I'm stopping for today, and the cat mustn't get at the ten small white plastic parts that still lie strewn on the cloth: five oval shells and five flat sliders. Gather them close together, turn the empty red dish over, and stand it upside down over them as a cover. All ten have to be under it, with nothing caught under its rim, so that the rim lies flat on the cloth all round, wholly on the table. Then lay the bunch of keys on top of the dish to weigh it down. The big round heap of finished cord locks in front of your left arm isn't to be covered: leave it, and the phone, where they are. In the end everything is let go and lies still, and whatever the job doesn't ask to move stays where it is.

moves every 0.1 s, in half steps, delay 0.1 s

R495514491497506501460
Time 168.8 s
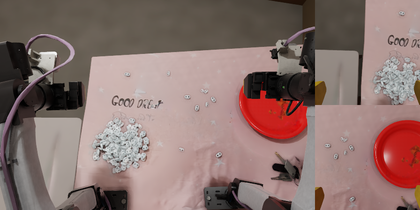C569 R571643319499590544600501501095 L432642314499589545600500503094

R492528485494514504460
R487550471490526506464
R481558466492534507484
R485538477497530505491
R486538480498534504500
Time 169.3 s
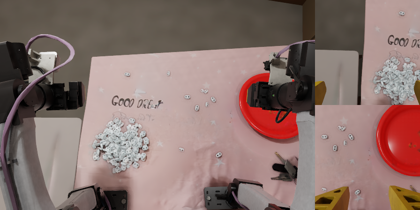C569 R567654312500594534599504489040 L432642314499589545600500503094

R485542481498538504500
R487542480498532504500
R487546476496538505500
R486548478497542505500
R487542480497534505500
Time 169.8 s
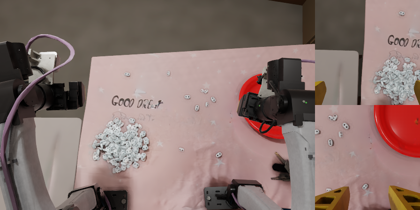C569 R564665306503596527595505470040 L432642314499589545600500503094

R486546478496538505500
R486550478496540505500
R486544480496534505500
R487550476496538505500
R485552475496540505500
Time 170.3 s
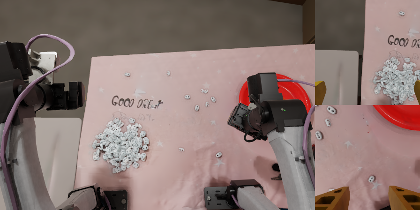C569 R561676300504598518587505451040 L432642314499589545600500503094

R486546478496534505500
R485548475496536505500
R483554476495540506500
R485548477496534505500
R484550474493536505500
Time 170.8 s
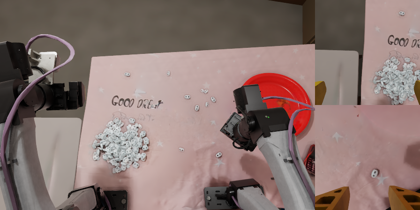C569 R558688293505600509575502434040 L432642314499589545600500503094

R480548477495536506500
R480548477495534506500
R479542479496532507500
R481534484496528507500
R483530485496524507500
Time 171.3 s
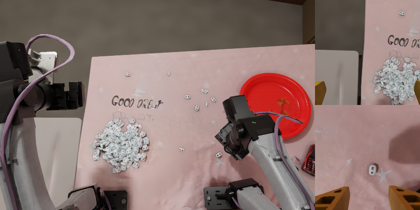C569 R555697288504600503561500421040 L432642314499589545600500503094

R486526487496520507500
R486522487497516505500
R489516490498512504500
R489512490498510504500
R491512491496510503500
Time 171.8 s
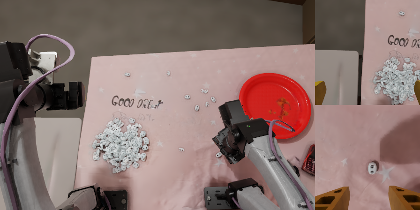C569 R553701286502600502553500415040 L432642314499589545600500503094

R491516487496510505500
R491516487494508504500
R493514488495506502500
R494508490
R495506491
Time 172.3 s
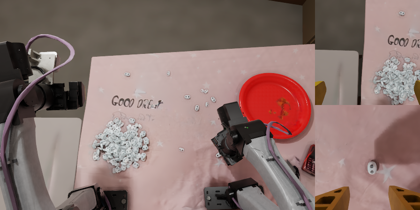C569 R552703286500600501550500413040 L432642314499589545600500503094

R497504492
R497502492
R497502492
R497502492
R497502492
R499502493
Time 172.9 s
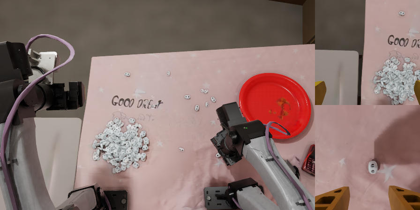C569 R552704285500600501549500413040 L432642314499589545600500503094

R499502493
R500502496
hold
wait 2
R503520495
R505536494500498500500
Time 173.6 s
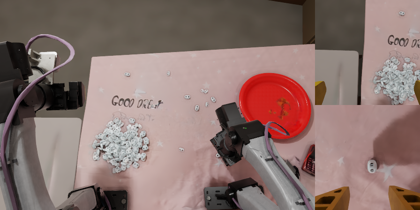C569 R552704285500600499549499413040 L432642314499589545600500503094

R504538495
R501534507
R498526517507496504500
R498526517507496504500
R498520517508496502500
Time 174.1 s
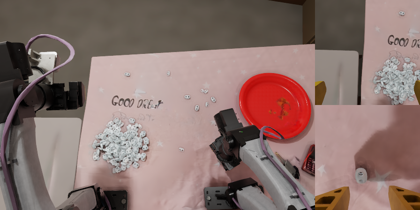C569 R552712282501600496550497413040 L432642314499589545600500503094

R499518515508496502500
R499516515508498502500
R502518514506498501500
R499518515506498501500
R500514513
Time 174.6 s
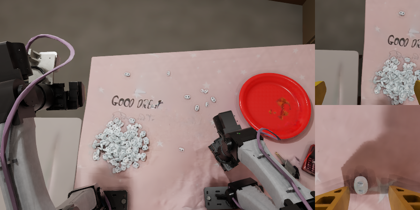C569 R552716282500600497550497414040 L432642314499589545600500503094

R500506513506498501500
R500502513
R500500513
R500500513
R500500513
R500500513
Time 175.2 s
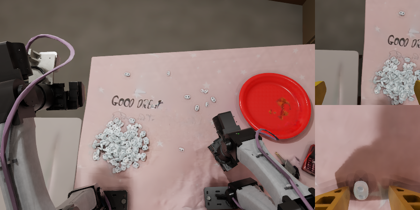C569 R552717282500600497551497414040 L432642314499589545600500503094

R500500513
R501500507
R502500505
R502500505
R502500505
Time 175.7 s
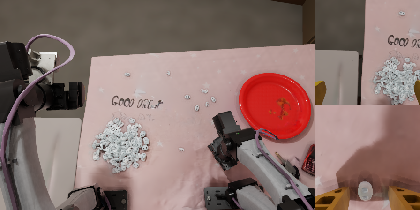C569 R552717283500600498551499414040 L432642314499589545600500503094

R502500505
R502500505
R502500505
R502500505
R502500505
R502500505
R502500505501500498469
R502500505503500499469
R502500505502500501483
R502500505
R502500505
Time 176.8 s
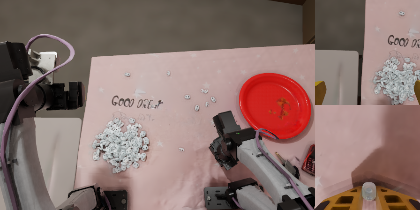C569 R552717283499600498551499414012 L432642314499589545600500503094

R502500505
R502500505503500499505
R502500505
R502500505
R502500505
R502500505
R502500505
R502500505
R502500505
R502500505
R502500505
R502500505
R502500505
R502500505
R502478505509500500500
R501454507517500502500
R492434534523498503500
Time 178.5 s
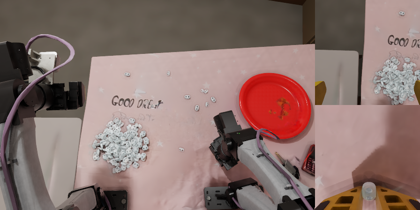C569 R552715284498600502552503414012 L432642314499589545600500503094

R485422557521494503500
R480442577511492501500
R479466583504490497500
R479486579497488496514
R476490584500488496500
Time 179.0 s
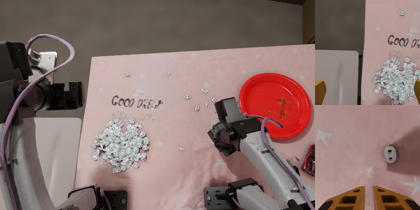C569 R549707297496600508554509417013 L432642314499589545600500503094

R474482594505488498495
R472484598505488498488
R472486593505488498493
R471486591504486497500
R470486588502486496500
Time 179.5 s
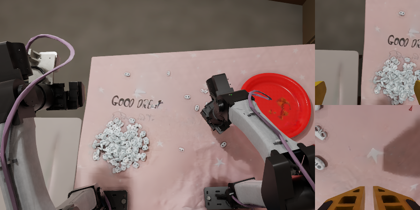C569 R544706316496600509559509420007 L432642314499589545600500503094

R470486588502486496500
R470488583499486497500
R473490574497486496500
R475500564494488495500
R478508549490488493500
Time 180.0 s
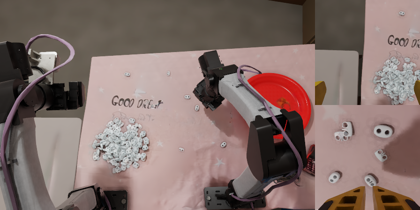C569 R539705335496599511565511424007 L432642314499589545600500503094

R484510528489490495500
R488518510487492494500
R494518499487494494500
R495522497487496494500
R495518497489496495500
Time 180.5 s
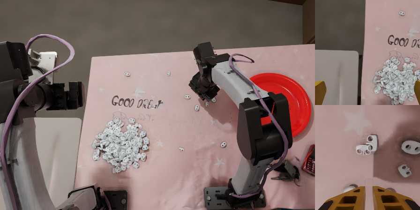C569 R537710340497600506567506426007 L432642314499589545600500503094

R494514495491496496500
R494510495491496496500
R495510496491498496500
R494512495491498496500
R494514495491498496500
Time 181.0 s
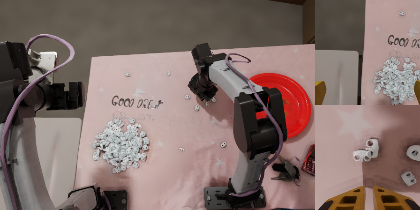C569 R537714340498600502568503426007 L432642314499589545600500503094

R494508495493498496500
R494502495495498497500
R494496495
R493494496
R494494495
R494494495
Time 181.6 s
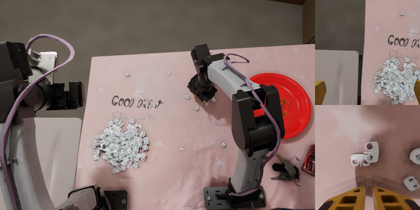C569 R537715341498600500568501426007 L432642314499589545600500503094

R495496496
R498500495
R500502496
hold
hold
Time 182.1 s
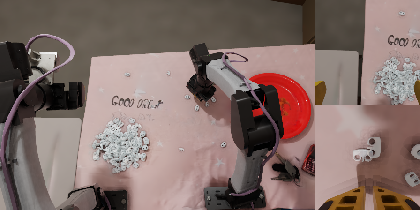C569 R537715340499600499568500427007 L432642314499589545600500503094

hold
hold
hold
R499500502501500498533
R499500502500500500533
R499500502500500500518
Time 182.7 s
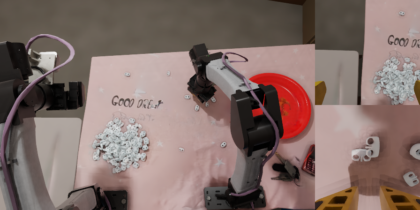C569 R537715340500600499569499427039 L432642314499589545600500503094

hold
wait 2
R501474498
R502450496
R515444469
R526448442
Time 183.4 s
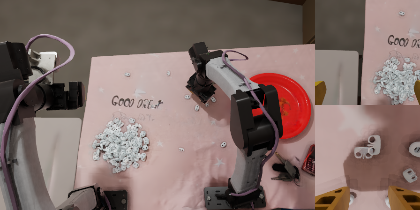C569 R536712340500600498569498427040 L432642314499589545600500503094

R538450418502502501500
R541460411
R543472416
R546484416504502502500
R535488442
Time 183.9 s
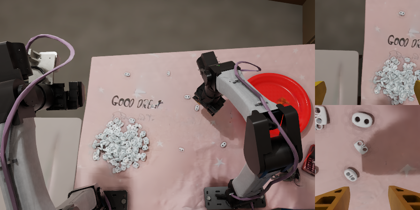C569 R543706322501600496568497427040 L432642314499589545600500503094

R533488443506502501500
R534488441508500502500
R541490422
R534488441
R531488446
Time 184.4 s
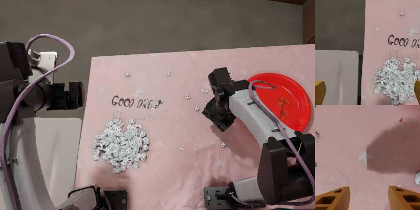C569 R549704309500600498567498426040 L432642314499589545600500503094

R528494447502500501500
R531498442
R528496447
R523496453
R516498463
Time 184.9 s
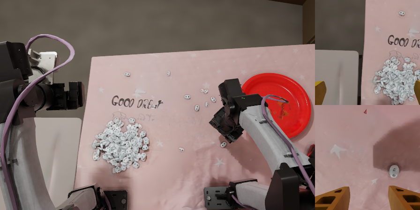C569 R554703301500600499566499425040 L432642314499589545600500503094

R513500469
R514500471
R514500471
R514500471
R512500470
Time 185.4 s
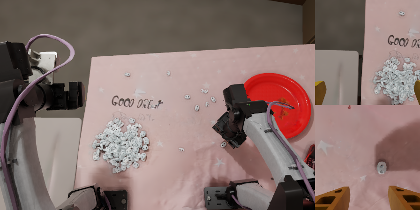C569 R555703297500600499567499426040 L432642314499589545600500503094

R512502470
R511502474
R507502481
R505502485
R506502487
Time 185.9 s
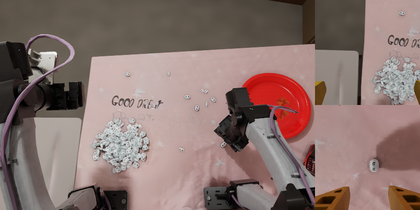C569 R556703295500600499567499426040 L432642314499589545600500503094

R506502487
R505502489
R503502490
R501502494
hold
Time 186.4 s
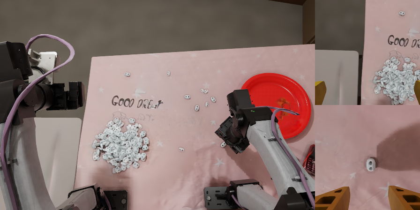C569 R557703294500600499567499426040 L432642314499589545600500503094

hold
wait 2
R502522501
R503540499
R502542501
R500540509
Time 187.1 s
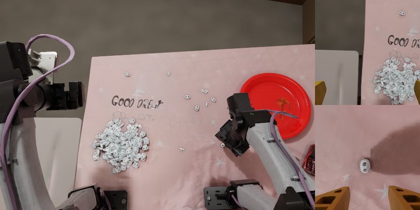C569 R558707291500600496567497426040 L432642314499589545600500503094

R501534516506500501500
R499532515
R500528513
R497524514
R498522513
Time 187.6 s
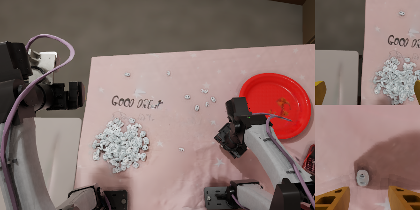C569 R558713291500600498567499426040 L432642314499589545600500503094

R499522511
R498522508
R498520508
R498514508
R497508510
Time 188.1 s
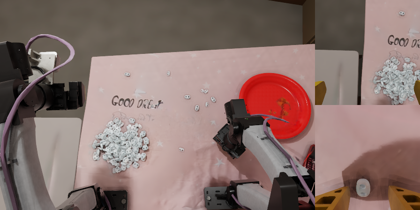C569 R558716292500600498567499426040 L432642314499589545600500503094

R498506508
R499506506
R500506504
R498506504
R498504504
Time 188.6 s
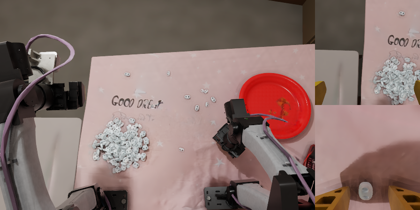C569 R558716292500600499567499426040 L432642314499589545600500503094

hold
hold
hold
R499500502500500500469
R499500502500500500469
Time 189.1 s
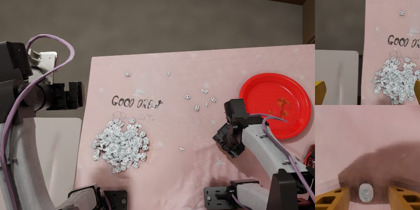C569 R558717292500600499567499426026 L432642314499589545600500503094

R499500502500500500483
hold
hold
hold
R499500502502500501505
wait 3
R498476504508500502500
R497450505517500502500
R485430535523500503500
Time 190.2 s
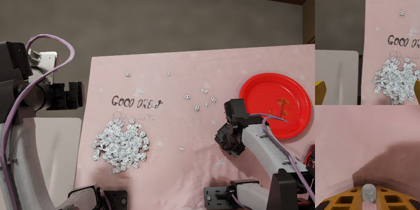C569 R558715293500600502567502426012 L432642314499589545600500503094

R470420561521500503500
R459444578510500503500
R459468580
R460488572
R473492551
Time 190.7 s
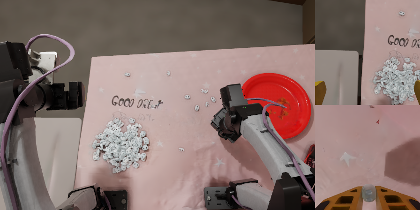C569 R552707308498600510568508427012 L432642314499589545600500503094

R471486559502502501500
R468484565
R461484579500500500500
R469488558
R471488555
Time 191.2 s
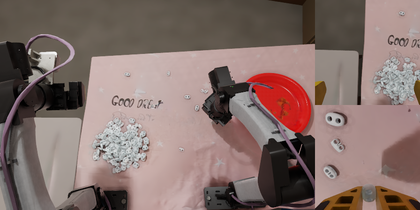C569 R545706322498599510568509427012 L432642314499589545600500503094

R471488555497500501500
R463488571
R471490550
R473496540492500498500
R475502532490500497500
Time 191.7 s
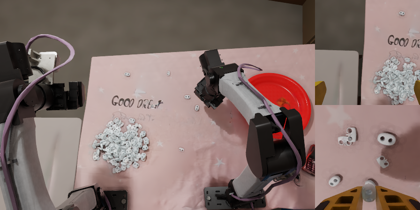C569 R540706334497599511568510427013 L432642314499589545600500503094

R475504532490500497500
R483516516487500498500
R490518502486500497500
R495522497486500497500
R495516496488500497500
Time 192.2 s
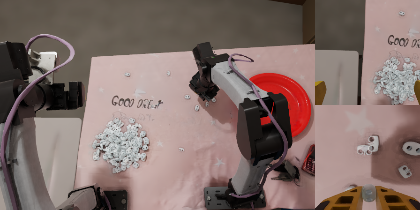C569 R537710341498600506568506427013 L432642314499589545600500503094

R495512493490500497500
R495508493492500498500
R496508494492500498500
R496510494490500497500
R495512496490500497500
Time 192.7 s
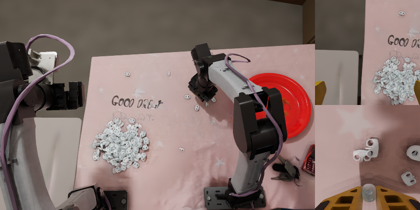C569 R537714340499600502568502427013 L432642314499589545600500503094

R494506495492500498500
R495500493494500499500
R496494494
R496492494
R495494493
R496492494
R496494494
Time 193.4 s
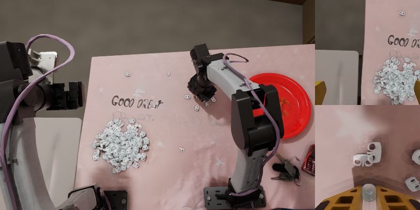C569 R537715341499600500568501427013 L432642314499589545600500503094

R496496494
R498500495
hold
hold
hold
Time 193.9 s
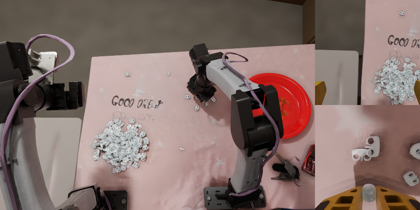C569 R537715340499600499568499427013 L432642314499589545600500503094

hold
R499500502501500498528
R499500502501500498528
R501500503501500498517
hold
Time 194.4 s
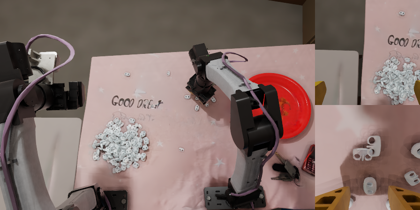C569 R536715340499600499568500427039 L432642314499589545600500503094

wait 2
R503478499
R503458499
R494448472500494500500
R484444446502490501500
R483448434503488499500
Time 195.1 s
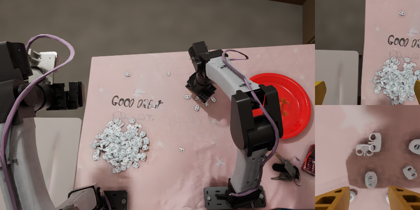C569 R535711338500600498569499428039 L432642314499589545600500503094

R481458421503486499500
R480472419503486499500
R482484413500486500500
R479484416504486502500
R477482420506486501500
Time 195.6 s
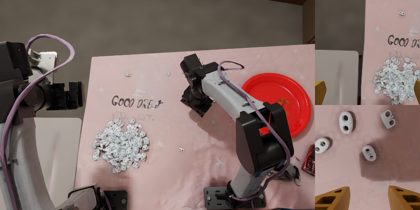C569 R530707321501600496577497436039 L432642314499589545600500503094

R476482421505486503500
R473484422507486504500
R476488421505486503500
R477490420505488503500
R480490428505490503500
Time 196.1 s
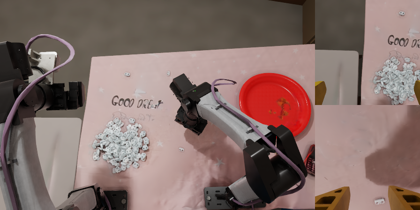C569 R524705304501600497584497446039 L432642314499589545600500503094

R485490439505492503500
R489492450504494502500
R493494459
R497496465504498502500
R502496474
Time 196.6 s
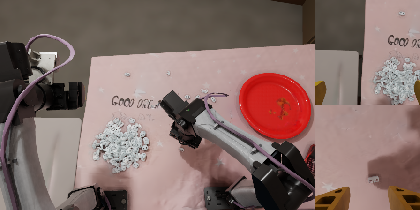C569 R520704295501600498587498452039 L432642314499589545600500503094

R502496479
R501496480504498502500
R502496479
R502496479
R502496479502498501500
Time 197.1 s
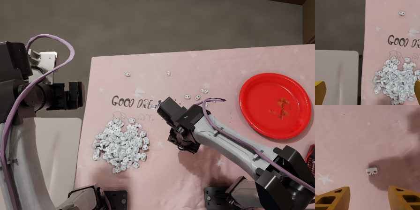C569 R519703292500600498588499453039 L432642314499589545600500503094

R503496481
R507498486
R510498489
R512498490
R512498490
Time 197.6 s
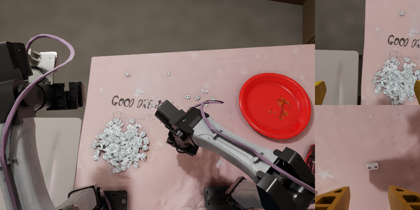C569 R518703291500600498589499454039 L432642314499589545600500503094

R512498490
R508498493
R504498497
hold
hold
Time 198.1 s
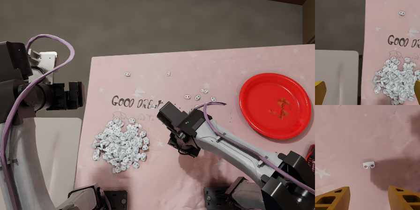C569 R519703289500600499588500453039 L432642314499589545600500503094

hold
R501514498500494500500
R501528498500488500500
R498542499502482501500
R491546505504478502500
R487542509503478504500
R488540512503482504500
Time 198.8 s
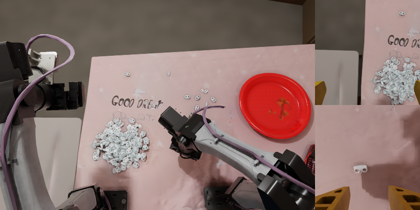C569 R521709287502600497592498460039 L432642314499589545600500503094

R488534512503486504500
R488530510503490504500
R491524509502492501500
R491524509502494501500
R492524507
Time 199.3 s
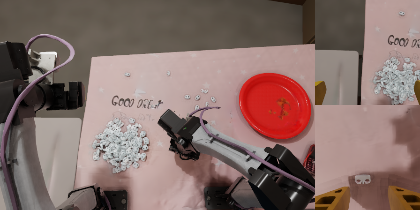C569 R520713288501600498593499464039 L432642314499589545600500503094

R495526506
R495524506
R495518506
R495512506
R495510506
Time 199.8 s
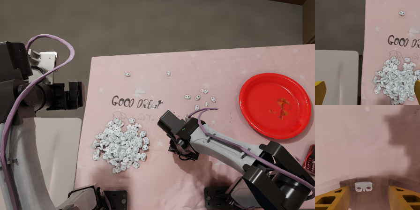C569 R520716288500600499593499464039 L432642314499589545600500503094

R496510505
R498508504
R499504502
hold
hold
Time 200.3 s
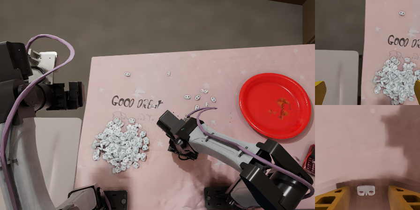C569 R519717288501600499594499466039 L432642314499589545600500503094

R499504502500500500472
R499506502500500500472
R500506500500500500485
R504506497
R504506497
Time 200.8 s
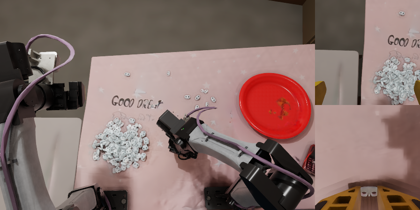C569 R519717289500600500594500466016 L432642314499589545600500503094

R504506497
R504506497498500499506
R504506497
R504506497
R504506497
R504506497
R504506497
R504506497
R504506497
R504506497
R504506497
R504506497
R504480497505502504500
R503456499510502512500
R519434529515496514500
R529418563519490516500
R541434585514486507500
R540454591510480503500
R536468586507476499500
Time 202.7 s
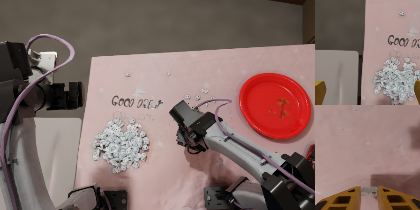C569 R525708299494599508595508469016 L432642314499589545600500503094

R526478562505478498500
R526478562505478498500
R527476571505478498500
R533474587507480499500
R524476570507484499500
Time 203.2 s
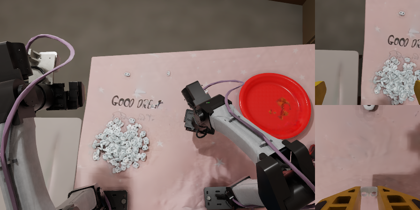C569 R532708311496600508598505479016 L432642314499589545600500503094

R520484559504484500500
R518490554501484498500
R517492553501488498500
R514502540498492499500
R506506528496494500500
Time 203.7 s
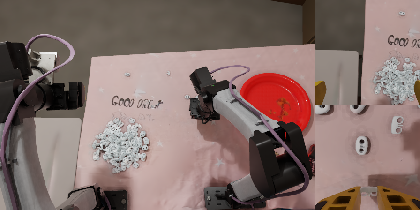C569 R537710320498600506599502487016 L432642314499589545600500503094

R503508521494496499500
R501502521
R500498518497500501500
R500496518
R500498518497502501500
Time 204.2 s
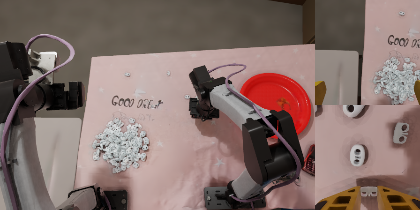C569 R537714320500600501599500490016 L432642314499589545600500503094

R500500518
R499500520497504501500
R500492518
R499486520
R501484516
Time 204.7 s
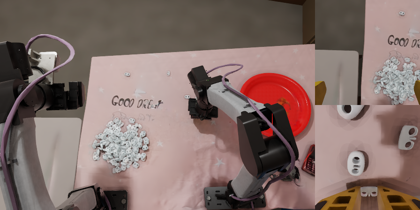C569 R537717320502600497600498490016 L432642314499589545600500503094

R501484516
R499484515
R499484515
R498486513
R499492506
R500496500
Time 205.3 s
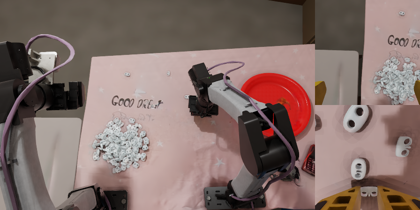C569 R537715323501600499599499489016 L432642314499589545600500503094

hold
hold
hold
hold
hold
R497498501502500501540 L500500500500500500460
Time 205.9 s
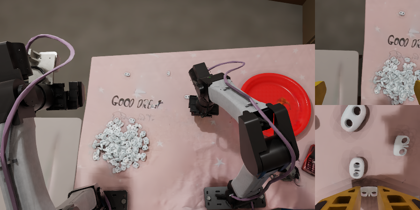C569 R537715322501600499599499489016 L432642314499589545600500503094

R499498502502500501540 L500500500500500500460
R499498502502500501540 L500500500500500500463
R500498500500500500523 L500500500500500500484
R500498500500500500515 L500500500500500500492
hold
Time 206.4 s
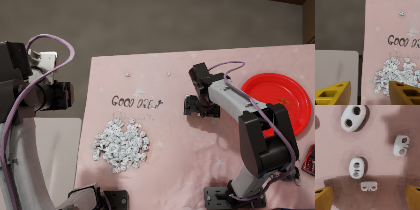C569 R537715322501600499599499489077 L432642314499589545600500503040

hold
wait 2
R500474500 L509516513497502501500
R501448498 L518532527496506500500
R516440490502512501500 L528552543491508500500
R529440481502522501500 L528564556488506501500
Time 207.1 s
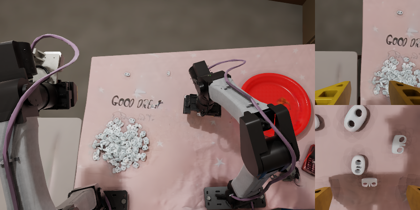C569 R537710323501600500599499488077 L436645316501590543600500499040

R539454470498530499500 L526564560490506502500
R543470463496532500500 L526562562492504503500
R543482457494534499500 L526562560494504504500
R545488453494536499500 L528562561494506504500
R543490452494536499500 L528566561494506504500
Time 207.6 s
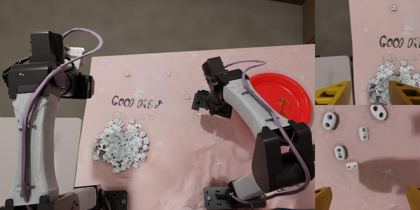C569 R546702320500600501595500468077 L443658327503593536600500492040

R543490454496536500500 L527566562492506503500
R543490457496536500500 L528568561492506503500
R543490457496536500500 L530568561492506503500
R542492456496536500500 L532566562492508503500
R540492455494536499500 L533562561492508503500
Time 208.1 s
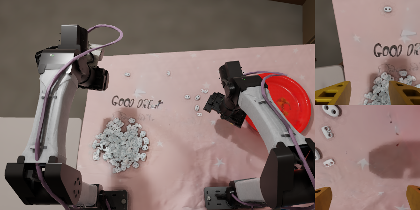C569 R555698314500600501584501446077 L450672337505596528599500485040

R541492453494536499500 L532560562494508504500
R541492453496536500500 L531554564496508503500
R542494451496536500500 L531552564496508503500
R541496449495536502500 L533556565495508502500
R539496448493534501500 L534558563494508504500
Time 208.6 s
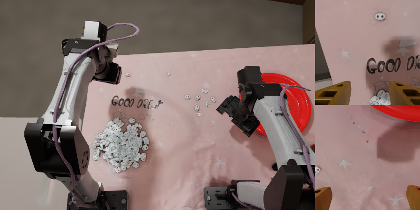C569 R563695308500600502568501427077 L457685349505598521598499478040

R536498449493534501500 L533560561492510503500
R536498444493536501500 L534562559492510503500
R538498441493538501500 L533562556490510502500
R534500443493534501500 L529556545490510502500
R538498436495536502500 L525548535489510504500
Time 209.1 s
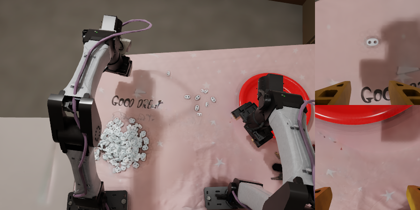C569 R572692300500600502548502412077 L463697361506598517596499473040

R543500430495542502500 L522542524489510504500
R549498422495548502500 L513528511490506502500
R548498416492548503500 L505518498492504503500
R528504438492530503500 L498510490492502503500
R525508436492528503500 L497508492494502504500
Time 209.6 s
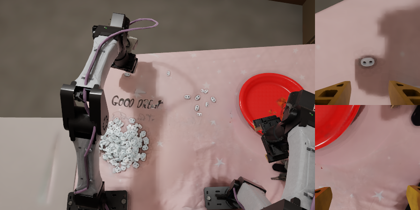C569 R584690288501600502517502401077 L466701365506599515595499470040

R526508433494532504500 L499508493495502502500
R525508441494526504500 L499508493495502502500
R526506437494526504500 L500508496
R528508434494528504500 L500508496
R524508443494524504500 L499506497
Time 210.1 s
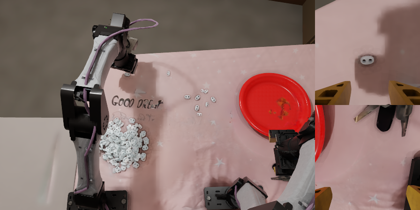C569 R591689277501600502492502400077 L466702365506599513595499470040

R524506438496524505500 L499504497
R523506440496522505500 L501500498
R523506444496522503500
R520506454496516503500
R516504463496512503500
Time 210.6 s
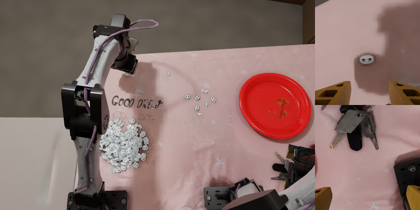C569 R597689267500600501471501404077 L466702364505599512595499469040

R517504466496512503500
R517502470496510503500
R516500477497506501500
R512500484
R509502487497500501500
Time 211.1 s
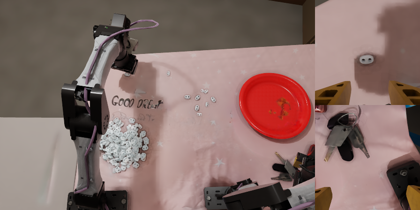C569 R600689261500600501460501408077 L466702364505599512595499469040

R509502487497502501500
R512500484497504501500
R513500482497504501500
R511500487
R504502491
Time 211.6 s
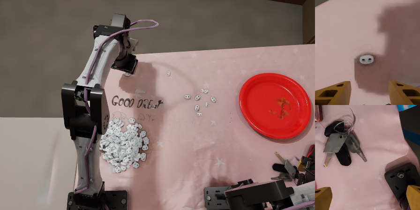C569 R602688258499600501455501410077 L466702364505599512595499469040

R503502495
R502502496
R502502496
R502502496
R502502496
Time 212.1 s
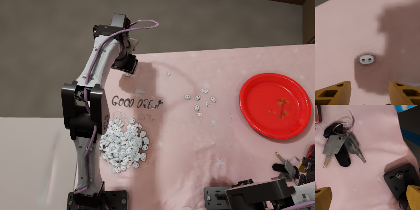C569 R602688258499600501456500410077 L466702364505599512595499469040

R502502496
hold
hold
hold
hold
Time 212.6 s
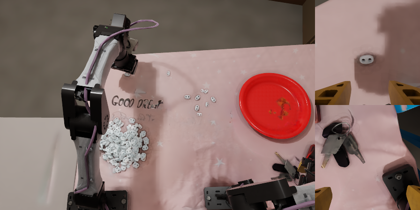C569 R602689258499600500458499409077 L466702364505599512595499469040

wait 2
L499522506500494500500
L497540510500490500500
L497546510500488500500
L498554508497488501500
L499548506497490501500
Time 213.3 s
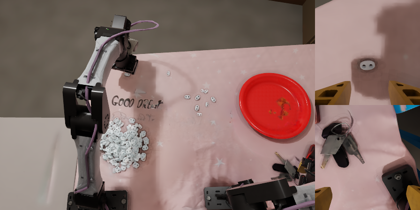C569 R602689258499600500458499409077 L466707365505599512596499473040

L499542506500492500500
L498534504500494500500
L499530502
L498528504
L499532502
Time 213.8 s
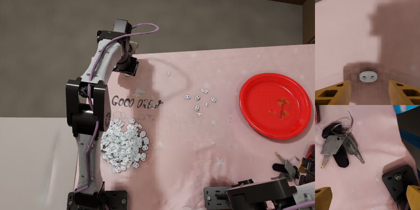C569 R602689258499600500458499409077 L466711367505599513597499475040

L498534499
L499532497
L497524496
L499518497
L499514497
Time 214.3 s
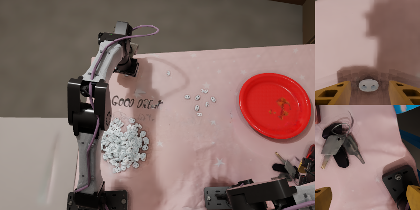C569 R602689258499600500458499409077 L466714367505599513597499475040

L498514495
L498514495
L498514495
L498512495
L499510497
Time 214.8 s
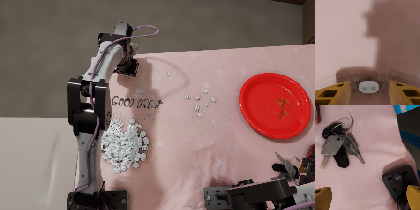C569 R602689258499600500458499409077 L466715367504599513597499476040

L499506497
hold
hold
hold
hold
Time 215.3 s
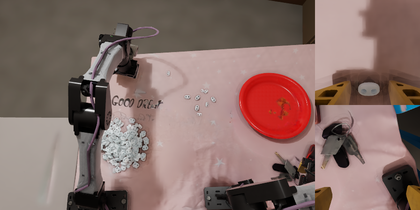C569 R602689258499600500458499409077 L466716367504599512597499476040

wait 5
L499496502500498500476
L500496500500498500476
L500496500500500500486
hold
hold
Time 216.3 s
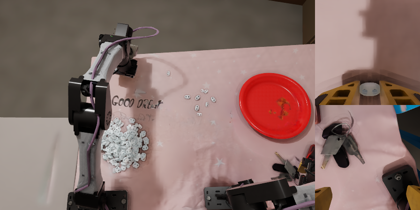C569 R602689258499600500458499409077 L466716366504599512597499476020

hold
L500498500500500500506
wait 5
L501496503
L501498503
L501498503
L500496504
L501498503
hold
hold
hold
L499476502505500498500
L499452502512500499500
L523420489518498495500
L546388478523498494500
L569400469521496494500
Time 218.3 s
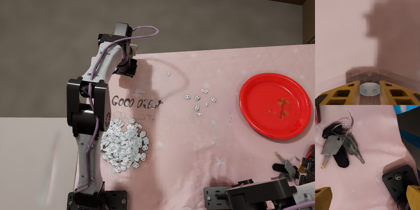C569 R602689258499600500458499409077 L468710365504599515597499477020

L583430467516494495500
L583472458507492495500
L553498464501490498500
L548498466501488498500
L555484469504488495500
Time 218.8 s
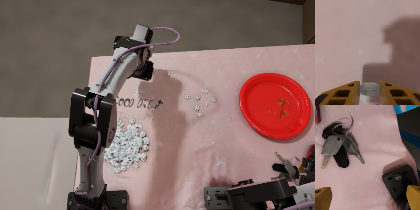C569 R602689258499600500458499409077 L484704357506598519597498477020

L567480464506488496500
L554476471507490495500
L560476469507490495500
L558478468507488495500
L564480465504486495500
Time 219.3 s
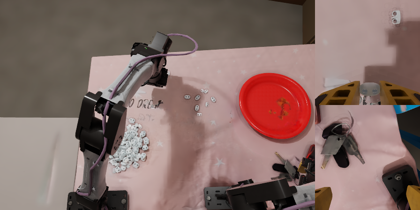C569 R602689258499600500458499409077 L496703351507598519598497481020

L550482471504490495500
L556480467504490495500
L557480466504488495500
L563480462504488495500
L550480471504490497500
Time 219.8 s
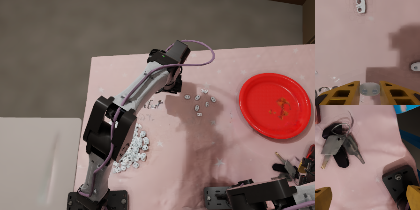C569 R602689258499600500458499409077 L509703344508598519599495484020

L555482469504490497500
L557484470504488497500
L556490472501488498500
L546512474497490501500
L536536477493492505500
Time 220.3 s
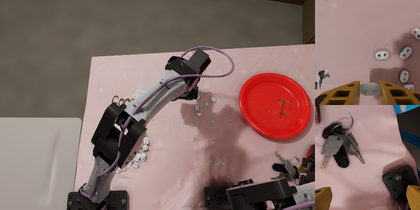C569 R602689258499600500458499409077 L523700337510597521599492487020

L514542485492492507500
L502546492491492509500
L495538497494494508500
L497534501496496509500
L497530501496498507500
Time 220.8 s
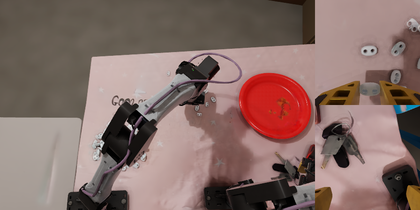C569 R602689258499600500458499409077 L525707335506598516599495490020

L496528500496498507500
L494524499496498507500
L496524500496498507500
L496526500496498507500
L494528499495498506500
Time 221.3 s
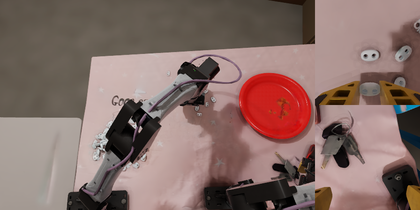C569 R602689258499600500458499409077 L525711335504599515599497490020

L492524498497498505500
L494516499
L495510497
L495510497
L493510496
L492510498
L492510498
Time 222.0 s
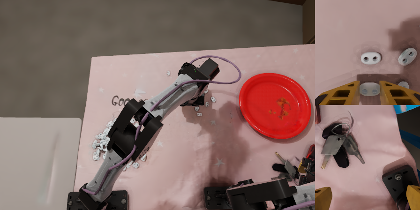C569 R602689258499600500458499409077 L525712335503599514600498491020

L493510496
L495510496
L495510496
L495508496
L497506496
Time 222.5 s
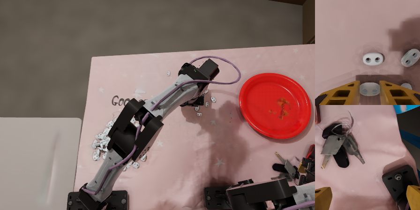C569 R602689258499600500458499409077 L524713335502599514600499491020

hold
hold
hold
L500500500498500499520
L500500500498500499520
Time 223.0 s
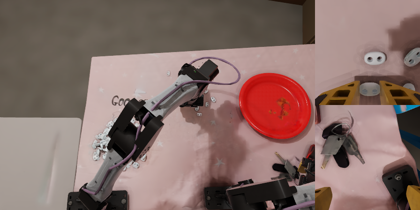C569 R602689258499600500458499409077 L524714335502599513600500491027

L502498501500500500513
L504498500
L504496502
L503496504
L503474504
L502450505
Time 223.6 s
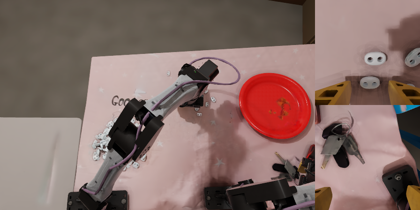C569 R602689258499600500458499409077 L524714334501599513600500491039

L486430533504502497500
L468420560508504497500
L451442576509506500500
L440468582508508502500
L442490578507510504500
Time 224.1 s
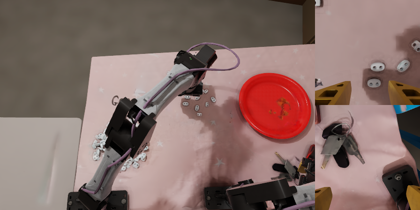C569 R602689258499600500458499409077 L520702346505598519600497492039

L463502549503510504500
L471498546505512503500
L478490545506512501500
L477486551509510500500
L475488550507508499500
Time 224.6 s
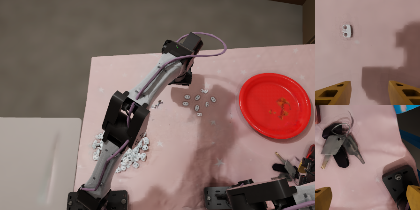C569 R602689258499600500458499409077 L514703355504598520599499488039

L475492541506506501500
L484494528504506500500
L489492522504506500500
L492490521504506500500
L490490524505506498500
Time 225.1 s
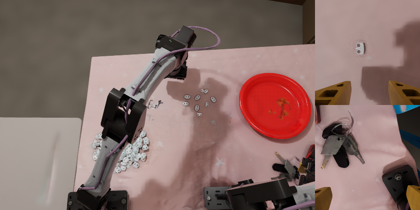C569 R602689258499600500458499409077 L510703360504597522599499486039

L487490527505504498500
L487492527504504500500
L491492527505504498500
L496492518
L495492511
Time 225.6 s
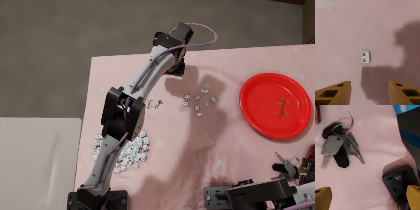C569 R602689258499600500458499409077 L508703363504597523599500485039

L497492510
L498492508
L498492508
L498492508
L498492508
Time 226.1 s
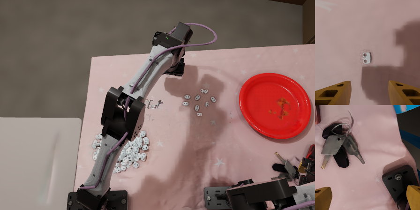C569 R602689258499600500458499409077 L508703363504597523599500484039

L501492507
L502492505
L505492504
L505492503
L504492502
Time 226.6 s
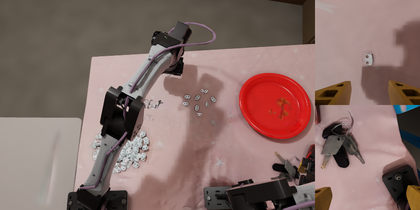C569 R602689258499600500458499409077 L508703364504597524599500484039

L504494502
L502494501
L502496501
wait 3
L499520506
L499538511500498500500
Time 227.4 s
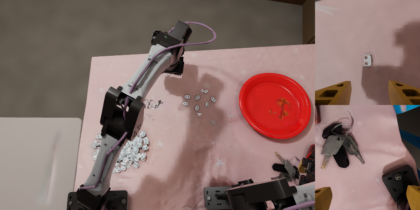C569 R602689258499600500458499409077 L508703365505597525599499484039

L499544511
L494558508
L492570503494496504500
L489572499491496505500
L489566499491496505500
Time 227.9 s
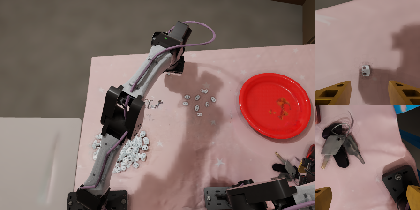C569 R602689258499600500458499409077 L509706368506596527599498484039

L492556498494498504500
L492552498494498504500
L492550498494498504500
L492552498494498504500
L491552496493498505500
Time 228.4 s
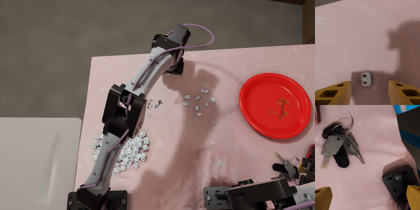C569 R602689258499600500458499409077 L509710369506596527599498485039

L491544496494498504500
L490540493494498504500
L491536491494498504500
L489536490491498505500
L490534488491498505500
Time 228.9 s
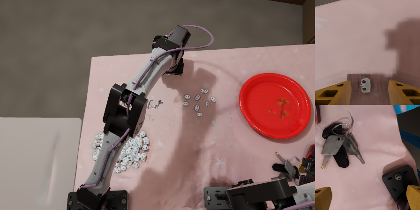C569 R602689258499600500458499409077 L509712369506596528599498485039

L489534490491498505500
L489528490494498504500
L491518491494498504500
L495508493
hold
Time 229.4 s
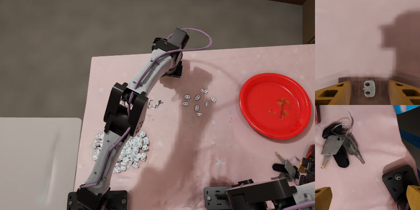C569 R602689258499600500458499409077 L508716368505597525599499485039

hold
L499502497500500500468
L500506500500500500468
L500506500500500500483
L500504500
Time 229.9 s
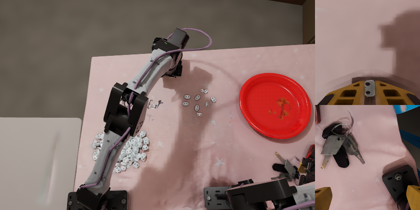C569 R602689258499600500458499409077 L508716368505597524599499485010

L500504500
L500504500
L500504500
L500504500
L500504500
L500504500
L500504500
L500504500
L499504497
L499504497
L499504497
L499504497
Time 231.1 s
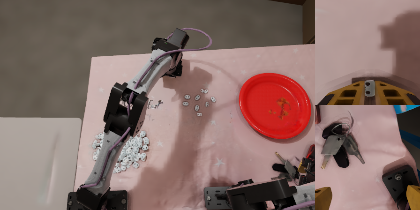C569 R602689258499600500458499409077 L508716368505597525599499485010

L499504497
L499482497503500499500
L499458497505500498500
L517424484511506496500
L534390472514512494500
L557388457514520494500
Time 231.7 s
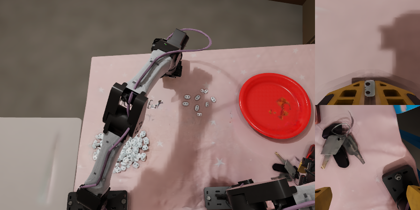C569 R602689258499600500458499409077 L508715366505597524599499485010

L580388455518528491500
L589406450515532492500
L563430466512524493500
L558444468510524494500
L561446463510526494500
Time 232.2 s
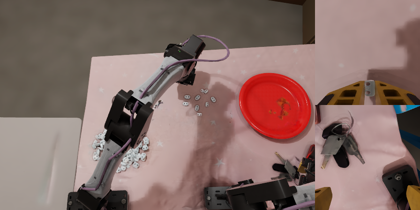C569 R602689258499600500458499409077 L521709356509596525595499470010

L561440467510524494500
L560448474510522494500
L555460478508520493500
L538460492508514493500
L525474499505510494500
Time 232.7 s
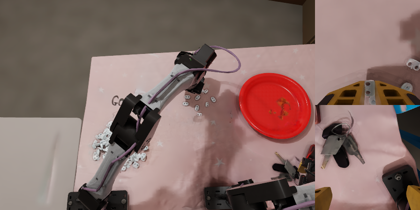C569 R602689258499600500458499409077 L529710349511597524592499460010

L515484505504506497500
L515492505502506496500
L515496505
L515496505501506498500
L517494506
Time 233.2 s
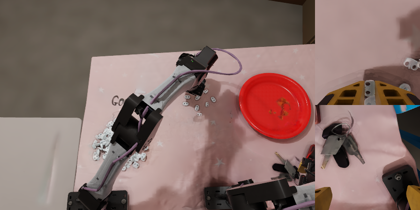C569 R602689258499600500458499409077 L529713349510597522591500459010

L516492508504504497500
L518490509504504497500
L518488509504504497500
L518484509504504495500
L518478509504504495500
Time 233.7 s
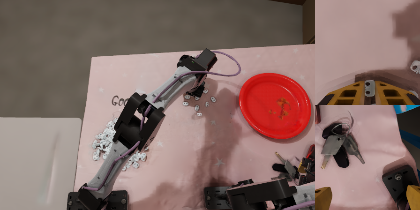C569 R602689258499600500458499409077 L528717349509598520591500459010

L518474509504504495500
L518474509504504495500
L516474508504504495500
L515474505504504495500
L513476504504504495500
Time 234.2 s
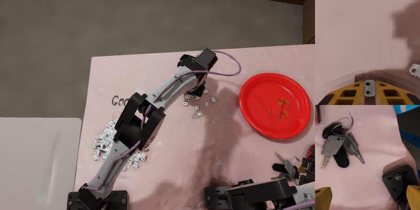C569 R602689258499600500458499409077 L529716350510597521591500459010

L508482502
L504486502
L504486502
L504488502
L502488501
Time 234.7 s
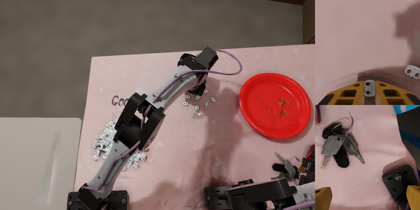C569 R602689258499600500458499409077 L530715350511597521591499458010

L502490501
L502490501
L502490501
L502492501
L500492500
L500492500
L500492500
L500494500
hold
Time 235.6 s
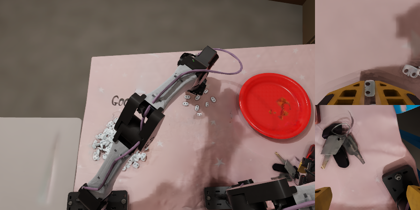C569 R602689258499600500458499409077 L530713350511597522591499458010

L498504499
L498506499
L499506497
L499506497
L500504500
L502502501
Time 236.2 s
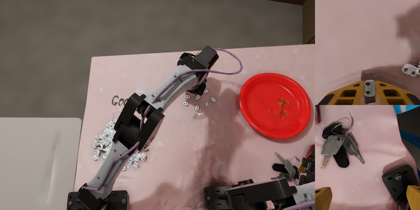C569 R602689258499600500458499409077 L530713350511597522591499458010

hold
hold
L502500501500500500530
L501500503500500500530
L501500503500500500518
hold
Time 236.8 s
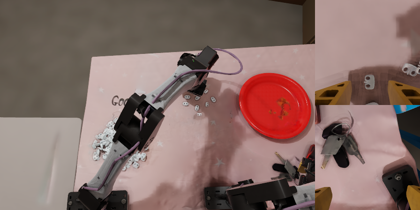C569 R602689258499600500458499409077 L530713350511597522591499458039

hold
hold
L500480500
L499458497
L512438484495492491500
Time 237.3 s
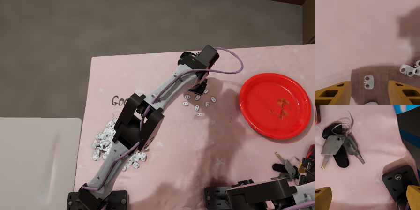C569 R602689258499600500458499409077 L531710351512596523591499458039

L525430468493486483500
L539444448489478472500
L553448441489472463500
L561458439489468459500
L567468446489466454500
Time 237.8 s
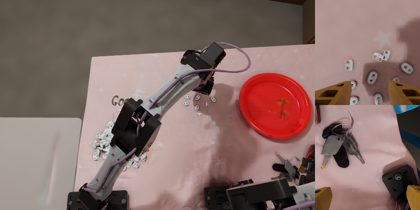C569 R602689258499600500458499409077 L538700343523595521593484468039

L568478451490464453500
L569480454491462451500
L572476457492462449500
L578472460492462447500
L578472463492462447500
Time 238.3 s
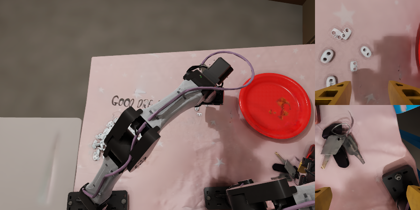C569 R602689258499600500458499409077 L549700331541589521591460488039

L576474464493462445500
L576478464493462445500
L573480465493462445500
L576478468495462446500
L569476474496464449500
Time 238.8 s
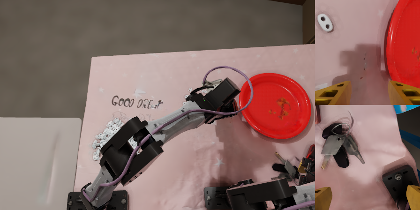C569 R602689258499600500458499409077 L562701320559577525578438509039

L554472486499470457500
L543470494499472462500
L536470500501474467500
L527474500501476471500
L521480499501480476500
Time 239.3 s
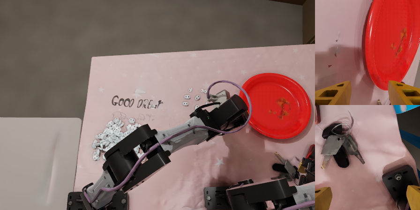C569 R602689258499600500458499409077 L571700315568566532563425521039

L517486497502484479500
L511488501502488483500
L508490502503488486500
L509492500503488486500
L512498495500488487500
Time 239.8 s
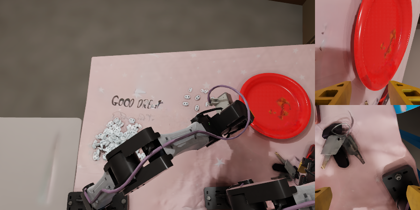C569 R602689258499600500458499409077 L574698314571560536555420525039

L510500494499490488500
L504502500500492491500
L497506505501492494500
L493510505502494496500
L493512505
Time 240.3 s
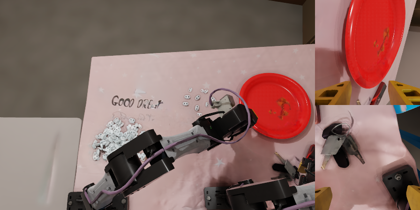C569 R602689258499600500458499409077 L576697313573557537551418526039

L493510505
L496508505
L498504504
hold
hold
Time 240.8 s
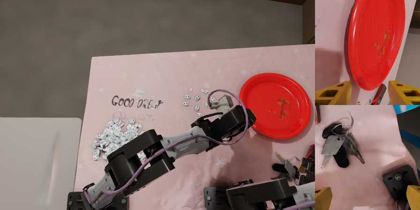C569 R602689258499600500458499409077 L575698313573556539549417527039

L498504499
L498506499
L498506499
L498504499
L499504497
L499504497
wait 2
L503518504
L507534508
L515548514
L522556515
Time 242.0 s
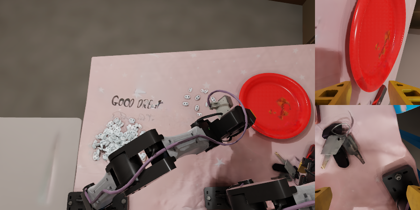C569 R602689258499600500458499409077 L575702313573557539550418527039

L520534514
L529506519
L537486525504500491500
L536480522504500491500
L532490520504500493500
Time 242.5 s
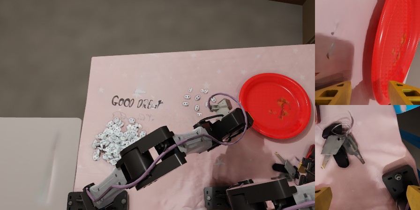C569 R602689258499600500458499409077 L579708315572558538551418528039

L525498517
L527500518
L522498515
L522496515
L522496515
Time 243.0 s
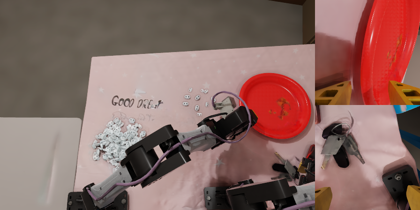C569 R602689258499600500458499409077 L582709317573557539550418527039

L523498516
L520502514
L513504511
L507504508
L504502506
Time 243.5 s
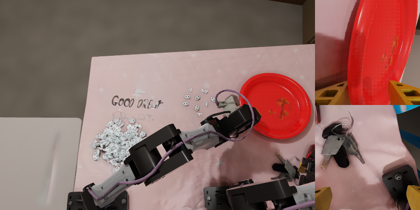C569 R602689258499600500458499409077 L584709318573556539549417527039

L504502506
L505502504
L500502504
L498502504
L499500502
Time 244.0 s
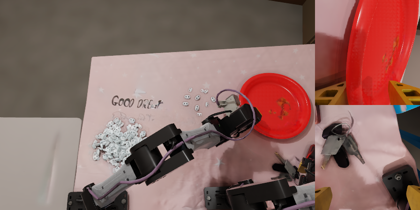C569 R602689258499600500458499409077 L585709319573556539550417527039

hold
hold
hold
hold
L503498499500502500460
L501498498500502500460
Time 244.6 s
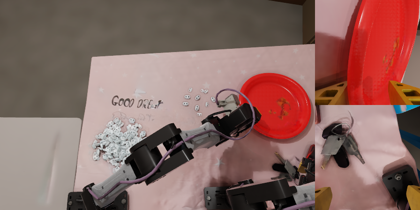C569 R602689258499600500458499409077 L585709319573557539550418527018

L503498499500502500482
L502496501500500500490
L502498501502500501490
L500498500502500501490
hold
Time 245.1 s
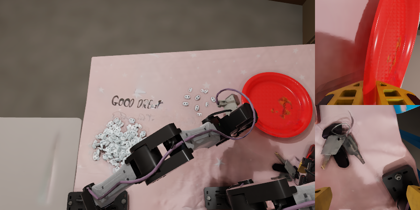C569 R602689258499600500458499409077 L585709319573557538550418527010

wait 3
L500472500
L500448500
L490418502513506502490
L481388502524512505490
L473378505537518507490
L469374509547522505490
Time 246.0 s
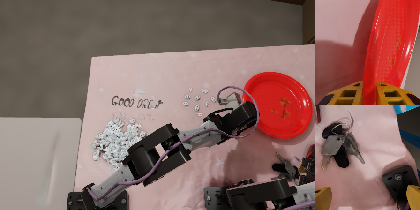C569 R602689258499600500458499409078 L584702319572558538556419519010

L463390513553522506490
L460408514553522510490
L463414513556522509490
L464406514558522508490
L467398513559522507490
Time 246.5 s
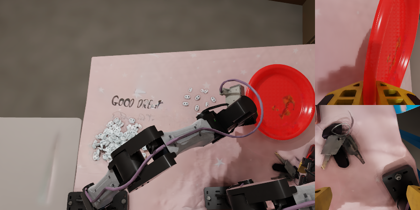C569 R602689258499600500458499409078 L577692319572555541565425488010

L468390515562522506490
L470390516563522504490
L467396517563520504490
L465404516562518506490
L466406515562518506490
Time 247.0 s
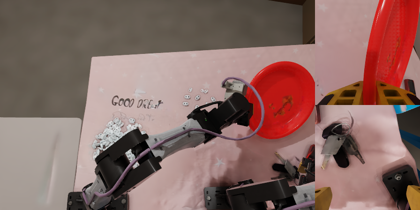C569 R602689258499600500458499409078 L571682321574549545567440456010

L466408515562518506490
L467406513562518506490
L467406513564516507490
L465406512564514507490
L465408512563514508490
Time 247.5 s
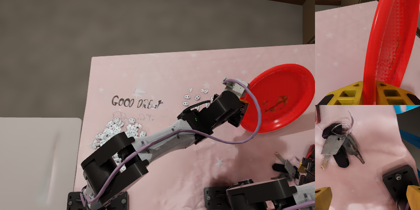C569 R602689258499600500458499409078 L565676322575544550565466432010

L463410513563514508490
L463412513563512508490
L463416511563512508490
L464420509563512508490
L464422509563512508490
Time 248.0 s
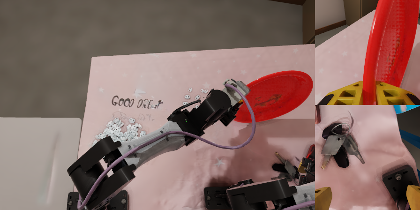C569 R602689258499600500458499409078 L559670324575538554559498419010

L462424508562510510490
L462424508562510510490
L462428508564508511490
L462434508564508511490
L462442508563508513490
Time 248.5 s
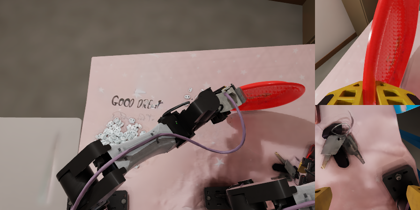C569 R602689258499600500458499409078 L553667325575532558549533419010

L462446508561508512490
L461448507560506514490
L462450506560506514490
L462452504561506517490
L462458506560506518490
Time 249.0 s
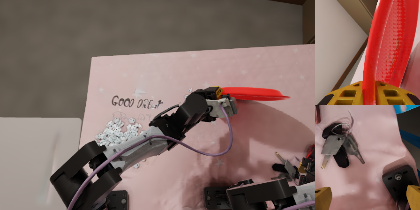C569 R602689258499600500458499409078 L547669326574527562535563431010

L462462506557506519490
L459466507556504523490
L460470505555504525490
L459474502554504526490
L458474504551504527490
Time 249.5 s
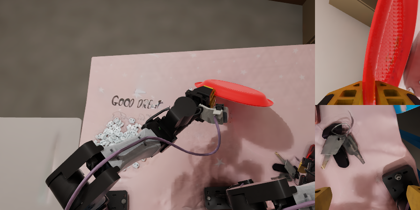C569 R602689258499600500458499409078 L541671328572524565516586451010

L458476504551504527490
L458476504550504529490
L459478502550504529490
L464482500546504525490
L469484500540504519490
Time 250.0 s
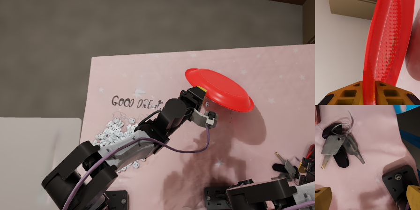C569 R602689258499600500458499409078 L534674329570523568493596475010

L476482499530502510491
L485482499521502503491
L490486497514500498491
L493490496510500494491
L493496496508500493491
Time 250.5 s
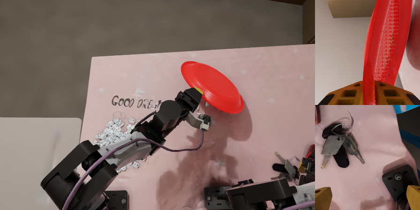C569 R602689258499600500458499409078 L532675329569522569484598485010

L495500497506500492491
L495500497504500491491
L493496496504498493491
L493494496502498492491
L493494496502498492491
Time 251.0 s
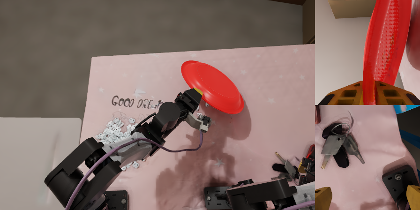C569 R602689258499600500458499409078 L532676329569520570485598487010

L493494496502500492491
L493492496502500492491
L495492497501500494491
L496490498
L498490499
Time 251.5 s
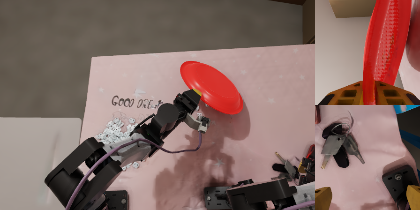C569 R602689258499600500458499409078 L531677329569519570486598487010

L500490500
L500490500
L503490499
L501490498
L501492498
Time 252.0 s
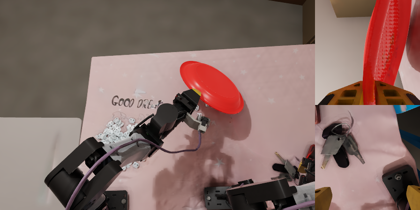C569 R602689258499600500458499409078 L531676329569518570487598487010

L500492500
L500492500
L500492500
L500492500
L500494500
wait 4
L496504498
L493508496
L489512495
L486514493
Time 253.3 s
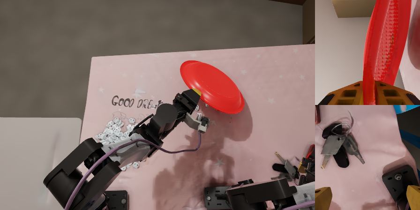C569 R602689258499600500458499409078 L531676329569518570488598487010

L486512493
L490506493
L494504495
L497502496
hold
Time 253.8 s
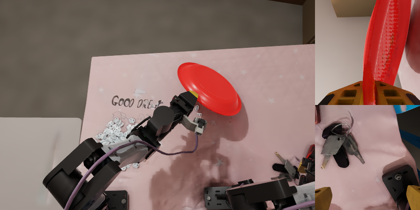C569 R602689258499600500458499409078 L529678328569518570488598487010

hold
L495508496495500506540
L493514492490500511540
L488526488482500518540
L486548487473500527523
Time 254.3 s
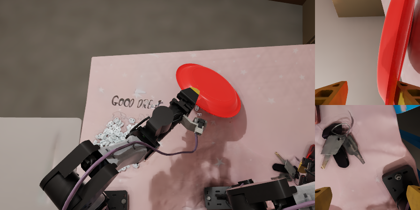C569 R602689258499600500458499409078 L528675327569518570488598487053

L485576486468500533516
L485592486465500534506
L485604486465500534500
L485608486465500534500
L488612488466500532500
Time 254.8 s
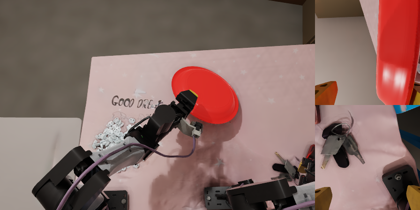C569 R602689258499600500458499409078 L525685324565537566474593473070

L490618488465500534500
L491610491469500532500
L491594491473500527500
L491580491477500524500
L491576491478500523500
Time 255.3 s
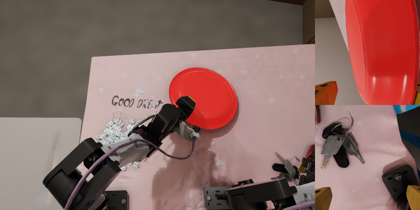C569 R602689258499600500458499409078 L524700323559554560462584461070

L482562482482500518500
L474550472486500515500
L465540463488500512500
L459536457488500512500
L462522459491500509500
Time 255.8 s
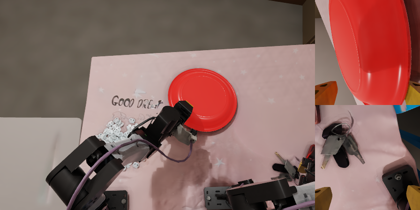C569 R602689258499600500458499409078 L520705320557559557458580458070

L463516462492500507500
L461502461488500512500
L461488461486500515500
L459452457479500521500
L451432449473500527500
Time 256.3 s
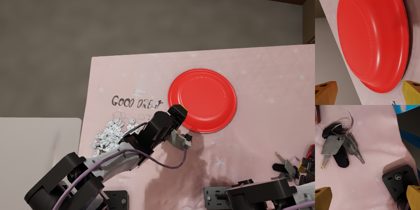C569 R602689258499600500458499409078 L516696315557558558460582459070

L448420448468500533500
L444426441464500536500
L442470441461500539500
L442504441460500541500
L451538449464500536500
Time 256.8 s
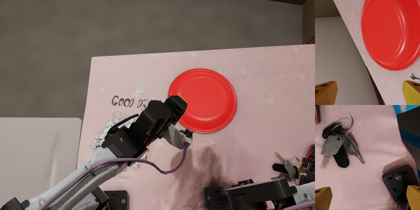C569 R602689258499600500458499409078 L511671310554564555455577454070

L463546462470500530500
L474540472478500523500
L481530480483500516500
L487522485488500512500
L488520488490500511500
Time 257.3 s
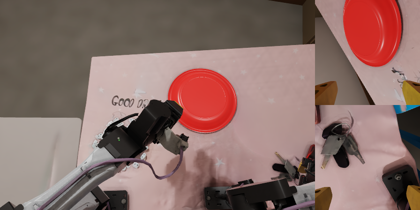C569 R602689258499600500458499409078 L508674307549572549449569448070

L490518488490500511500
L493516492491500509500
L495512496495500506500
L497510496
L499504497
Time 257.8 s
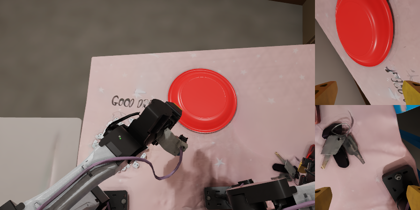C569 R602689258499600500458499409078 L507676306545576546446565446070

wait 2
R513516509
R525530517
R542552527
R551564536
R553562537
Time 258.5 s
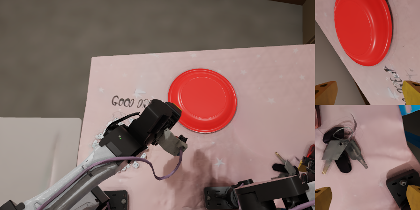C569 R606695260496600499458497409078 L507676306545577546446564445070

R556564536502504492500
R553562533502504492500
R544554528504502493500
R532550520504502493500
R522544515504502493500
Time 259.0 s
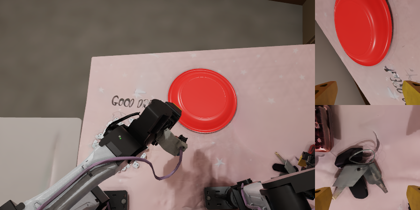C569 R614706265497600499457498410078 L506676306545577546446564445070

R514540513
R510536512
R508530511
R505526509
R503524508
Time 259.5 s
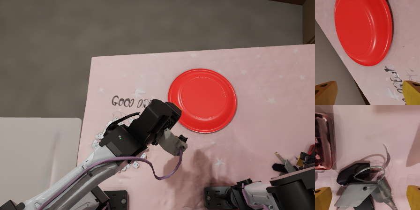C569 R615712265499600500456499410078 L507676306545576546446565445070

R501524507
R501526507
R499522506
R499516506
R499510506
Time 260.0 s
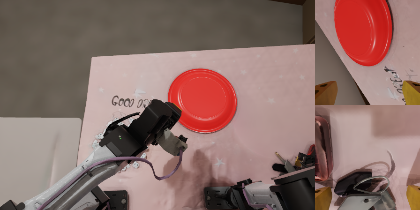C569 R616715266499600500456499410078 L507676306545576546446565445070

R497508505
R496508505
R496506505
R496504503
hold
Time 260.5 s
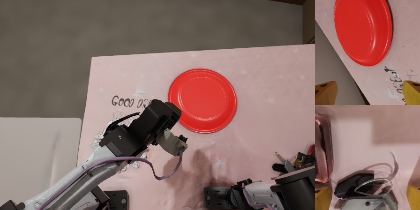C569 R616716266499600500456500410078 L507676306545576546446565445070

hold
hold
hold
R500500500500500500465
R500500500500500500465
R500500500500500500480
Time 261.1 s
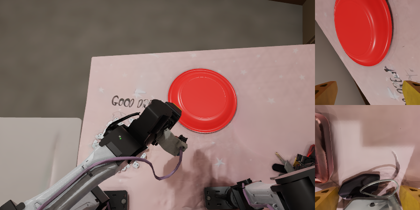C569 R616716266499600500456500410057 L507676306545576546446565445070

R500500500500500500486
R500500500500500500486
R500500500500498500486
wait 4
R500474500
R500448500
R492406512
R486368524500496496490
R464388542499494497490
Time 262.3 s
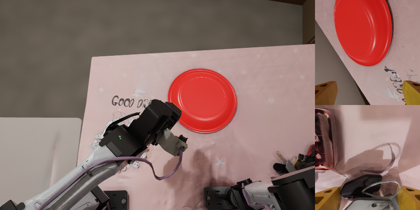C569 R616707268500600501458501409057 L507676306545576546446565445070

R439428548499496502490
R420466545496496509490
R439480530496502507490
R444486533496504503490
R443490539497504501490
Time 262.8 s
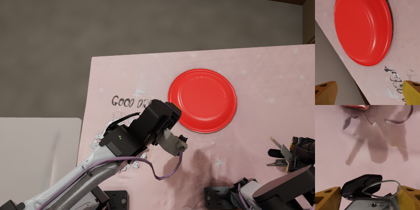C569 R605698279499600501466500406057 L507676306545576546446565445070

R433492550498500499490
R449492535
R453492537501506498490
R451492541501506498490
R440492553501500498490
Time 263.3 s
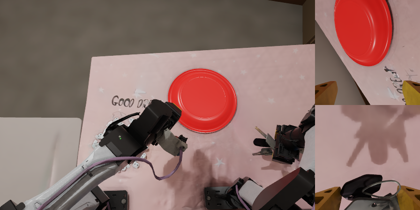C569 R593698290499600500472499404057 L507676306545576546447565445070

R456492541
R458492544501506498490
R458492553501504498490
R449488568502500496490
R463486558504502495490
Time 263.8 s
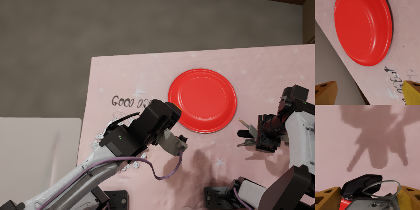C569 R581699298498600497478497403057 L507676306545576546447565445070

R465486558506504496490
R459486560506504496490
R449488573504500497490
R461488561
R461488561505504498490
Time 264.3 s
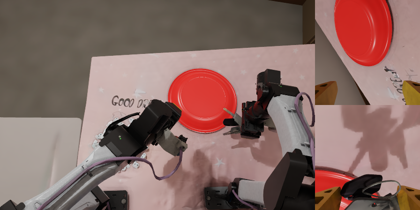C569 R570699310498600497483497402057 L507676306545576546447565445070

R458488559505502498490
R446488569505498498490
R458488559
R458488559505500498490
R455488560504500497490
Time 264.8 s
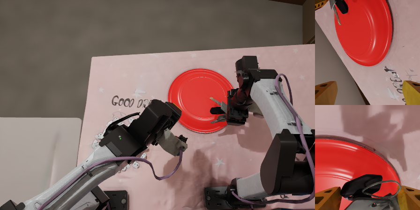C569 R561699320499600498486498401057 L507676306545576546447565445070

R444488568504498497490
R457490552
R465500543501500498490
R472508535
R471514537499500497490
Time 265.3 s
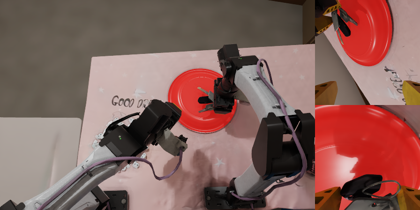C569 R551701330499600499490499400057 L507676306545576546447565445070

R473514536501498498490
R478506536
R489506528
R496506522
R499508515
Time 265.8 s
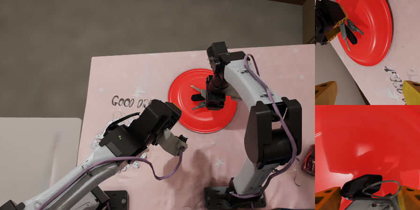C569 R547705334499600498492498400057 L507676306545576546447565445070

R501512512
R503516508
R503520504
R504518502
R504512502
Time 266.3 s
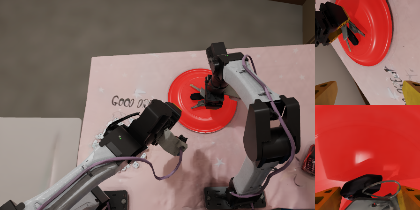C569 R546707335499600500492500400057 L507676306545576546447565445070

R504506502
hold
R503502499
R503502499
hold
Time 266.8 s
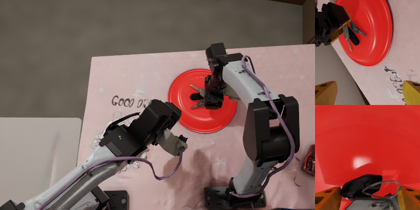C569 R546708336499600500492500400057 L507676306545576546447565445070

hold
hold
hold
hold
R503498499499500497522
R503498499501500498522
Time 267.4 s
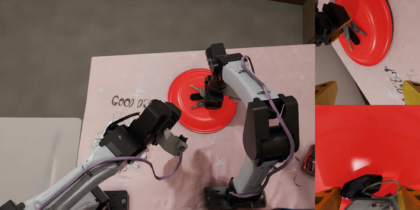C569 R547708336499600500491500400061 L507676306545576546447565445070

R502498501500500500516
hold
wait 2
R500476500
R499452502
R501412494
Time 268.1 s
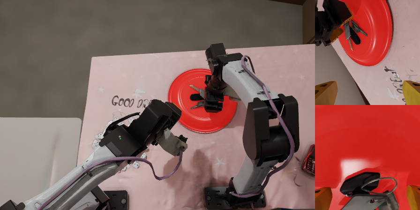C569 R547707335500600498491498400077 L507676306545576546447565445070

R503382484
R508366461
R509360444
R510386443
R509414446
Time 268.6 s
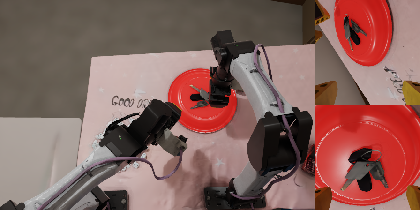C569 R547685332499600501491501400077 L507676306545576546447565445070

R507452463
R505472476
R502480487
R500482496
R500482500
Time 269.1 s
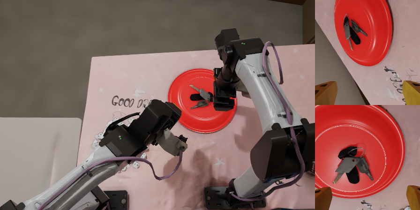C569 R548681327500600497491497400077 L507676306545576546447565445070

R500482500506500501500
R500482500506500501500
R500484500
R499492502
hold
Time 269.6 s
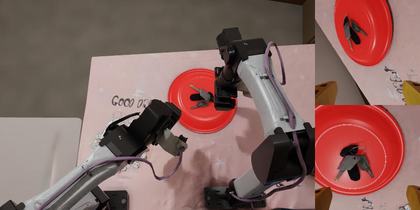C569 R548679327499600500491500400077 L507676306545576546447565445070

hold
hold
hold
hold
hold
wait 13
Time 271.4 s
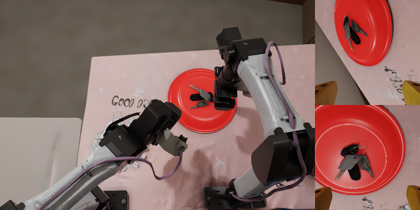C569 R548679327500600500491500400077 L507676306545576546447565445070

hold
hold
hold
hold
hold
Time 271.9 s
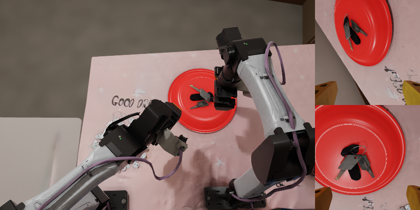C569 R548679327500600500491500400077 L507676306545576546447565445070

done
